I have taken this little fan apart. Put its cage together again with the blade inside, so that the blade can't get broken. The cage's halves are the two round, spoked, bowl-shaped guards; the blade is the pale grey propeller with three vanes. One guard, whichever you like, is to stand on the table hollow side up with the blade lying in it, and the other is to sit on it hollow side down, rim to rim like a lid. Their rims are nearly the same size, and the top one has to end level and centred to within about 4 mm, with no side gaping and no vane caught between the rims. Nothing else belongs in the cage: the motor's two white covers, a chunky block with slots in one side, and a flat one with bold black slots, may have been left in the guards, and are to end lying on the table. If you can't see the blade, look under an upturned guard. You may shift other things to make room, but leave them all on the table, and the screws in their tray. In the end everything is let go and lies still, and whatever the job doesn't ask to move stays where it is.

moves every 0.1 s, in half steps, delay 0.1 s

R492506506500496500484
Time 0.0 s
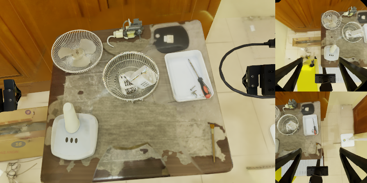C564 R577632324498587550600500504098 L416632315497587550600500506098

R483512512498492501484
R465526524497482503492
R446538537498472505500
R433548542494466507500
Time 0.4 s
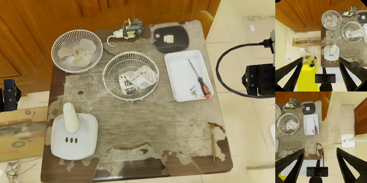C564 R574635327495587549599500510083 L416632315497587550600500506098

R427550543494464507500
R432544539495466509500
R431544537495464509500
R429544538495464509500
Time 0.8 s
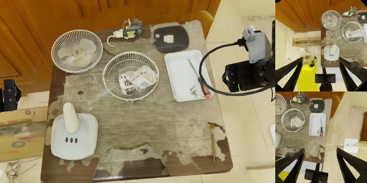C564 R565643334485588544597503526083 L416632315497587550600500506098

R430542535495464509500
R429544533495464509500
R427544537496462511500
R428544534496464511500
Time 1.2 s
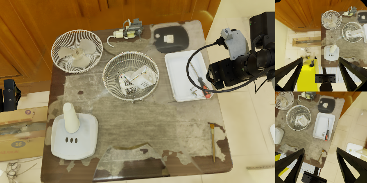C564 R555650341476589539591507542083 L416632315497587550600500506098

R428546534495462509500
R426544535496462511500
R428538534498462510500
R426534539500462511500
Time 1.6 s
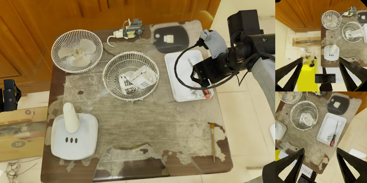C564 R546661346467590528582512555083 L416632315497587550600500506098

R423526543503462512500
R425518544503464512500
R425522544503462512500
R422524545504460514500
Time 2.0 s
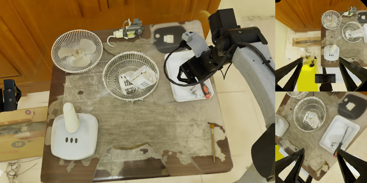C564 R537668352461590520572516567083 L416632315497587550600500506098

R424524542503462512500
R423526543501462513500
R424524540501462513500
R427522537502464514500
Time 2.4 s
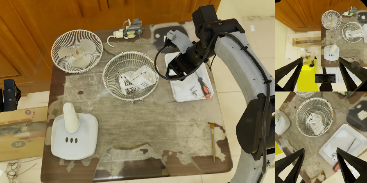C564 R528675359455589511559520578083 L416632315497587550600500506098

R444512522503472512500
R452506519503476512500
R453502518502478510500
R452506521502478510500
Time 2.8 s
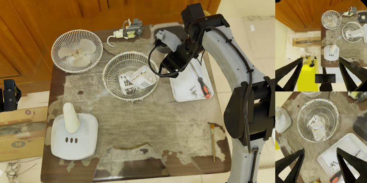C564 R522679363452588505549522584083 L416632315497587550600500506098

R456510515502480510500
R461506511502484510500
R466500508501486508500
R466498508501488508500
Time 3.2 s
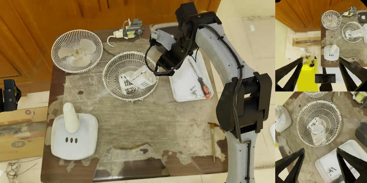C564 R519681365451587501544523587083 L416632315497587550600500506098

R466500508501488508500
R466504508500488509500
R466504508500488509500
R471500504501490508500
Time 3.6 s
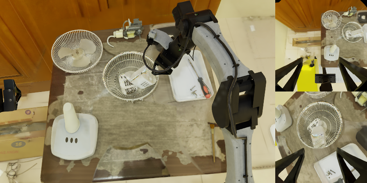C564 R517683367450587499541524588083 L416632315497587550600500506098

R474496501501490508500
R478492499501492508500
R478494501501494506500
R480496500501494506500
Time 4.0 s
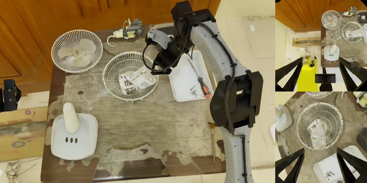C564 R516683367449586499539524589083 L416632315497587550600500506098

R480496500501494506500
R482496499501496506500
R488498499
R494498501
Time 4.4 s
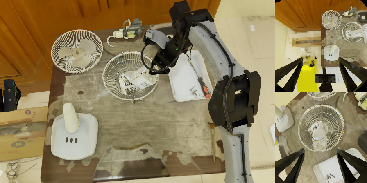C564 R514682367447585497536525590083 L416632315497587550600500506098

hold
hold
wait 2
R484522498497500497500
R471538498493500494500
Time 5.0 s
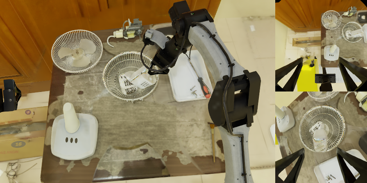C564 R513683367447585497536525590083 L416632315497587550600500506098

R469542494490500493500
R473540494490502493500
R484532498495504493500
R490526502498506495500
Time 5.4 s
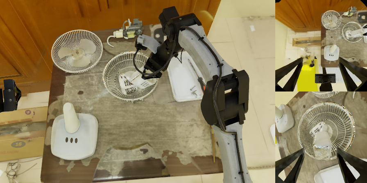C564 R507689366448585492534529589083 L416632315497587550600500506098

R492524501496506495500
R496528495495506493500
R498532495494504492500
R499530492494504492500
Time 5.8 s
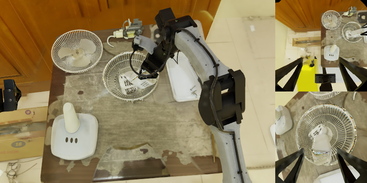C564 R504691367447585494534528590083 L416632315497587550600500506098

R500534491492504492500
R501534493495504493500
R505532491493504494500
R508528488492504492500
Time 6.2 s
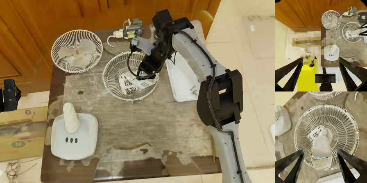C564 R503693367447585494534528590083 L416632315497587550600500506098

R509522490492504492500
R509522490492504492500
R509522490495504493500
R509520490495504493500
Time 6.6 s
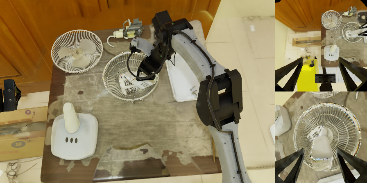C564 R503694366448585493535529589083 L416632315497587550600500506098

R509512492495504493500
R505498498
R504496498
R502496499
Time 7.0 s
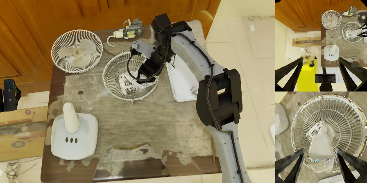C564 R504697365450586492537530588083 L416632315497587550600500506098

R500494500
R499494498
R500494500
R498494501
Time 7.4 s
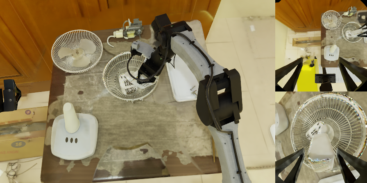C564 R504697365450586492537530588083 L416632315497587550600500506098

R498494501
R498494501
R501494502
R501494502503500501495
R499494503503500501495
R501494502503500501492
R501496502503500501492
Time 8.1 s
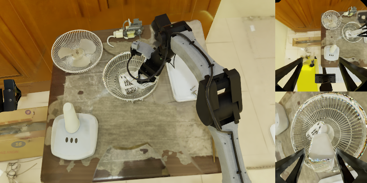C564 R504697365450586492537530588076 L416632315497587550600500506098

R501496502503500501492
R500494500501500502492
R500492500503500501492
R499492503503500501492
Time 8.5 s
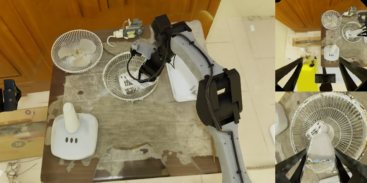C564 R504697365450586492537530588064 L416632315497587550600500506098

R499492503501500502492
R499494503500500500492
R499496503500500500492
R499496503500500500492
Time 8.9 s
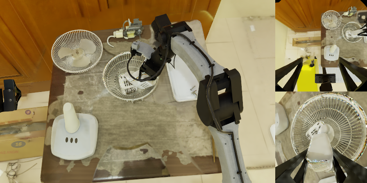C564 R504697365450586492537530588056 L416632315497587550600500506098

R499496503501500502495
R499498503501500502495
R499494503500500500506
R499490503
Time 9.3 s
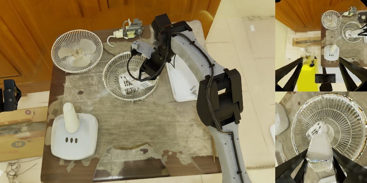C564 R504696365450586492537530588056 L416632315497587550600500506098

R499480503503500503500
R500480500506500504500
R501458493507500506500
R502434484507500506500
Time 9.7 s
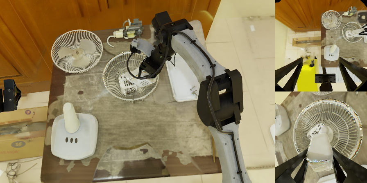C564 R504692366449586495537527589056 L416632315497587550600500506098

R500416476508500508500
R500412470507500506500
R499444474
R497480479
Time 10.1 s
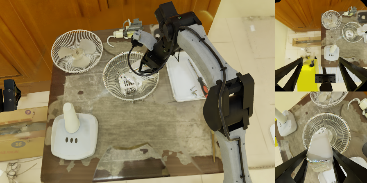C564 R504677364447585501536521591056 L416632315497587550600500506098

R495506485494498501500
R496516486492500501500
R497516488492500501500
R495516489492498501500
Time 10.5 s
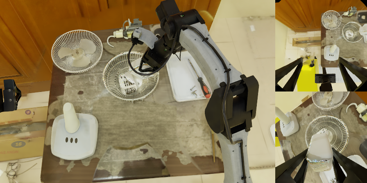C564 R504677363447585501536522590056 L416632315497587550600500506098

R496510491
R497510493
R498510495
R498510496
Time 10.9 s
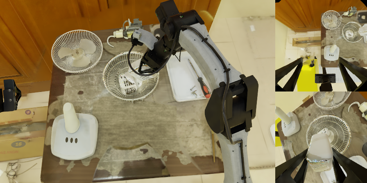C564 R504677362446584499536524590056 L416632315497587550600500506098

R499508498
R502508499
R502508499
R501508502
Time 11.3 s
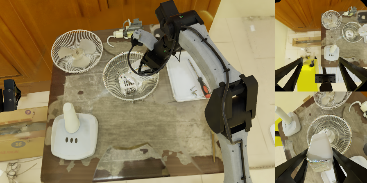C564 R504677362446584499536524590056 L416632315497587550600500506098

R501508502
R501508502
R501506502
R501506502
R501504502
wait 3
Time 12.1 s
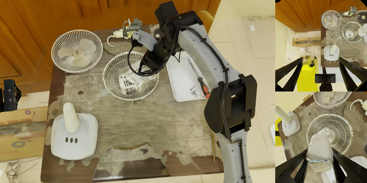C564 R504678362446584498536525590056 L416632315497587550600500506098

hold
R495498489503498503500 L510506507499500498490
R492498477505498507500 L518514512497498499490
R485496446506492515500 L535528524495496498495
R475468424512490523500 L546538535492494497500
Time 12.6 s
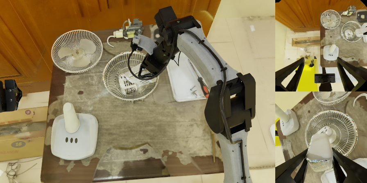C564 R503685359445584496535527590056 L419633316499587549600499504089

R474446431515490524500 L536536532492490497500
R472444427514488527500 L537540534491488495500
R472458423512488527500 L540540537492486497500
R471470410510486528500 L551546541489488496500
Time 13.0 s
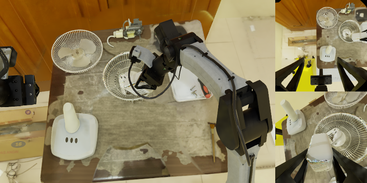C564 R500682348436577498526524593056 L427639322501589545600497505089

R475468428508490523500 L535538530492488497500
R475468428507490525500 L534538533492486497500
R476474425509490526500 L542538536495486498500
R474480411508488529500 L554546544492488497500
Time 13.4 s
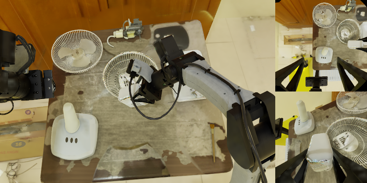C564 R496683337428569497517522596056 L435645327501591541600495507089

R480478430503490523500 L535538530492488497500
R480482430503490523500 L535538530492488497500
R478488429508490527500 L543538538495488498500
R476494410507488530500 L557544545492490497500
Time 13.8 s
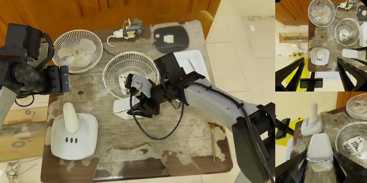C564 R492684326420560496508518598056 L443651332502593536599494511089

R485488430501492522500 L539532535495490498500
R485492432500492520500 L539522540498490496500
R481494432504492524500 L545514548503490497500
R479502413505488526500 L560524557500490496500
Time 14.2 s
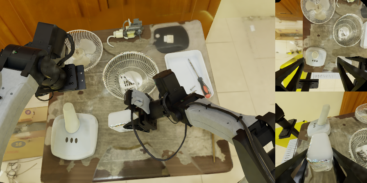C564 R488686315413550494500513599056 L450659336502595530599494514089

R487500431497492519500 L543518544501490497500
R490502437496492517500 L543518544500490496500
R487502440502492519500 L550516548502490495500
R485512426500490520500 L562526556500490496500
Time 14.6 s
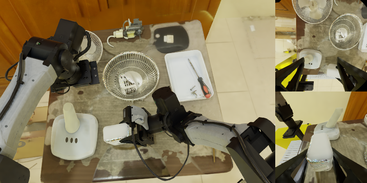C564 R485688305408539490493508599056 L458665342502597526598493517089

R493514444496494511500 L546522541500492496500
R499532457488496503500 L547522543500492496500
R500540465491498504500 L554518548501492493500
R499550459493498503500 L568528555499492492500
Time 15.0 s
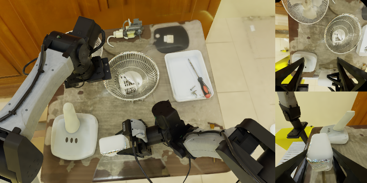C564 R482691298406532486488506599056 L466670348503597523598493520089

R504540465491498500500 L549526537498494495500
R505532481490500498500 L549526533495492493500
R502526495 L556524539495492493500
R504530494 L567530547494492492500
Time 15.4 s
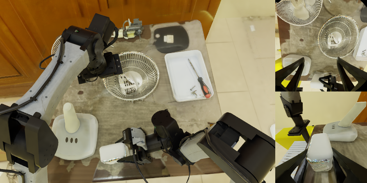C564 R482698294406531484486508599056 L473675354503598520597492523089

R505524491 L551530532495494493500
R503512492 L545528528495494493500
R504510494 L543516527498494495500
R505512496 L546516530499496494500
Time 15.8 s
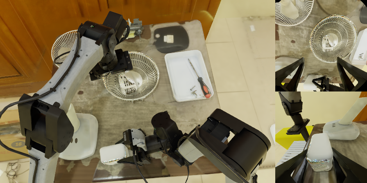C564 R482700294406530483485508599056 L480681359505598517596491525089

R505512496 L541520524498496495500
R505512496 L531516517498496495500
R505512496 L527512517499496494500
R505514496498504496500 L524510514
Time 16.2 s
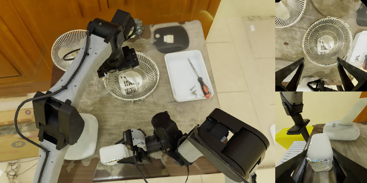C564 R482700294406530483485508599056 L485684362506599515596490527089

R505512498 L525510513
R505514498 L524512509497498497500
R502506499499502498500 L518510507
R502500499500502500500 L515508509
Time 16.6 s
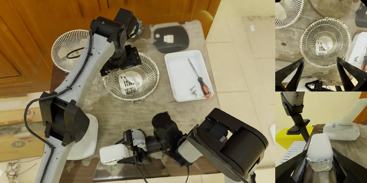C564 R482700294406529484485508599056 L487685363506599514596490528089

R500498500 L511504504
R500498500502502499525 L511500504
R500498500502502499525 L509502500
R498492505503500503514 L510502502
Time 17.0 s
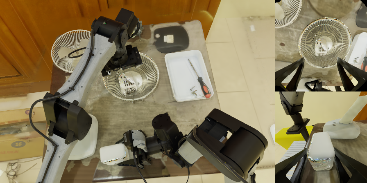C564 R483702292406531484486510599079 L487685364506599514595490528089

R496484511504500505500 L506504499
R495484509504500505500 L504504500
R494482511505500507500 L502504499
R494482511505500507500
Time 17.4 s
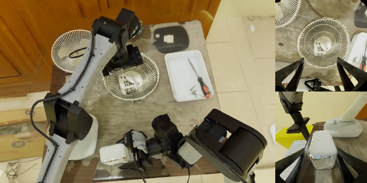C564 R483702292407532484487510599080 L488685364507599514595489528089

R493482510505500507500
R493484510505500507500
R495484509504500505500
R496488506
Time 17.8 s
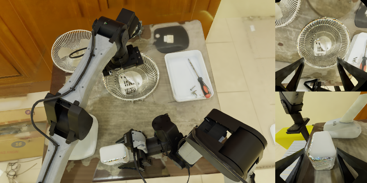C564 R483702293406531484486509599080 L488685364507599514595489528089

R495490504
R496490502
R498492501
R500496500
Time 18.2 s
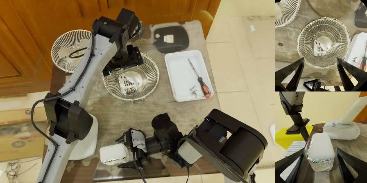C564 R482700293406530485486507599080 L488685364507599514595489528089

hold
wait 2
R504496500500500496500 L501520497499504503500
R509492500499502494500 L503540497497508503500
R520476506504506489500 L503554492493506505500
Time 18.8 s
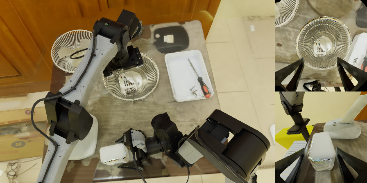C564 R483700292407533483486512598080 L488693363505599510596492528089

R532468512506510484500 L506542493495506502500
R548454520511512480500 L505538498495504502500
R558448527514514476500 L505548498493504503500
R543456529517512484500 L504548498493504505500
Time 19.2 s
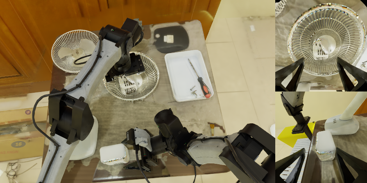C564 R492693292412546486493517598080 L489700362503600506596495527089

R545458533520510487500 L504540500
R560472528515510480500 L506528504
R564472526515510480500 L503526503500502500500
R564472531519508483500 L501520497
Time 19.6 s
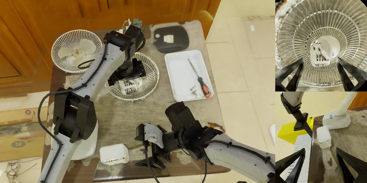C564 R501688293417555490499517599080 L490706362503600505596496527089

R571482528518508481500 L503516501
R580490524517508479500 L502524499
R582492523517506479460 L498522496
R583494525517504479460 L498516496
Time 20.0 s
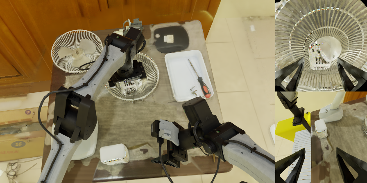C564 R516685294424565496509516598050 L490709361502600504596497527089

R585498524516502478460 L500506500
R559500520517498484460 L500506500
R559502520516498482471 L500504500
R572502514513500479500
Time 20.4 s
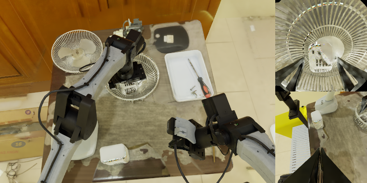C564 R528684296431572499513514598000 L490709361502600504596497527089

R586502517511504475500
R563502518513500481500
R566504517513498481500
R577504510508498479500
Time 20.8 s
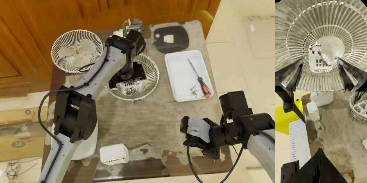C564 R537684297436577503518511598000 L490709361502600504596497527089

R590504511508500474500
R567506512508496479500
R568510511506496478500
R579510507502498475500
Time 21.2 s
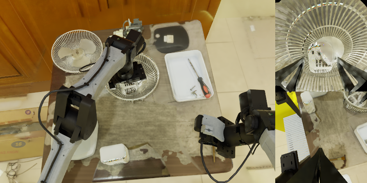C564 R549683298444583507522506597000 L490710362503600505596496527089

R588508507501502473500
R570510506501498478500
R563510503500496480500
R557510501497496484500
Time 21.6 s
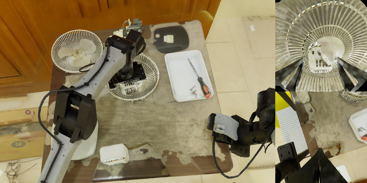C564 R560682299453588510526503596000 L490710362502600504596497527089

R553508501497498484500
R546510500498498486500
R539510498497498488500
R532508499496498491500
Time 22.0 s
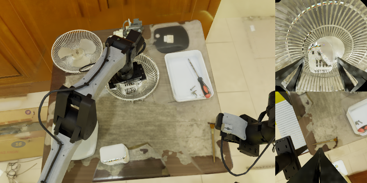C564 R567682299458590512528500596000 L490710361502600504596497526089

R528508499494498492500
R527508497494498492500
R527508497494500492500
R528508499494500492500
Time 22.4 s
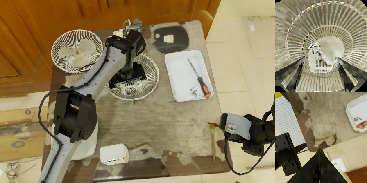C564 R570682300461591512528499596000 L490710361502600504596497526089

R523508498495500493500
R516508497494498496500
R512508497495498498500
R510508498495498498500
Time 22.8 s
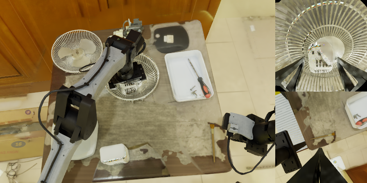C564 R572682300463592512528499596000 L490710361502600504596497526089

R507508497495498498500
R507508497495498498500
R507506497
R505504498
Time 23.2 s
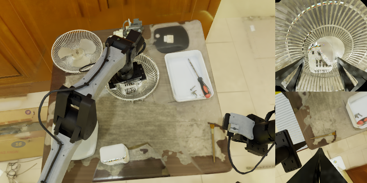C564 R573683299463592510527500596000 L490710361502600504596497526089

hold
hold
hold
L500498500500500500495
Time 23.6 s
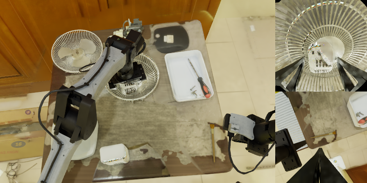C564 R573683299464593510527500596000 L490710361502600504596497526089

L500498500500500500495
L500498500502500499492
L500498500500500500492
L499496498500500500492
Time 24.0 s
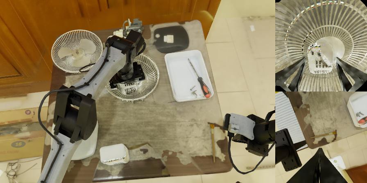C564 R573683299464593510527500596000 L490710362503600505596496526079

L500496500500500500492
L500496500500500500492
L500496500500500500492
L501496502502500499492
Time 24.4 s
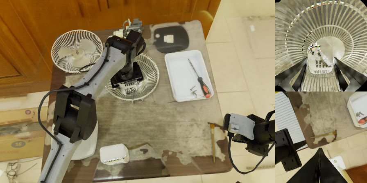C564 R573683299464593510527500596000 L490710362503600505596496526067

L501496502502500499492
L500496500500500500492
L500496500500500500492
L501496502502500499492
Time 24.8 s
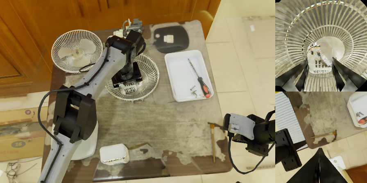C564 R573683299464593510527500596000 L490710362503600505596496526059

L501496502502500499495
L500496500500500500495
L500492500500500500506
L501488502
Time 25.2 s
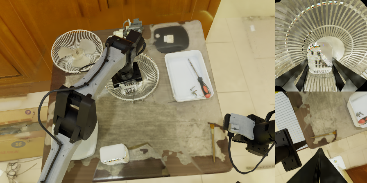C564 R573683299464593510527500596000 L490710361502600504596496526059

L502474504
L503462507
L502440505507500497500
L498426501509500496500
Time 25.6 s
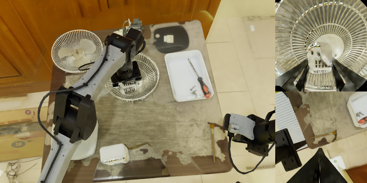C564 R573683299464593510527500596000 L489706360502600504596497526059

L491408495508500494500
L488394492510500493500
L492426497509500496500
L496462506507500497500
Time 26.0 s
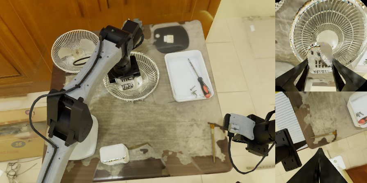C564 R573683299464593510527500596000 L488691358504600508596494526057

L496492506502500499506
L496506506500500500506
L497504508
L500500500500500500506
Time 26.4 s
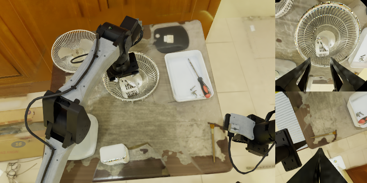C564 R573683299464593510527500596000 L488689358504600508597494525052

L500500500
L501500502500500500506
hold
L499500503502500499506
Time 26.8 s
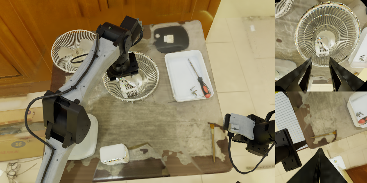C564 R573683299464593510527500596000 L488689358504600508597494525048

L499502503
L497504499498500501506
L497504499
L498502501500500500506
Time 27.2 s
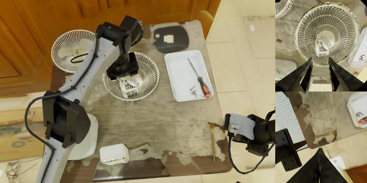C564 R573683299464593510527500596000 L488689358504600508597494525043

hold
L499504498500500500506
hold
L499502498500500500506
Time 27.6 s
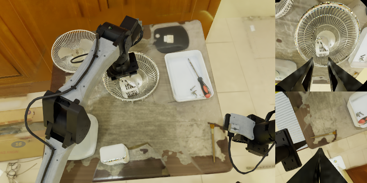C564 R573683299464593510527500596000 L488690358504600507597494525038

L501496502
L501494502502500499506
L501494502
L501494502502500499506
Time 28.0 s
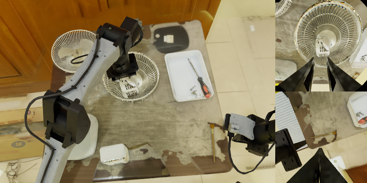C564 R573683299464593510527500596000 L488690358504600508597494525034

L501496502
L500500500500500500506
hold
L500502500500500500506
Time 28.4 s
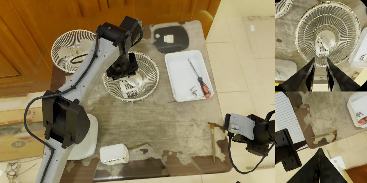C564 R573683299464593510527500596000 L488689358504600508597494525030

hold
L500502500498500501506
hold
L500500500498500501506
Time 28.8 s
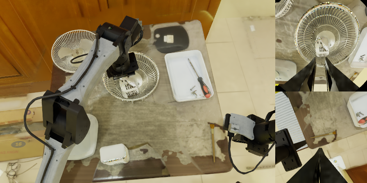C564 R573683299464593510527500596000 L488689358505600509597493525025

hold
L501504502500500500506
L500510500
L498512496496500502506
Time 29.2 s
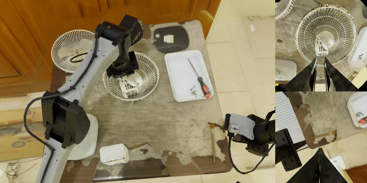C564 R573683299464593510527500596000 L488688358505599509597493525021

L498512496
L499512498498500501506
L499510498
L498510496496500502506
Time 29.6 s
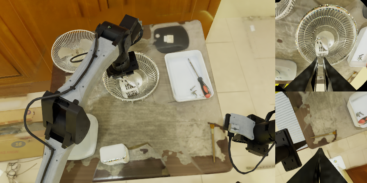C564 R573683299464593510527500596000 L488688358505599509597493525016

L499508498
L500506500498500501506
L501506502
L500506500500500500506
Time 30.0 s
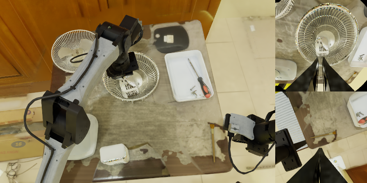C564 R573683299464593510527500596000 L488688358505600509597493525012

L501506502
L500504500498500501506
hold
L501502502500500500506
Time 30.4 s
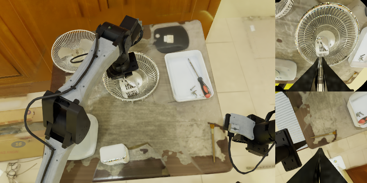C564 R573683299464593510527500596000 L488689358504600508597494525007

hold
L500494500502500499506
L500494500
L500494500502500499506
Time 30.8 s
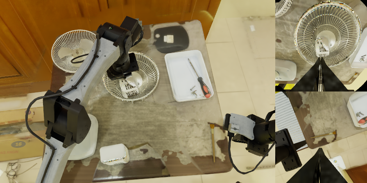C564 R573683299464593510527500596000 L488690358504600508597494525003

L500494500
L500494500500500500506
L499494498
L500494500
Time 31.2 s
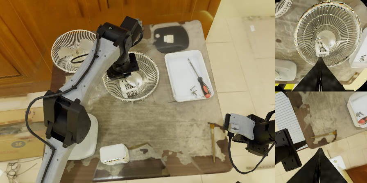C564 R573683299464593510527500596000 L488690358504600508597494525000

L501494502502500499540
L500494500502500499540
L500496500500500500540
L500494500500500500540
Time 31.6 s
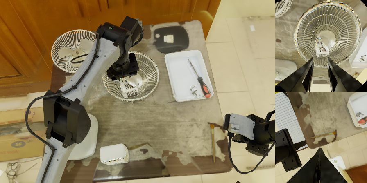C564 R573683299464593510527500596000 L488690358504600508597494525050

L500496500502500499538
L502496504502500499519
L500498500502500499505
hold
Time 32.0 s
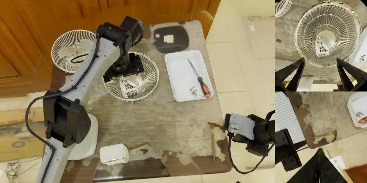C564 R573683299464593510527500596000 L488690358504600508597494525088

hold
L499494498
L502510499498490501500
L504528500494480501500
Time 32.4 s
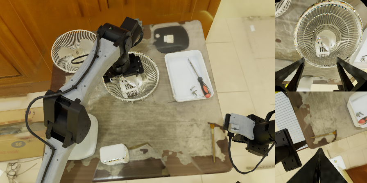C564 R573683299464593510527500596000 L488690358504600507597494525088

L509556500490480502500
L509576500487484506500
L509582500485490506500
L510584498487494506500
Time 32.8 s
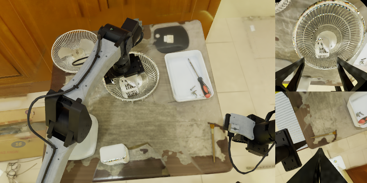C564 R573683299464593510527500596000 L488695359503600505595496531088

L512574497489494505500
L511566495491496504500
L508570494489496505500
L507566495491496504500
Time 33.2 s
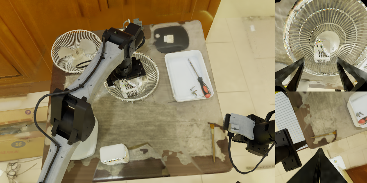C564 R573683299464593510527500596000 L489700359502600504595497532088

L506564493492496506500
L505564491490496507500
L502568486488496507500
L503566488487496506500
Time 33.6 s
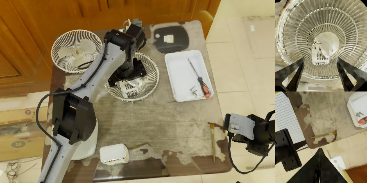C564 R573683299464593510527500596000 L490702359502600503595497532088

L501560488489496505500
L501560488491496504500
L501556488491496504500
L500550485489496505500
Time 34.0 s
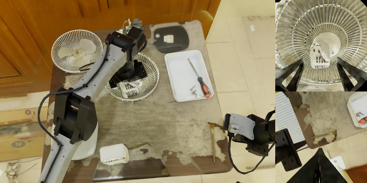C564 R573683299464593510527500596000 L490705359502600503595497532088

L501540488491496504500
L501540488491496504500
L501540488492496506500
L500540489492496506500
L500536491493496503500
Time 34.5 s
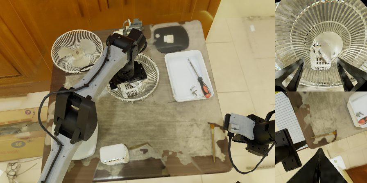C564 R573683299464593510527500596000 L491708358501600501595499532088

L501522497
L500506500
hold
L500504500
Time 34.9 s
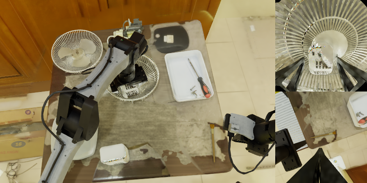C564 R573683299464593510527500596000 L491710358500600500594500534088

L500504500
L498504501
L498504501
hold
L497504499
L497504499
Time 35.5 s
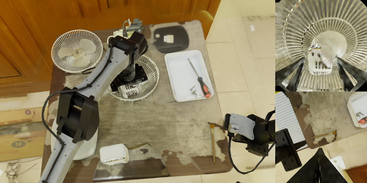C564 R573683299464593510527500596000 L491710358500600500594500534088

L499504498
L499502498499500503494
L497502499499500503494
L499502498500500500488
L500502500500500500488
L498500496498500501488
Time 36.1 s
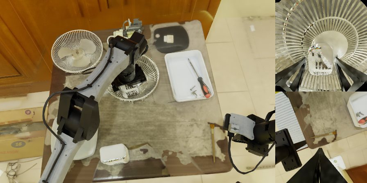C564 R573683299464593510527500596000 L491710358500600499594500534073

L499500498500500500488
L500498500502500499488
L499498498500500500488
L499496498500500500488
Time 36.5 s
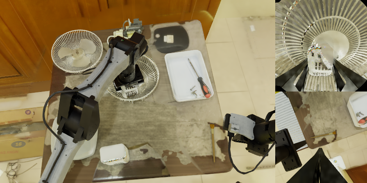C564 R573683299464593510527500596000 L491711358500600499594501534059

L499496498500500500488
L499496498500500500494
L499496498500500500494
L499492498500500500494
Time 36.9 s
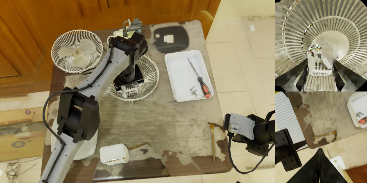C564 R573683299464593510527500596000 L491711358500600499594501534059

L499488498500500500504
L499474498
L501460502505500498500
L499434503509500496500
L496408506512500493500
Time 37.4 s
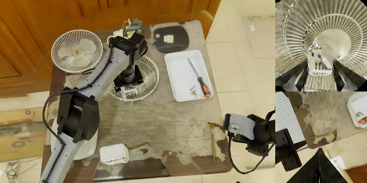C564 R573683299464593510527500596000 L490711356499600497594502534059

L492380508516500491500
L493356510519500489500
L496376515521500489500
L501406522521500489500
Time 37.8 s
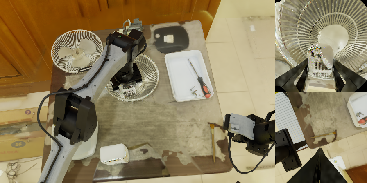C564 R573683299464593510527500596000 L489700354499600498594501534059

L501432522516500491500
L498448516513500494500
L499452518513500494500
L499454518513500494500
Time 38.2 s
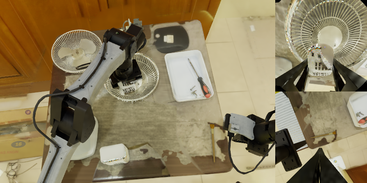C564 R573683299464593510527500596000 L489697355500600500594500534059

L498454516513500494500
L500458515511502495500
L502468510509502496500
L502486505
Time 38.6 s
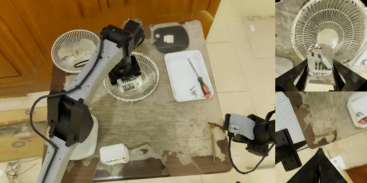C564 R573683299464593510527500596000 L489691357503600506594495534059

hold
L498510496
L498512496
L498512496
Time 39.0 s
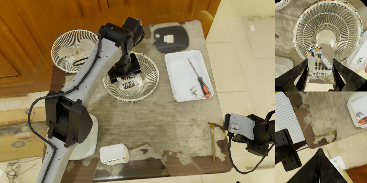C564 R573683299464593510527500596000 L489691357504600506594494533059

L498512496
L499510498
L499506498
L499506498
L499506498
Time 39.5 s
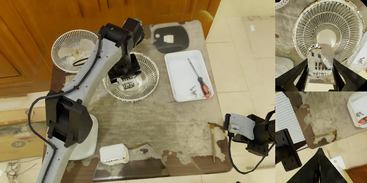C564 R573683299464593510527500596000 L489691357503600505594495533059

hold
hold
hold
L489494500500502500500
L478490499
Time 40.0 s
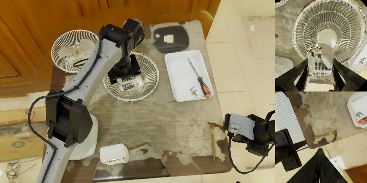C564 R573683299464593510527500596000 L489692357503600505594496533059

L450480496498506501500
L430466494500510500500
L442464497502508499500
L439468496502512499500
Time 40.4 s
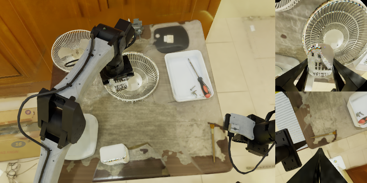C564 R573683299464593510527500596000 L479690356502600503595497531059

L435480491500514500500
L426486487498516501500
L417490491497516499500
L417494491499516498500
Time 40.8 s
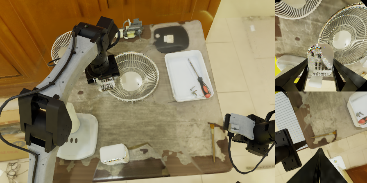C564 R573683299464593510527500596000 L467688354501600502597498526059

L421500489499518498500
L422510486497518499500
L422516486497520499500
L425520487497518499500
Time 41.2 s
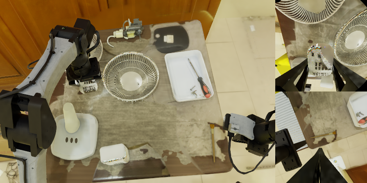C564 R573683299464593510527500596000 L453690352501600501598499520059

L427526488497518499500
L430532489497520499500
L433534488497520499500
L443544484496518500500
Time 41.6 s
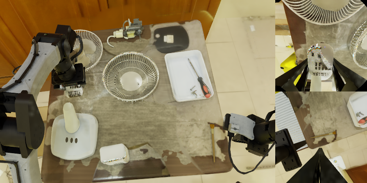C564 R573683299464593510527500596000 L440696351501600499599500513059

L450554481496516500500
L459556481493514499500
L470554481493510499500
L481552487495508498500
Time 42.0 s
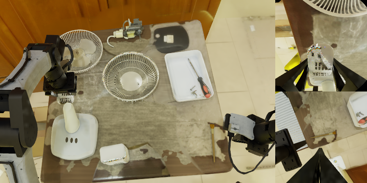C564 R573683299464593510527500596000 L433705349501600498600500507059

L488552483493506499500
L492546486491504500500
L493544490493502499500
L496546495493500499500
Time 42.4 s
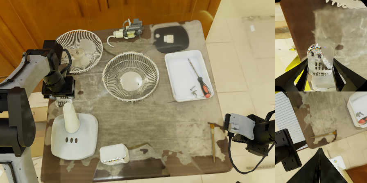C564 R573683299464593510527500596000 L431708348501600499600499505059

L496546491491500500500
L498542490491500500500
L497540488491500500500
L498526496493500499500
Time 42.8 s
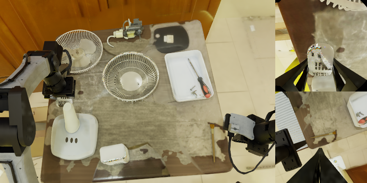C564 R573683299464593510527500596000 L431710349501600500600499504059

L497514503497500499500
L497514503497500499530
L498514501497500499530
L497514503497498499517
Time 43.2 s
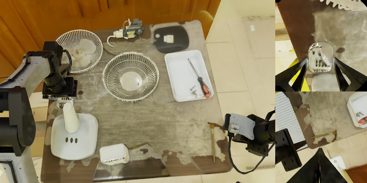C564 R573683299464593510527500596000 L431710349501600500600499504088

L496516502
L498514501
L498516501
L498514501
L500514500
L501510502
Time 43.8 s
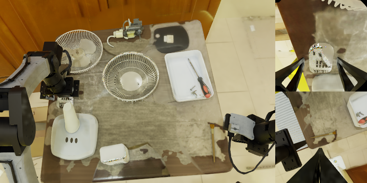C564 R573683299464593510527500596000 L431711349501600499600499504088

L502504504
L500502504
L500502504
hold
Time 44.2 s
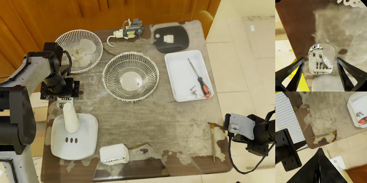C564 R573683299464593510527500596000 L431712349501600499600499504088

hold
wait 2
L500496500
L500490500
L499480498
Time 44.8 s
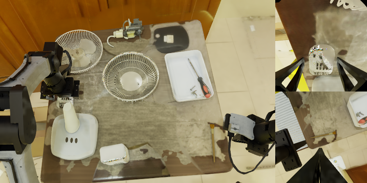C564 R573683299464593510527500596000 L431712349500600499600500504088

L499468498
L510446502
L518426507
L543410518508496499500
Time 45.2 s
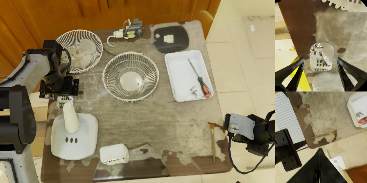C564 R573683299464593510527500596000 L431707349500600497600500505088

L567402527512494497500
L587412529512494497500
L594428531514492496500
L592446525509490496500
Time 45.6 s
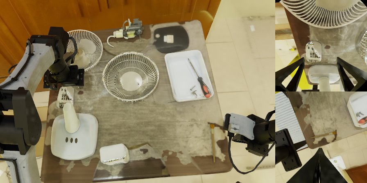C564 R573683299464593510527500596000 L441695355501600503600499506088

L589464518505488496460
L589476518502488495460
L585478515502490495467
L566482510502492495485
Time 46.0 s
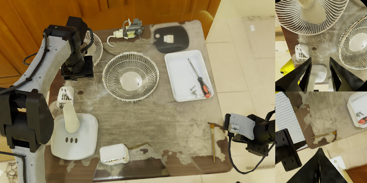C564 R573683299464593510527500596000 L454691359502600506599498510042

L558482507503492497493
L550482504501492497500
L547482503501494497500
L544484500
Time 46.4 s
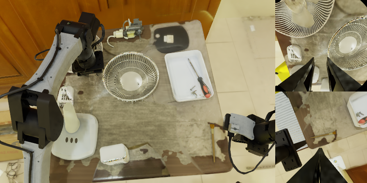C564 R573683299464593510527500596000 L462689362503600508599496514035

L537486499
L530488498501498497500
L527490497
L528488494
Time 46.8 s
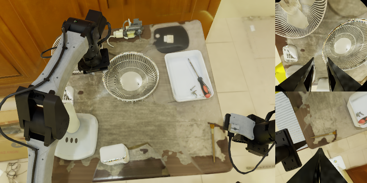C564 R573683299464593510527500596000 L465688363504600509599495515035

L531488495
L531490495500500500500
L526490495
L518492492
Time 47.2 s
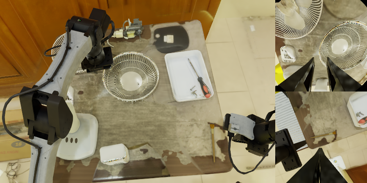C564 R573683299464593510527500596000 L469688365504599509599495516035

L513492490
L510492489
L510492489
L510492489
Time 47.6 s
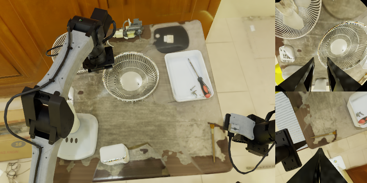C564 R573683299464593510527500596000 L469688364504600509599495516035

L509492492
L507492497
L503494497
L501494497
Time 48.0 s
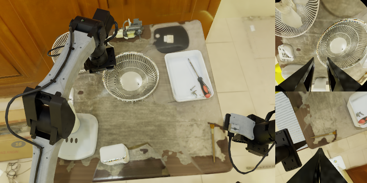C564 R573683299464593510527500596000 L470688363504600508599495515035

L500494500
L499494498
L500494500
L500494500
L500494500
L500494500
L500494500
L500494500
L500494500
L497506499499500494500
L495520498497500488500
L487544490492500477500
L480558489489502470500
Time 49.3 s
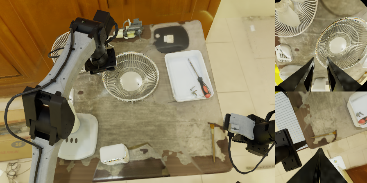C564 R573683299464593510527500596000 L471691363508599507598491516035

L475540489490502476500
L487536490494504481500
L502534495498506486500
L503530492498506490500
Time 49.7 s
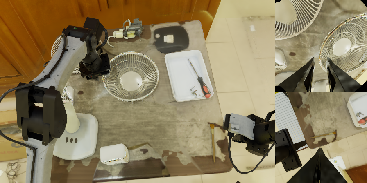C564 R573683299464593510527500596000 L469699362518598504597482518035

L503528492497506493500
L500530496500504496500
L500532496
L499530492
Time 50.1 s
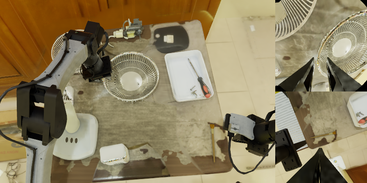C564 R573683299464593510527500596000 L470703362520598504596479517035

L499524494
L499526494
L499528494
L499530492
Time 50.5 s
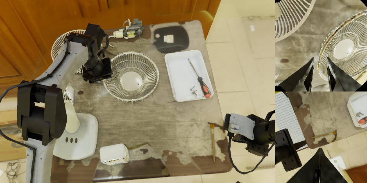C564 R573683299464593510527500596000 L470704363521598505596479517035

L499528492
L498528490493502499500
L499524492495502498500
L499522492
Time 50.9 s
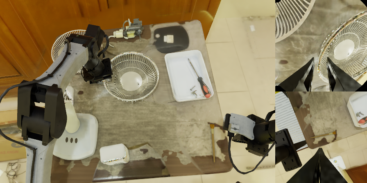C564 R573683299464593510527500596000 L470705363521598505596479517035

L497524493
L497524493
L497524493
L497522493
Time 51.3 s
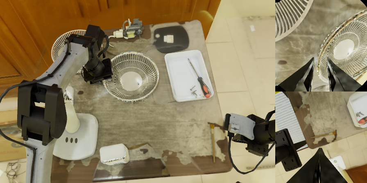C564 R573683299464593510527500596000 L470706363522598504596478516035

L498518495
L498514496
L498512496
L499508498
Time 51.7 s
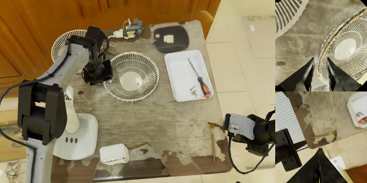C564 R573683299464593510527500596000 L470707362522598503596478516035

L499504498
hold
hold
hold
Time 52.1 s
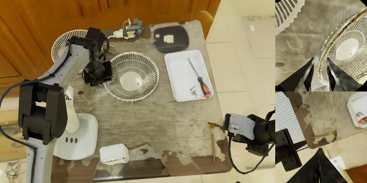C564 R573683299464593510527500596000 L470708362522598502596478516035

hold
L499498503501500502495
L499498503501500502495
L499498503500500500490
L499498503500500500490
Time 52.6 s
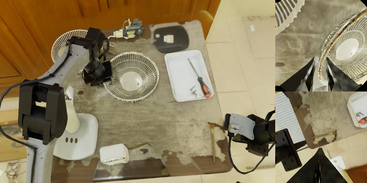C564 R573683299464593510527500596000 L470708362522598502596478516027

L499498503501500502490
L501498502501500502490
L499496503501500502490
L499496503500500500492
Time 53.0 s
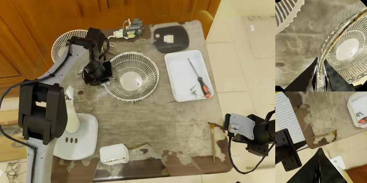C564 R573683299464593510527500596000 L470708361522598502596478516011

L499496503500500500495
L500496504503500501495
L500496504503500501495
L501498502500500500495
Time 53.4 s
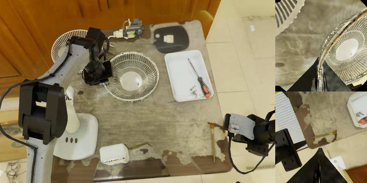C564 R573683299464593510527500596000 L470708362522598502596478516008

L500490496501504502505
L502486490500508504500
L503472477500518509500
L504458470502526514500
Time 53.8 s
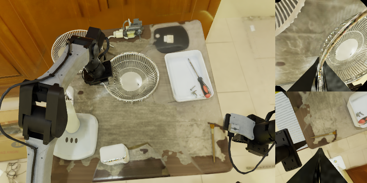C564 R573683299464593510527500596000 L470707361521598500597479514008

L511444465504538520500
L514430461507546525500
L514420472513550529500
L512416484519550529500
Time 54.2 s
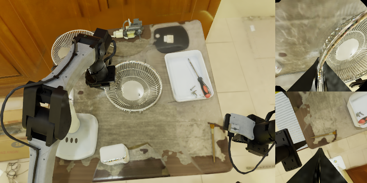C564 R573683299464593510527500596000 L472703353509599492599490496008

L512414493521548528500
L513412494523548527500
L518410501525546526500
L522410501527546525500
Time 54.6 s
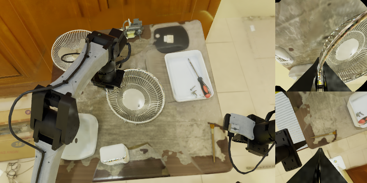C564 R573683299464593510527500596000 L475697349492600495595506471008

L525408502528544525500
L524410500528544525500
L525406502530544524500
L525404502533544525500
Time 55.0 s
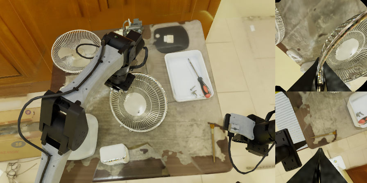C564 R573683299464593510527500596000 L480691348478597506584522450008

L528404499535542524500
L529404496535542524500
L528406494535540524500
L527412492536540521500
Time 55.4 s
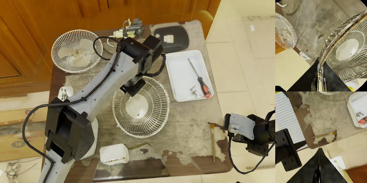C564 R573683299464593510527500596000 L487683346469592523566538436008

L527420488536540521500
L525422482536540523500
L526424480536540523500
L525426478537538521500
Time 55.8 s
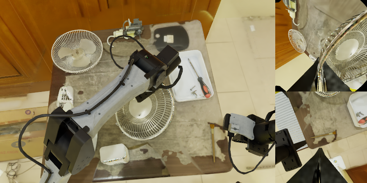C564 R573683299464593510527500596000 L494677344468584544546555430008

L523426477539538520500
L522428475539536520500
L520430471539536518500
L519432470540536517500
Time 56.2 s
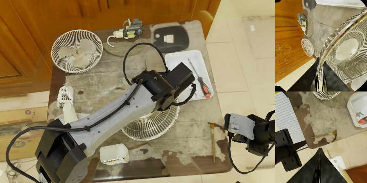C564 R573683299464593510527500596000 L502672341474572565527569433008

L515434465542536516500
L514436463540536517500
L511442460540534517500
L510444458540534515500
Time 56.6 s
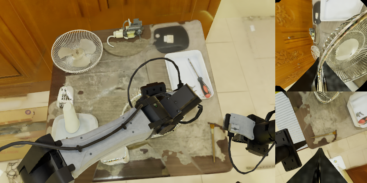C564 R573683299464593510527500596000 L510667337489556582512583445008

L507448456540534515500
L504450455539532514500
L502456455539532514500
L502460455539532514500
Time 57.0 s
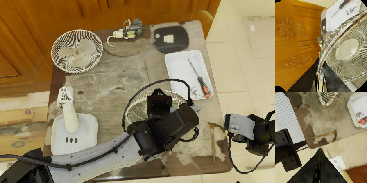C564 R573683299464593510527500596000 L516662331506536593504593463008

L501468454537532514500
L503474453536532513500
L509482455535534511500
L513488455536536506500
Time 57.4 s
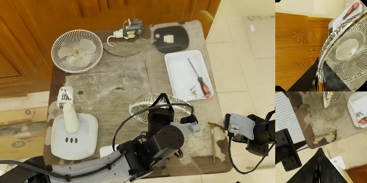C564 R573683299464593510527500596000 L519659326522515596502599484008

L521500458535538504500
L525520463532536508500
L524538470520530515500
L523540472515526515500
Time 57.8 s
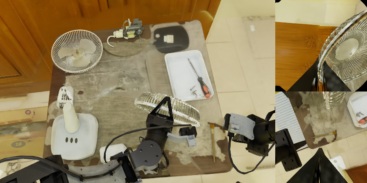C564 R573683299464593510527500596000 L522659322536497593503600502008

L518520477515524504500
L517516479513522499500
L513520481510520502500
L508516483507516501500
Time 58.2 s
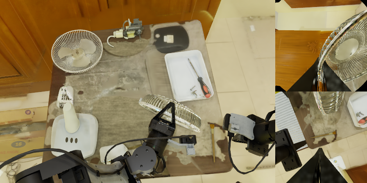C564 R573683299464593510527500596000 L525661320544490589505599509008

L507518486507514501500
L507522486506514499500
L505524487504512500500
L502522490502510504500
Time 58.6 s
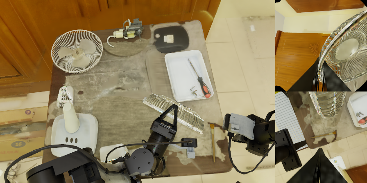C564 R573683299464593510527500596000 L527662319548484587508599514008

L499520492500508504500
L497520493498506505500
L495520493497506503500
L495520493497504503500
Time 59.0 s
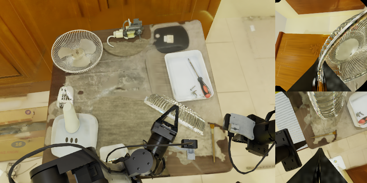C564 R573683299464593510527500596000 L527662318549484586508599515008

L496520495497504503500
L497518497497502503500
L497518497
L497518497
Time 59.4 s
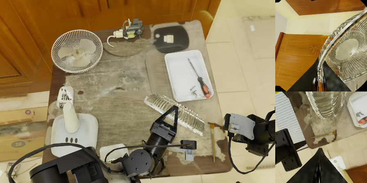C564 R573683299464593510527500596000 L527662318550483585508599515008

L499516498
L499516498
L500514500
L498512501
L498512501
L500512500
L500512500
L498512501
L498512501
L498512501
L500512500
L500512500
L500512500
L494518492492500506500
L488524483488500507500
L482522475482500510514
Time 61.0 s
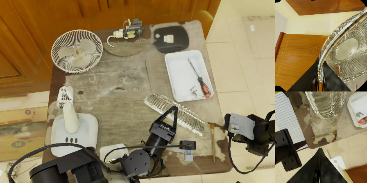C564 R573683299464593510527500596000 L526662318550484585507599514008

L480526465479500511511
L478522460479498511519
L470516467479494511513
L467484471483492501524
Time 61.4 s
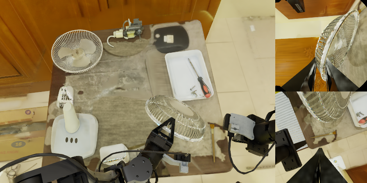C564 R573683299464593510527500596000 L523678310554510584486599497033

L477434473489492485517
L480430474489490481526
L486432473487492481519
L490438478486492482527
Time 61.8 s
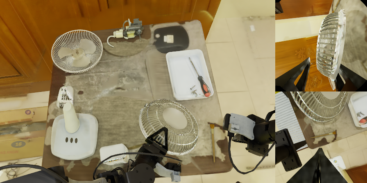C564 R573683299464593510527500596000 L517683304550527582475595483067

L494440481487492480519
L502448484486492478519
L506454484487492480511
L511464486487494480506
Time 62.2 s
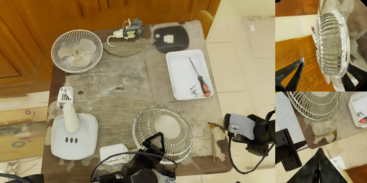C564 R573683299464593510527500596000 L512690299544543579467589469095

L519466489486494478500
L525468491486496478500
L531474491486498478500
L538476492489498479500
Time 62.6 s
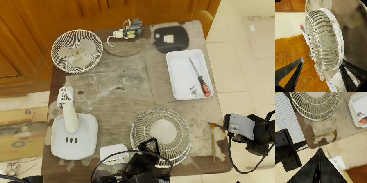C564 R573683299464593510527500596000 L508697296538554575464583458096

L541482493487500481500
L544480496490500482500
L548476501492500482500
L546474500495502483500
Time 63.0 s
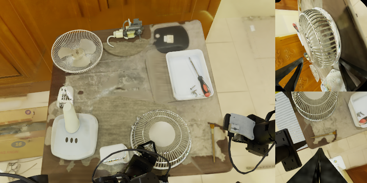C564 R573683299464593510527500596000 L507701295535559573465580452096

L543474499495504485500
L534474487491506489500
L528474479488508492500
L520472461480508494500
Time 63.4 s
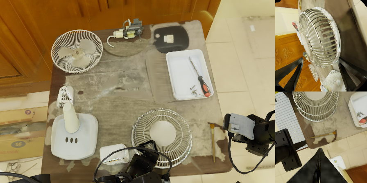C564 R573683299464593510527500596000 L507701295533561572466579449096

L510472443474510496500
L516446447477508493500
L526422460483508486500
L543384479490506478500
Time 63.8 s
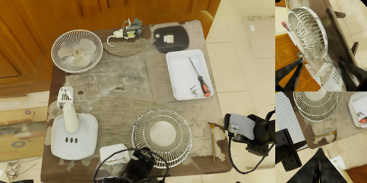C564 R573683299464593510527500596000 L500703287525574563455566440096

L559350494497504469500
L572354505505504461500
L569366507506504460500
L553382505507504471500
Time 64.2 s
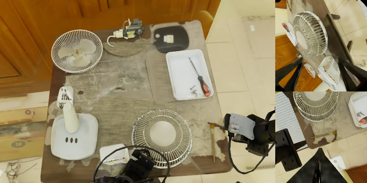C564 R573683299464593510527500596000 L501694285526576559456564437096

L548392505507504471500
L555398506510502467500
L551410506508502468500
L547416508509502470500
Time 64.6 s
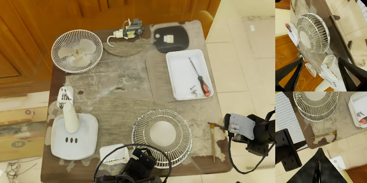C564 R573683299464593510527500596000 L501691285526576559455564437096

L545416509509502472500
L545416509509502472500
L538426507508502474500
L525452507506502484500
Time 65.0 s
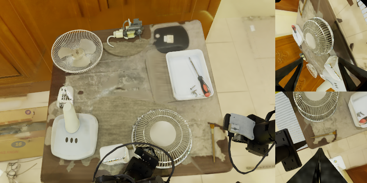C564 R573683299464593510527500596000 L506683285533573560462569438096

L511476506506502493500
L506490504
L503494501
L503496501
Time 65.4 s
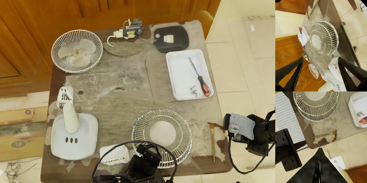C564 R573683299464593510527500596000 L507681286535571561463571440096

hold
hold
hold
hold
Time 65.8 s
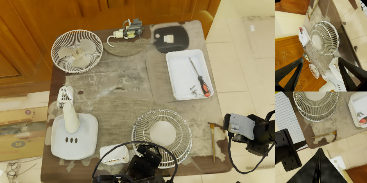C564 R573683299464593510527500596000 L507680286536570562463571440096

L492496512498498501460
L485494522496498502460
L471488543494496501460
L459488560491496504473
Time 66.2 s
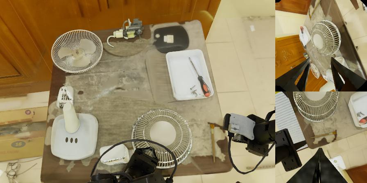C564 R573683299464593510527500596000 L506678290535570563465572440046

L463494549490498507485
L464496547488502507500
L463496549487502506500
L456492559487502506500
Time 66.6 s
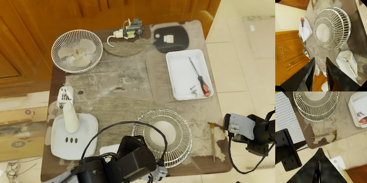C564 R573683299464593510527500596000 L499675300531572562468570436031

L468496542489504505500
L469498540487504506500
L465498546485504505500
L458494558485502505500
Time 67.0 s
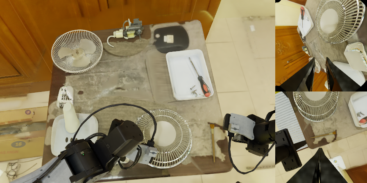C564 R573683299464593510527500596000 L492672310527574562469567433031

L470502542486504504500
L471514539485506505500
L465524544481504506500
L455524557481502506500
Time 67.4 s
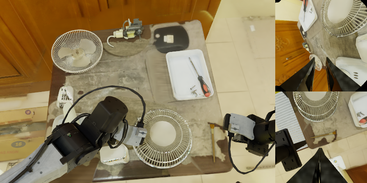C564 R573683299464593510527500596000 L484668320525575561471566430031

L469522540483504505500
L470528537483506505500
L464532542482504504500
L452536554482502504500
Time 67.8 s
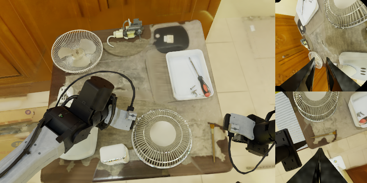C564 R573683299464593510527500596000 L477668330522578559472563427031

L464534538482504504500
L466536537482504504500
L461536541483504501500
L451538552481500502500
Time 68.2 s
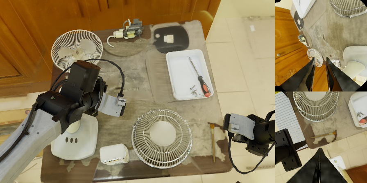C564 R573683299464593510527500596000 L469669339519580556472560425031

L461538537483502501500
L464538538483502501500
L459540542482502499500
L448542551480500500500
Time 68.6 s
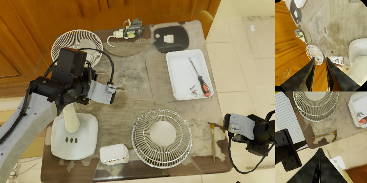C564 R573683299464593510527500596000 L461671348516583554474556422031

L461542535482502499500
L462546532484502498500
L459548536481500497500
L445556544479498498500
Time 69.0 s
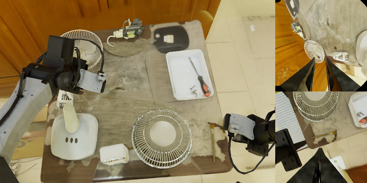C564 R573683299464593510527500596000 L453673356513585551475553419031

L464550527481500497500
L463554521483500496500
L460556524483500496500
L447562530481498497500
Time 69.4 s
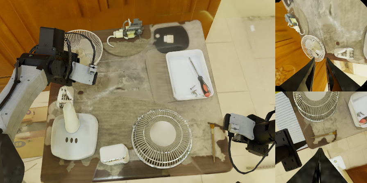C564 R573683299464593510527500596000 L445676362511587549477550417031

L462560517481500497500
L470556511483500496500
L478548510485502496500
L476550510485500496500
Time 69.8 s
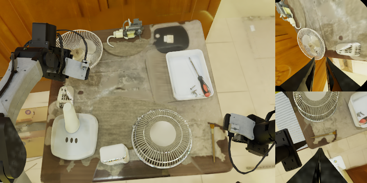C564 R573683299464593510527500596000 L439680367508588546478547414031

L476552506484500494500
L481550502484500494500
L486546498486500493500
L490544498486500493500
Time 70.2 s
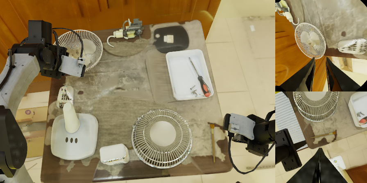C564 R573683299464593510527500596000 L435683369507589545478545413031

L490544498486500493500
L488544499486500493500
L488546497486500493500
L493544494486500493500
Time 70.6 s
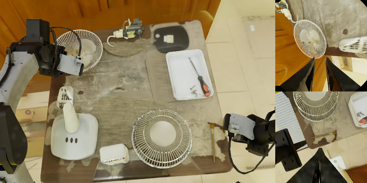C564 R573683299464593510527500596000 L433683371506589544479545413031

L498542490486502493500
L501540488486502493500
L501538488488502492500
L500538489488500492500
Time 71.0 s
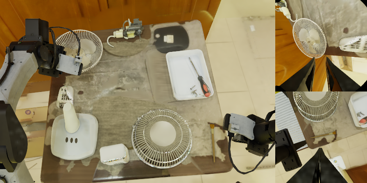C564 R573683299464593510527500596000 L432684371506590544479544413031

L501540488488500492500
L500534489489500494500
L501522493494500496500
L502510495
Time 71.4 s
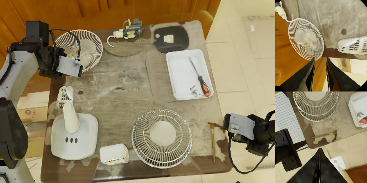C564 R573683299464593510527500596000 L432688370509591540480540411031

L501504497
L500504496
L498504496
L498504496
L498504496
L498504496
L498504496
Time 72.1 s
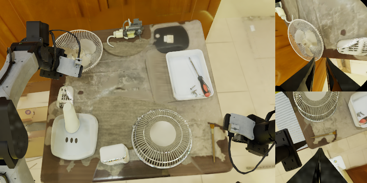C564 R573683299464593510527500596000 L432688370509592539480540411031

hold
hold
hold
hold
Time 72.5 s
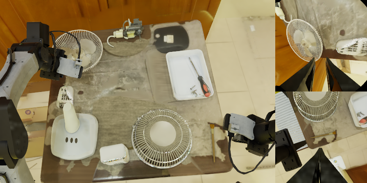C564 R573683299464593510527500596000 L432689370509592539480540411031

L502510504
L503522507
L505546511
L506566513
L507562506492500501500
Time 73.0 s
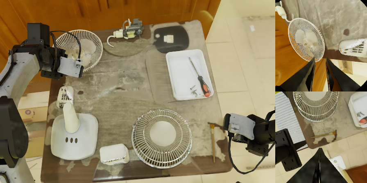C564 R573683299464593510527500596000 L432692373509590542480543412031

L509558505491500500500
L509546511
L509538511
L510536509
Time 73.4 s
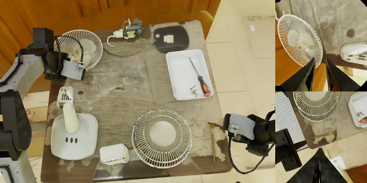C564 R573683299464593510527500596000 L432700374509591540480541411031

L510532509
L510532509
L508530509
L510524507
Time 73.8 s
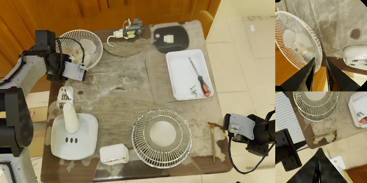C564 R573683299464593510527500596000 L432705375509592539480540411031

L510520509
L510518513
L510520513
L511516510
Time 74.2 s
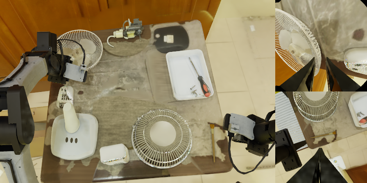C564 R573683299464593510527500596000 L432707375509592539480540410031

L511506510
L511500510
L511500510
L511500510
L509498511
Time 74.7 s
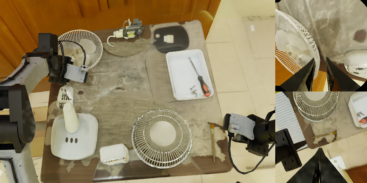C564 R573683299464593510527500596000 L433708375510592538480539410031

L505496511
L502492510
L499494507
L499496503
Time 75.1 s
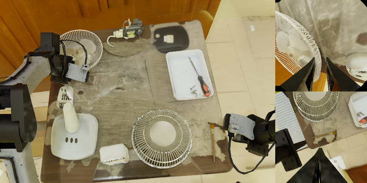C564 R573683299464593510527500596000 L434708377509592539480540410031

hold
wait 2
L500502500500500500495
L502502499500500500495
L500502500500500500490
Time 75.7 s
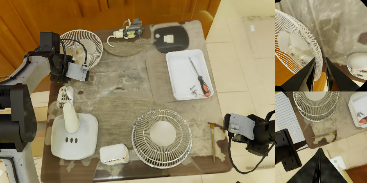C564 R573683299464593510527500596000 L434708377509592539480540410027

L501502497500500500490
L499502498500500500490
L501502497498500501491
L501502497498500501493
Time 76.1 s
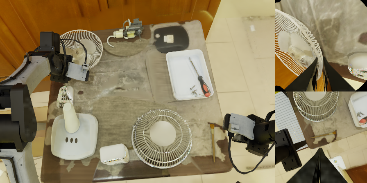C564 R573683299464593510527500596000 L434708377509592539480540411011

L501502497498500501495
L499500498500500500495
L499500498500500500495
L499496498500502500495
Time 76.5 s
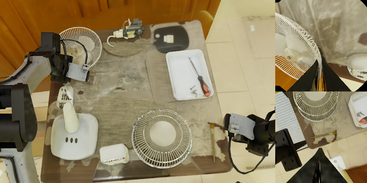C564 R573683299464593510527500596000 L434708377509592539480540410008

L500496500500502500495
L500496500500502500495
L504494498502500499505
L507494495
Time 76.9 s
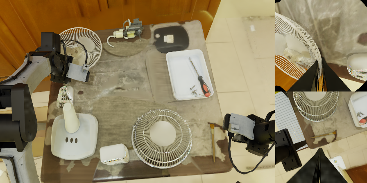C564 R573683299464593510527500596000 L434708376509592538480539410008

L513494485502498499500
L521492478502494499500
L533490461500492500500
L542488451497490499500
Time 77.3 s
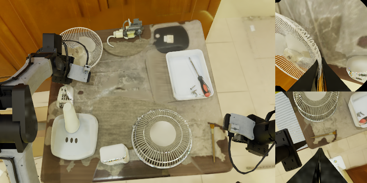C564 R573683299464593510527500596000 L436709375508592539481540410008

L550486445499488498500
L553486446500484500500
L558486444502484499500
L563486444502484499500
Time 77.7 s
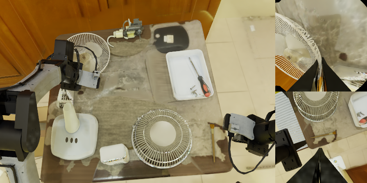C564 R573683299464593510527500596000 L446709367506592538485539409008

L565488445502484499500
L566488447502484499500
L567488449502488499500
L565488449504490498500
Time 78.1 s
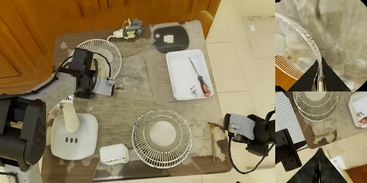C564 R573683299464593510527500596000 L459708359504592538488538408008

L565490449504494498500
L564490448504498498500
L557490446502504499500
L545492449502506499500
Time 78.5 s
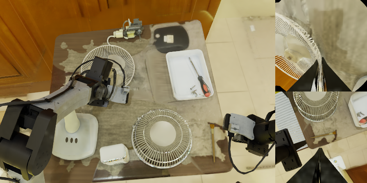C564 R573683299464593510527500596000 L471709351505592538486539409008

L528492459
L519494463502506499500
L515494465503506501500
L513494464503508501500
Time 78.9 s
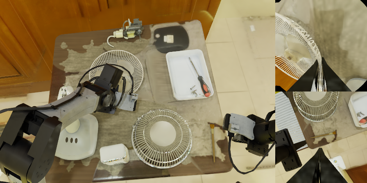C564 R573683299464593510527500596000 L476709346507592539482539410008

L510496467502508499500
L505496472502506499500
L504496474500508500500
L505496472500508500500
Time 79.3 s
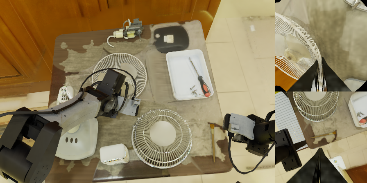C564 R573683299464593510527500596000 L478709343508592539480540411008

L505496472500508500500
L503496472500510500500
L502498475500510500500
L502498479500508500500
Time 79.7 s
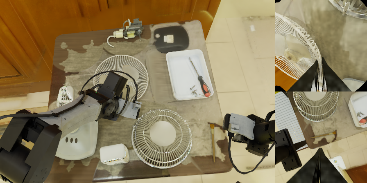C564 R573683299464593510527500596000 L479709341509592539478540411008

L501498482500506500500
L501498482500506500500
L499498483
L499498483
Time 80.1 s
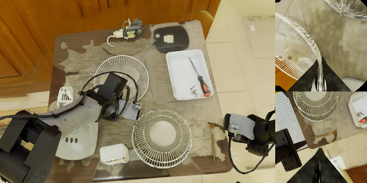C564 R573683299464593510527500596000 L479709341509591539477540411008

L499498483
L499498487
L499498494
hold
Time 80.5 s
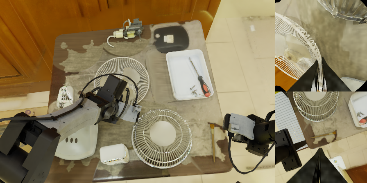C564 R573683299464593510527500596000 L479709339510592539475540412008

hold
hold
hold
hold
L500496500496500500490
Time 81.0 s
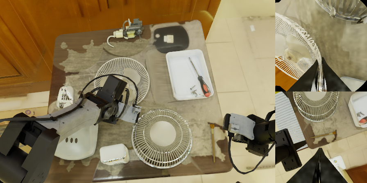C564 R573683299464593510527500596000 L479709338510592539475540412008

L499494498489500500493
L502490499485500500493
L504488505485500500493
L507492512491500500523
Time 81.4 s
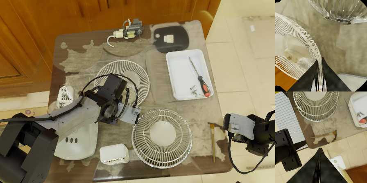C564 R573683299464593510527500596000 L478708335509595530473531409011

L508494523499498498523
L504498524502496499516
L499504518
L499504518
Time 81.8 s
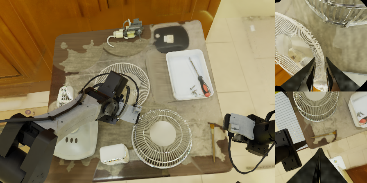C564 R573683299464593510527500596000 L479706336510595530473532409029

L498506514
L496500506
L496492500
L496476495
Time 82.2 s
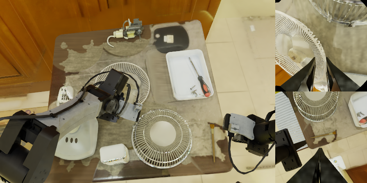C564 R573683299464593510527500596000 L479707337509595529474531409029

L495460493
R490502502 L498448495498498495500
R482506504499498498500 L501436497498498490500
R459514505498498495500 L510418493493496484500
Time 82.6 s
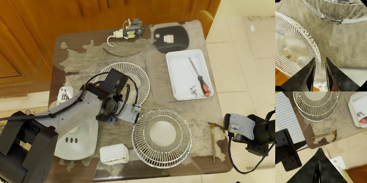C564 R572683300464593510527501596000 L477705334507597523473524407029

R440520507499496492500 L516410482484496479500
R427526504496498491500 L537416470482496475471
R427528504493502490500 L552428464484494474471
R441526500492506491500 L554444463488494477491
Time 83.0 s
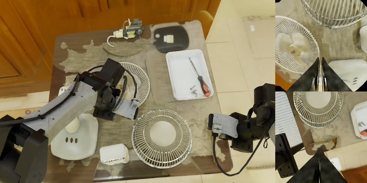C564 R560687302466594509518497598000 L479696330513599511477514404000

R455522498492508491500 L551460458487496480500
R466520497493508490500 L550468459487496481500
R471520499494508492500 L546472460490496482500
R478520499494506492500 L541474464492496486500
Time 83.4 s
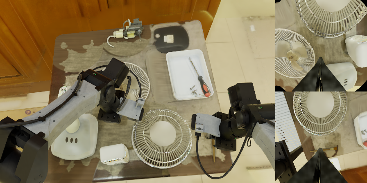C564 R553689303470595508518498598000 L485694324519598502479507403000

R483518496495506493500 L533476470493496488500
R488514497495504493500 L528478475495496489500
R489514496496502495500 L525478478497498488500
R491512500498502495500 L524480476496498491500
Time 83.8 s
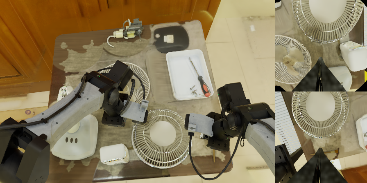C564 R550690303471596506519499598000 L488694320522597498480503402000

R491510500 L522482475496498491500
R490512498 L522482475496498491500
R493510499 L516484478497498493500
R498510496 L513484481
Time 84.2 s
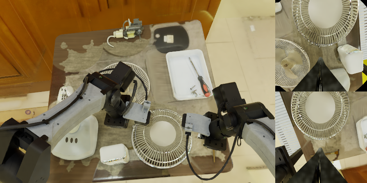C564 R548690304472596507519499598000 L490693319525597496481501402000

R500510496 L510484483
R500510496 L509484485
R500508496 L507484486
R500508496 L507484486
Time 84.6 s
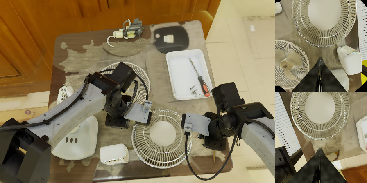C564 R548691304472596507520499598000 L491693318525597496482500402000

R501506497 L503486488
R502504499 L500492489
R500504500 L496502491
L497508493
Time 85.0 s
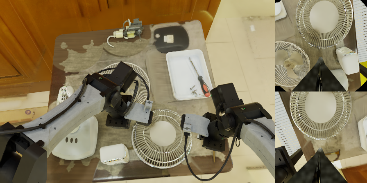C564 R548691303473596506520499598000 L492691317528596497482502402000

L498508495
L499504498
L497504499
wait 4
R501528502 L499530498
R503550501499498498500 L499554498
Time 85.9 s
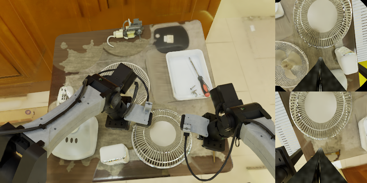C564 R548693304473596508520498598000 L492692316527596496482501402000

R504560494 L498564496
R506538493 L501548497
R505530496 L501548497
R503528501 L502548499
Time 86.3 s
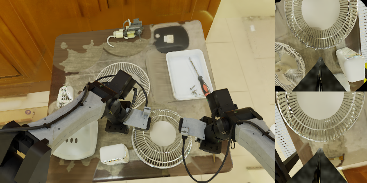C564 R548701304474596506520499598000 L491698316528596497482502402000

R504530498 L501552497
R505526498 L500548496495500504500
R506520499 L501542497
R504518500 L500538500
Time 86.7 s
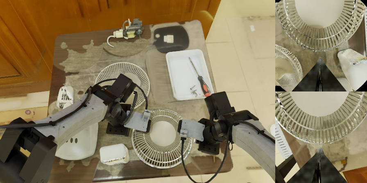C564 R548706303474596506520500598000 L491703315527596496481501402000

R504516500 L500536500
R506516499 L500536500
R506516499 L500536500
R504512500 L500532500
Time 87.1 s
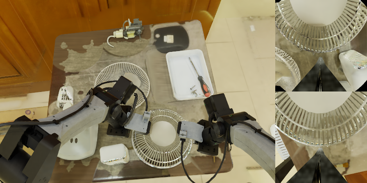C564 R548708303474596506520500598000 L491706315527596496481502402000

R504506500 L499526498
R505502502 L500522500
R505500502 L501518502
R505500502 L501518502
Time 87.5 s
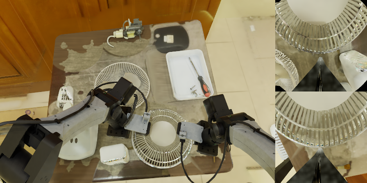C564 R548709303474596505519500598000 L491707315527596496481501402000

R505500502 L501518502
L501516502
L501508502
hold
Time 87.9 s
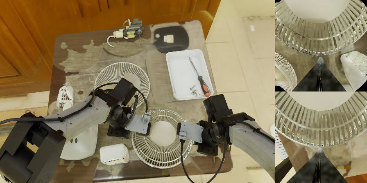C564 R549709303474596505518500598000 L491709315526596495481500402000

hold
hold
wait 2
R492496501500502504500 L509498500500500496500
R486494502501502508500 L515496500499500492500
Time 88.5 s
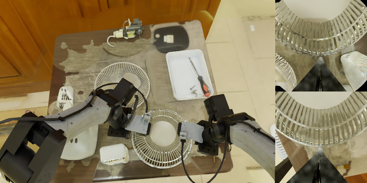C564 R549709303474596505518500598000 L491709315526596495481500402000

R479494503501500513500 L520494496498500490500
R479494503501500513500 L516494493496500491500
R476492500499500513500 L518494490495502489500
R475492498498500516500 L518492492494502487500
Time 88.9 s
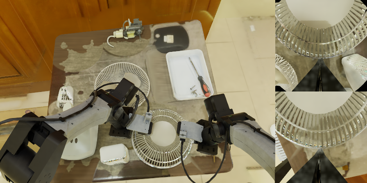C564 R548709304472596507518499598000 L493709315529596495482501402000

R471490499499502518500 L522490490494502485500
R470490500499500518500 L522490490493502484500
R471488499499500518500 L522490490493502484500
R471488499499500518500 L522490490491502484500
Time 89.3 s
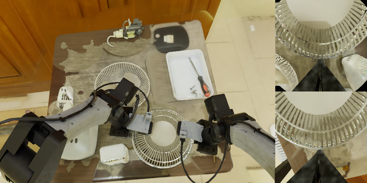C564 R548709304471596507519499598000 L493709316530595496482501402000

R471488499499500518500 L521490489492502486500
R470488500499500518500 L523490488492502486500
R471488498499498518500 L521490489493502488500
R471488499499498518500 L519490489494502487500
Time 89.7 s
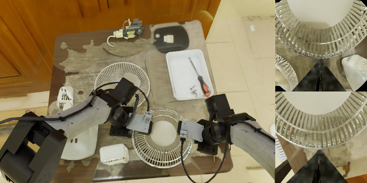C564 R548709304471595507520499598000 L494709315531595495482500402000

R471488499498498516500 L519490489495502489500
R471488499498498516500 L519492489495502489500
R471488499500496515500 L518492490496504491500
R471488499500496515500 L518492490496504491500
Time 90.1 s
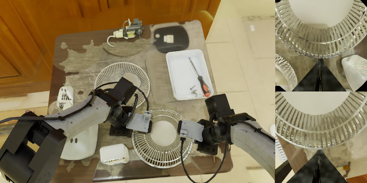C564 R548709304471595507521499598000 L494709315532595494483500401000

R473488499500496515500 L519492489497504493500
R473488499500496515500 L518492490497504493500
R471488499500496515500 L518492490497504493500
R471488499500496515500 L518492490497504493500
R473488499500496515500 L518492490497504493500
R466470513508494518500 L527466501502504486500
R459450527516492521500 L536440513509504481500
R459446527516492521500 L536436513509504481500
R460446524513492520500 L538432512509504481500
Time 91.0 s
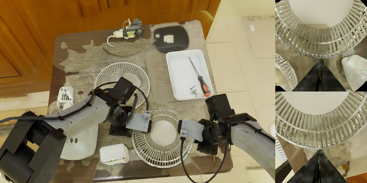C564 R548708305470595509522497598000 L493709316532594494483499401000

R461442520509492520500 L539424509509504481500
R461438520509492520500 L540416511509506481500
R461426520511492521500 L538404512512506482500
R460420518511492521500 L539396514512506482500
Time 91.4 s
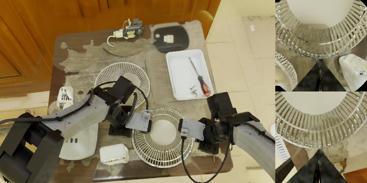C564 R548704305470595509522498598000 L493706315533594492484498401000

R460410518511492521500 L536388513513506481500
R462406517510492522500 L535384511513506481500
R462404517511492521500 L534382509513506481500
R461404515511492521500 L534382509513506481500
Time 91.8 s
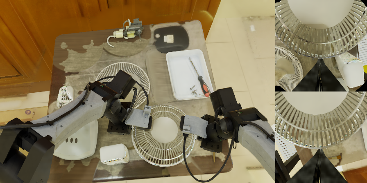C564 R548695304470595508522498598000 L493696314533594492484498401000

R463418516511492519500 L533398510513504481500
R465434515511494519500 L530414509512504484500
R469458509505494517500 L522442506510504487500
R472472506502494514500 L519460503507504490500
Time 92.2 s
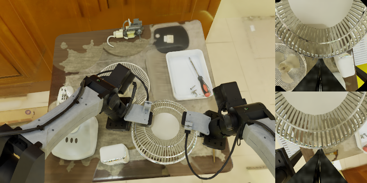C564 R548689305470595509522497598000 L494690315533594493484499401000

R476480504501494513500 L516470502506504493500
R477484503499496512500 L512474501505504496500
R479488503498496510500 L509480500
R480490500498496510500 L506486499504502498500
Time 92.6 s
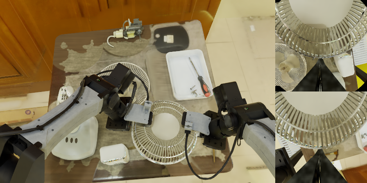C564 R548690304470595508522498598000 L494690315533594493484498401000

R484492498497496508500 L504490500503502501500
R486494498497498508500 L502496499
R486494498497498508500 L502496499
R486494498497498508500
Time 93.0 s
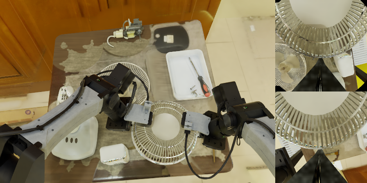C564 R548690304471595507522499598000 L494690315533594493484498401000

R486494498497498508500
R486492498497498508500
R486492498499498507500
R486492498499498507500
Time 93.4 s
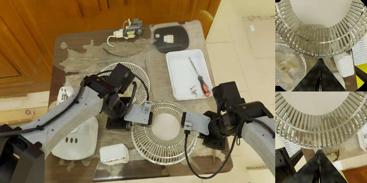C564 R548690304470595507522500598000 L494690315533594493484498401000

R487492499499498507500
R487492499499498507500
R487492501501498506500 L502496499
R491492504 L503496497
R493492503 L505496496
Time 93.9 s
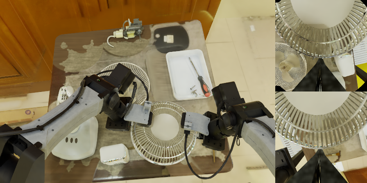C564 R547690303469595505522502598000 L493690315532595494484499401000

R493492505 L505496496
R493492505 L505494496
R493492505 L505494496
R493492505 L505494496
R493494505 L505494496
R493494505 L505494496
R495492504 L505494496
R495492504 L505494496
R493492505 L505494496
R494492507 L505494496
R493492505 L505494496
R478480520508494508500 L517482504499502492500
R461466535513492514500 L527470512500504485500
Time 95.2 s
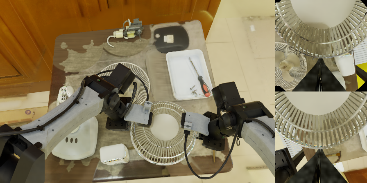C564 R547690304468595505522502598000 L493690315531595494484499401000

R457466541513492514500 L524468520501504482500
R455474537510492513500 L525466528502504479500
R452480539506490513500 L522470530499504478500
R446480541506490513500 L518474531499504478500
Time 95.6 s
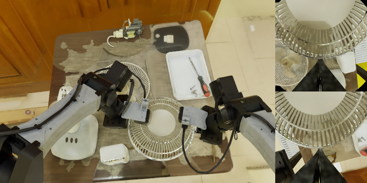C564 R544688309468594507520499598000 L490689318530595496486500401000

R438480549506490513500 L512476536499504478500
R436478552506488513500 L509476540497504479500
R432480558506488513500 L507476545497504479500
R427480563507488512500 L504478549499504478500
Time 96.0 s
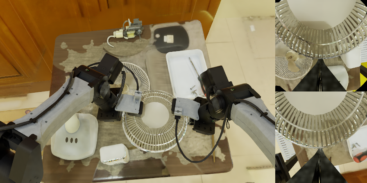C564 R539687317467594506517499598000 L484688325530595498489501401000

R424482562505486511500 L502480549499504478500
R424482560505486511500 L502480549499504478500
R425482559503486512500 L502480549499504478500
R426482555502486510500 L504480549499506478500
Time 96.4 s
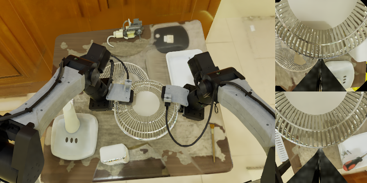C564 R532686328467594506514498599000 L477688334530595500494502400000

R423484554502486510500 L501480548498506477500
R422486552504484509500 L501482548498506477500
R421486550504484509500 L501484548499504478500
R421486550504482509500 L501486548497504479500
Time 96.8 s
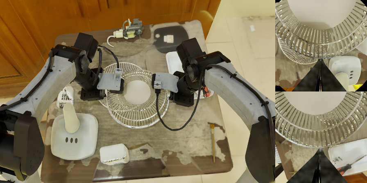C564 R525686338466594506511498599000 L470687342531595502497503400000

R421488548501482508500 L502488545497504479500
R421490548503482507500 L502490545497504479500
R422496541504482509500 L505496541498504481500
R424500536504482509500 L506498539498506481500
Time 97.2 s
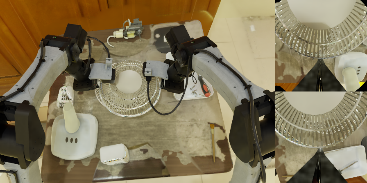C564 R519685349466594506508497600000 L464687351531595504500504400000

R429504527501482508500 L511504530498506481500
R430506520501482506500 L512506527498506481500
R435508511501484506500 L517506523498506481500
R440510507501484506500 L521506523501506482500
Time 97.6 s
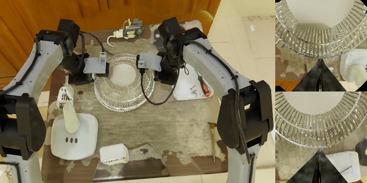C564 R514687355466594505506497600000 L459689356532595505502505400000

R444510501503486507500 L526516508496506482500
R447510499505486507500 L528524499493508484500
R453512492503486507500 L529524496493508484500
R456518484500486504500 L529520496495506483500
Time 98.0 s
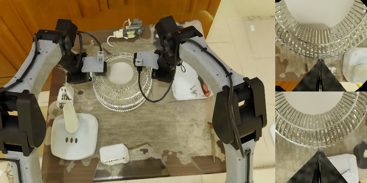C564 R513688358465593506506496600000 L458692357532595504501504400000

R466518482499488503500 L527512497496506486500
R472520482498490501500 L525510493494506487500
R478520484497492499500 L522510490495506489500
R484522483497492497500 L520510491495504489500
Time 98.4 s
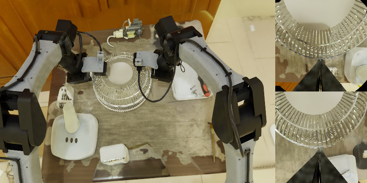C564 R513688358465593506505495600000 L458692358532595505502505400000

R489524485496494495500 L518510492494504492500
R494526485496494495500 L514510492495504493500
R496526486496494495500 L514510492495504493500
R496526486496494495500 L514510492495504493500
R496526486496494495500 L514510492495504493500
R496526486496494495500 L514510492495504493500
R496526486496494495500 L514510492495504493500
R496526486496494495500 L515510494495504493500
R496524486498496495500 L514510492495504493500
R494516492 L512510493496504495500
R492504497 L510508493
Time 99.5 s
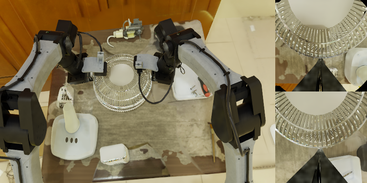C564 R513692357467594503504498600000 L459692358533594504501504400000

R491498500 L507506495
R490496498 L507506495
R488496499 L507506495
R488496499 L507506495
R488496499 L505506496
R488496499 L507506495
R488496499 L507506495
R488496499 L507506495
R488494499 L505506496
R488496499 L505506496
R468476488503494507500 L516488491501502493500
R447456479506490515500 L526472489503504488500
R447462479506492515500 L523478488503504488500
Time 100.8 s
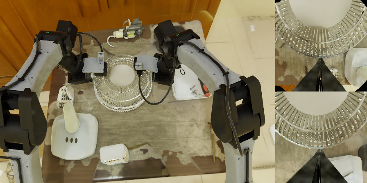C564 R514692356468595504504498600000 L459693357534594503500503400000

R449466479505492515500 L523478492505502487500
R452482480502492514500 L523496492501502487500
R453492483499494513500 L527504492499502487500
R456496484499494513500 L527506492499502487500
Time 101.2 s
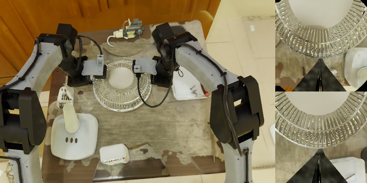C564 R513695355468595502503498600000 L458696357534594502500503400000

R457502486499494513500 L527514492497502488500
R459508485499494512500 L526516491497502488500
R459504485497494512500 L525512493497502488500
R465498489498496510500 L523508492496502491500
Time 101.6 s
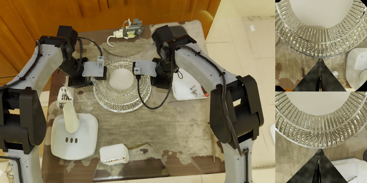C564 R513697355469595502503499600000 L458698357534594503500503400000

R471492493500498509500 L519504494497502493500
R476490495501498508500 L517504495498502495500
R481490497501500506500 L514504496
R487492499 L511504495498502496500
R491492504502502504500 L509504496499500498500
R493492503 L509504496
R491492504 L509504496
R490492502 L509504496
R490492502 L507504497
R491492504 L509504496
R491492504 L509504496
R490492502 L509504496
R491492504 L509504496
R490492502 L509504496
R490492502 L509504496
R490492502 L509504496
R490492502 L509504496
R491492504 L509504496
R490492502 L509504496
R473464503505498511500 L526480499503504492500
R459438505508496518500 L540454502507506486500
R459424505511496519500 L541440504509506485500
R459412507513496520500 L541428504510506487500
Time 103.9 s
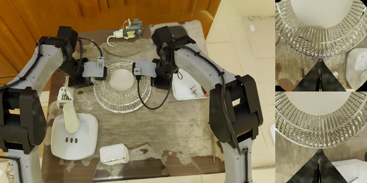C564 R513697354469595502503499600000 L458698356534594502500502400000

R461436511510496518500 L541452508508506488500
R461456511505496517500 L541478508503506488500
R461460511505494517500 L539486505501506488500
R463476505505494515500 L539498500500506489500
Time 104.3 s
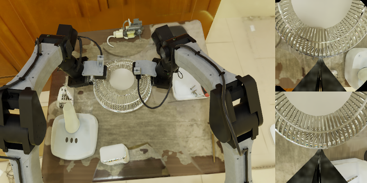C564 R513696355469595502503499600000 L458696357534594502500503400000

R465488500502496514500 L539508494498504490500
R466494497500496515500 L538512492497504488500
R468496497500496515500 L537512490497504488500
R468496492499496513500 L537512486495504489500
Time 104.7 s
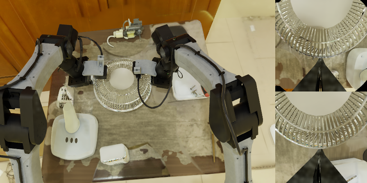C564 R513697355469595503503498600000 L458697357534594503500503400000

R472492495499496513500 L532508488496504491500
R477490497500496511500 L525506491497502493500
R481490497500498509500 L519506494498502495500
R485490500501498508500 L514506496498500496500
R490492502502500505500 L509504496499500498500
R490492502 L507506497
R490492502 L507504497
R490492502 L509504496
R490492502 L509504496
R490492502 L509504496
R490492502 L507504497
R490492502 L509504496
R490492502 L509504496
R490492502 L507504497
R490492502 L507504497
R490492502 L509504496
R490492502 L507504497
R490492502 L507504497
R490492502 L507504497
R504496505503502501500 L493508499498498505500
R519500509502504495500 L477512502498494510500
R534504509504504485500 L461516502500494520500
R550508509505506476500 L446520502500494530500
R548508510505506476500 L448520501500494530500
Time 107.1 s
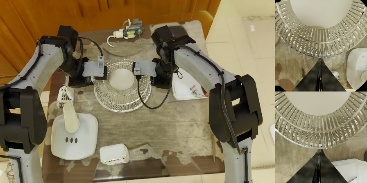C564 R513698355469595503503498600000 L458698357533594503500503400000

R548508510505506476500 L448518501499494529500
R548502510506506478500 L446512502500494524500
R548496510505506481500 L442506502500492524500
R551486511505506481500 L440496502500492524500
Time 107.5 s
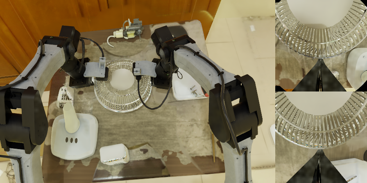C564 R513698355471596502502498600000 L458698357531595503499503400000

R553474512505506481500 L436486504500492524500
R559448520509508481500 L427458508502492523500
R565420528512508484500 L418432518506492524500
R569402533515508485500 L410418524510492524500
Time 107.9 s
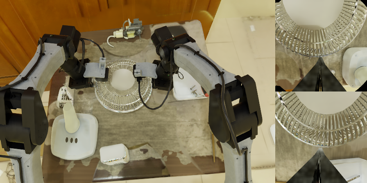C564 R514695352473596497501503600000 L459694354532595498498498400000

R574390535518508486500 L405414527512492523500
R573402538520510487500 L404428525511490526500
R574416539520512487500 L408444523511490526500
R570438535520512485500 L417470519509490525500
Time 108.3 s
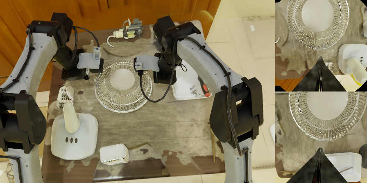C564 R516685353472596497499503600000 L456682356532595500497501400000

R566452532517512484500 L420488516507490525500
R565460528517512484500 L421496513505490526500
R563462529517512484500 L421498513505490526500
R564464526515512485500 L421498513505488526500
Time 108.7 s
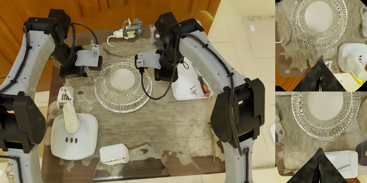C564 R516683353472596497499503600000 L456681356532595500497502400000

R564464526515512485500 L421498513505488526500
R560468526515510485500 L428498510505490526500
R544478520512506484500 L446498506504494524500
R527492512509504485500 L462498504503498521500
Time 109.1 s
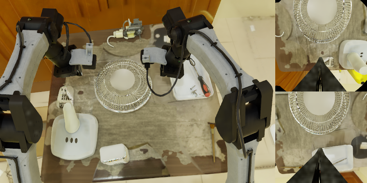C564 R522678356474596504504497600000 L449681357528596502501502400000

R518504505503502488500 L473498503503498516500
R512508501500502491500 L480500504503498512500
R504506500 L487500501501500508500
R500504500 L493500499
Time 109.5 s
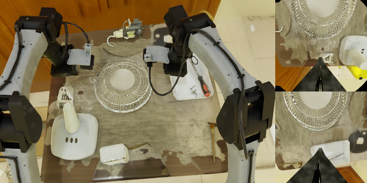C564 R524678356479598506504495600000 L447680358522597503501503400000

R497504499
R497504499
R497504499
R497504499
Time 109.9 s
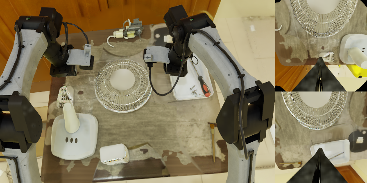C564 R525678356480598506504495600000 L446681358521598503501503400000

R497504499
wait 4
R494508492498506505500
R488514483499512507500
R479524463497524512500
R475522448496532517500
R464516437496538521500
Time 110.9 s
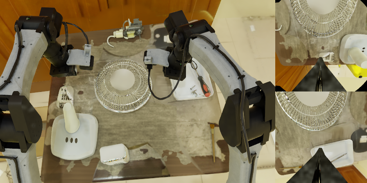C564 R524683354476597509515495599000 L446680358521598503501503400000

R459516433493540523500
R462526438492538521500
R468536446490534517500
R480528459490524513500
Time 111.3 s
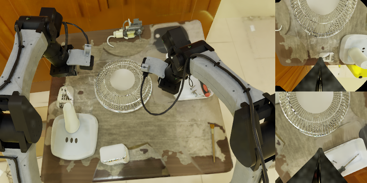C564 R518687347469594515533496594000 L446680358522598503501503400000

R485528472492514508500
R488526483496508506500
R487526486
R488528483
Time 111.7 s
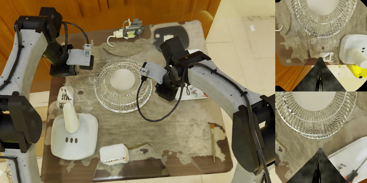C564 R517692345467593515540499592000 L446680358522598503501503400000

R489522485
R489524485
R485526487
R485530487
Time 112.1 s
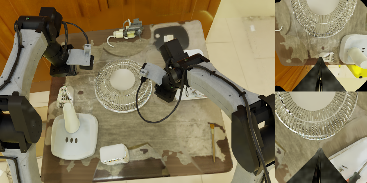C564 R516693346466593517541498591000 L446680358522598503501503400000

R486532484495496498500
R487534486493498499500
R487536486492498497500
R492534486492498497500
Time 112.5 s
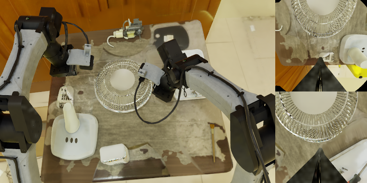C564 R515693346466592517541498591000 L446680358522598503501503400000

R492528486495498498500
R494524487495498498500
R494524487495498498500
R496524486495496498500
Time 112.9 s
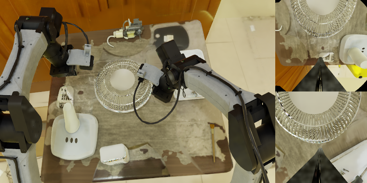C564 R514694346466592517541499591000 L446680357522598503501503400000

R496524486495496498500
R497522488495498498500
R498516490
R498508495
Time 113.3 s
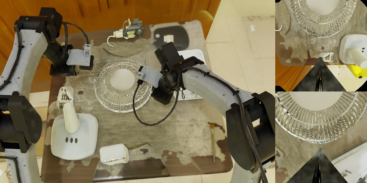C564 R514697344467593514540500592000 L446680357522598503501503400000

hold
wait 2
R496502502
R491504504
R489504505
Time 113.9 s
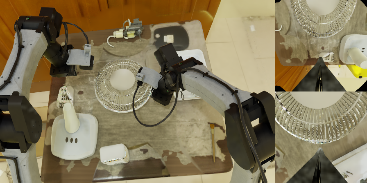C564 R513698344467593514540501592000 L446680357522598503501503400000

R486500508
R488494512
R487490515
R486484517
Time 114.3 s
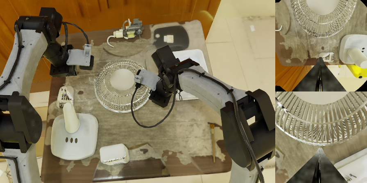C564 R513700343467594511539503592000 L446680357522598503501503400000

R485482520505500502500
R487480521505500502500
R491480519505500502500
R494482516
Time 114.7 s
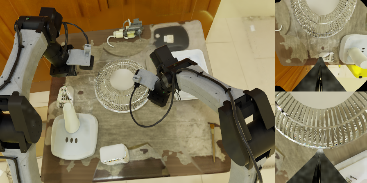C564 R511700344467594512539502592000 L446680357522598503501503400000

R494482516
R494482516
R497486512
R499492507
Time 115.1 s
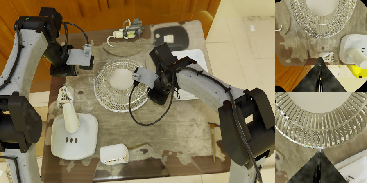C564 R511698345466593513539501592000 L446680357522598503501503400000

hold
hold
hold
hold
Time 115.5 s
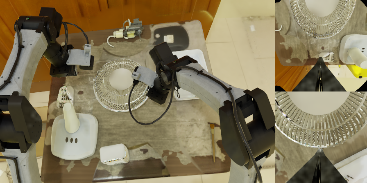C564 R510698345466593513539501592000 L446680357522598503501503400000

hold
R504500498
R505500498
R515498494
R522496490
R533482486
R542468477
R551438477
R551414482506500504500
R542406486506500504500
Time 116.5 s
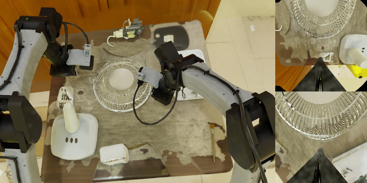C564 R517692341469594510540503592000 L446680357522598503501503400000

R532404493509500505500
R519416503510498507500
R514430502510498507500
R511452504510498507500
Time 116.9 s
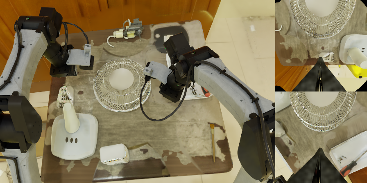C564 R520682340469594510539503592000 L446680357522598503501503400000

R508466503509500505500
R505472502507500506500
R505474502507500506500
R505474502507500506500
R505474502507500506500
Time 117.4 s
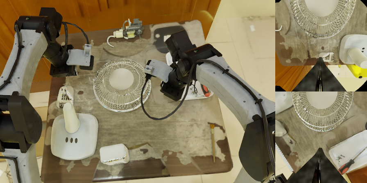C564 R521681340468594511539503592000 L446680357522598503501503400000

R505478502506500504500
R503488501
hold
hold
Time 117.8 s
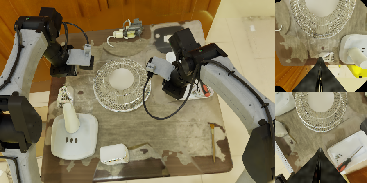C564 R521677340466593514539501592000 L446680357522598503501503400000

hold
R502502499500500500540 L500500500500500500540
R502502499500500500540 L498500501500500500540
R502502499500500500533 L500500500500500500533
R500502500500500500511 L500500500500500500511
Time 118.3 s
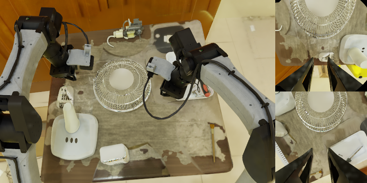C564 R521677341466593514539501592045 L446680357522598503501503400045

R499502498500500500506 L500500500500500500505
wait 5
R501504497
R501504497
hold
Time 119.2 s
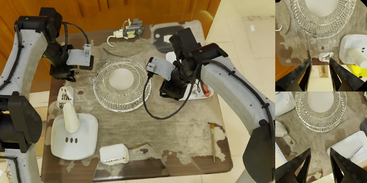C564 R521677341466593514539500592050 L446680357522598503501503400049

hold
hold
hold
hold
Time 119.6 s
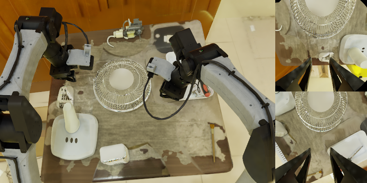C564 R521678340466593514539501592050 L446680357522598503501503400049

hold
hold
hold
hold
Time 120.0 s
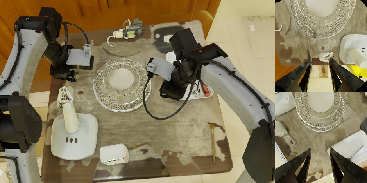C564 R521678340466593514539501592050 L446680357522598503501503400049

hold
hold
hold
hold
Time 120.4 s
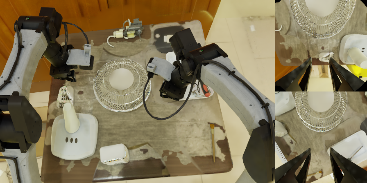C564 R521678340466593514539501592050 L446680357522598503501503400049

done
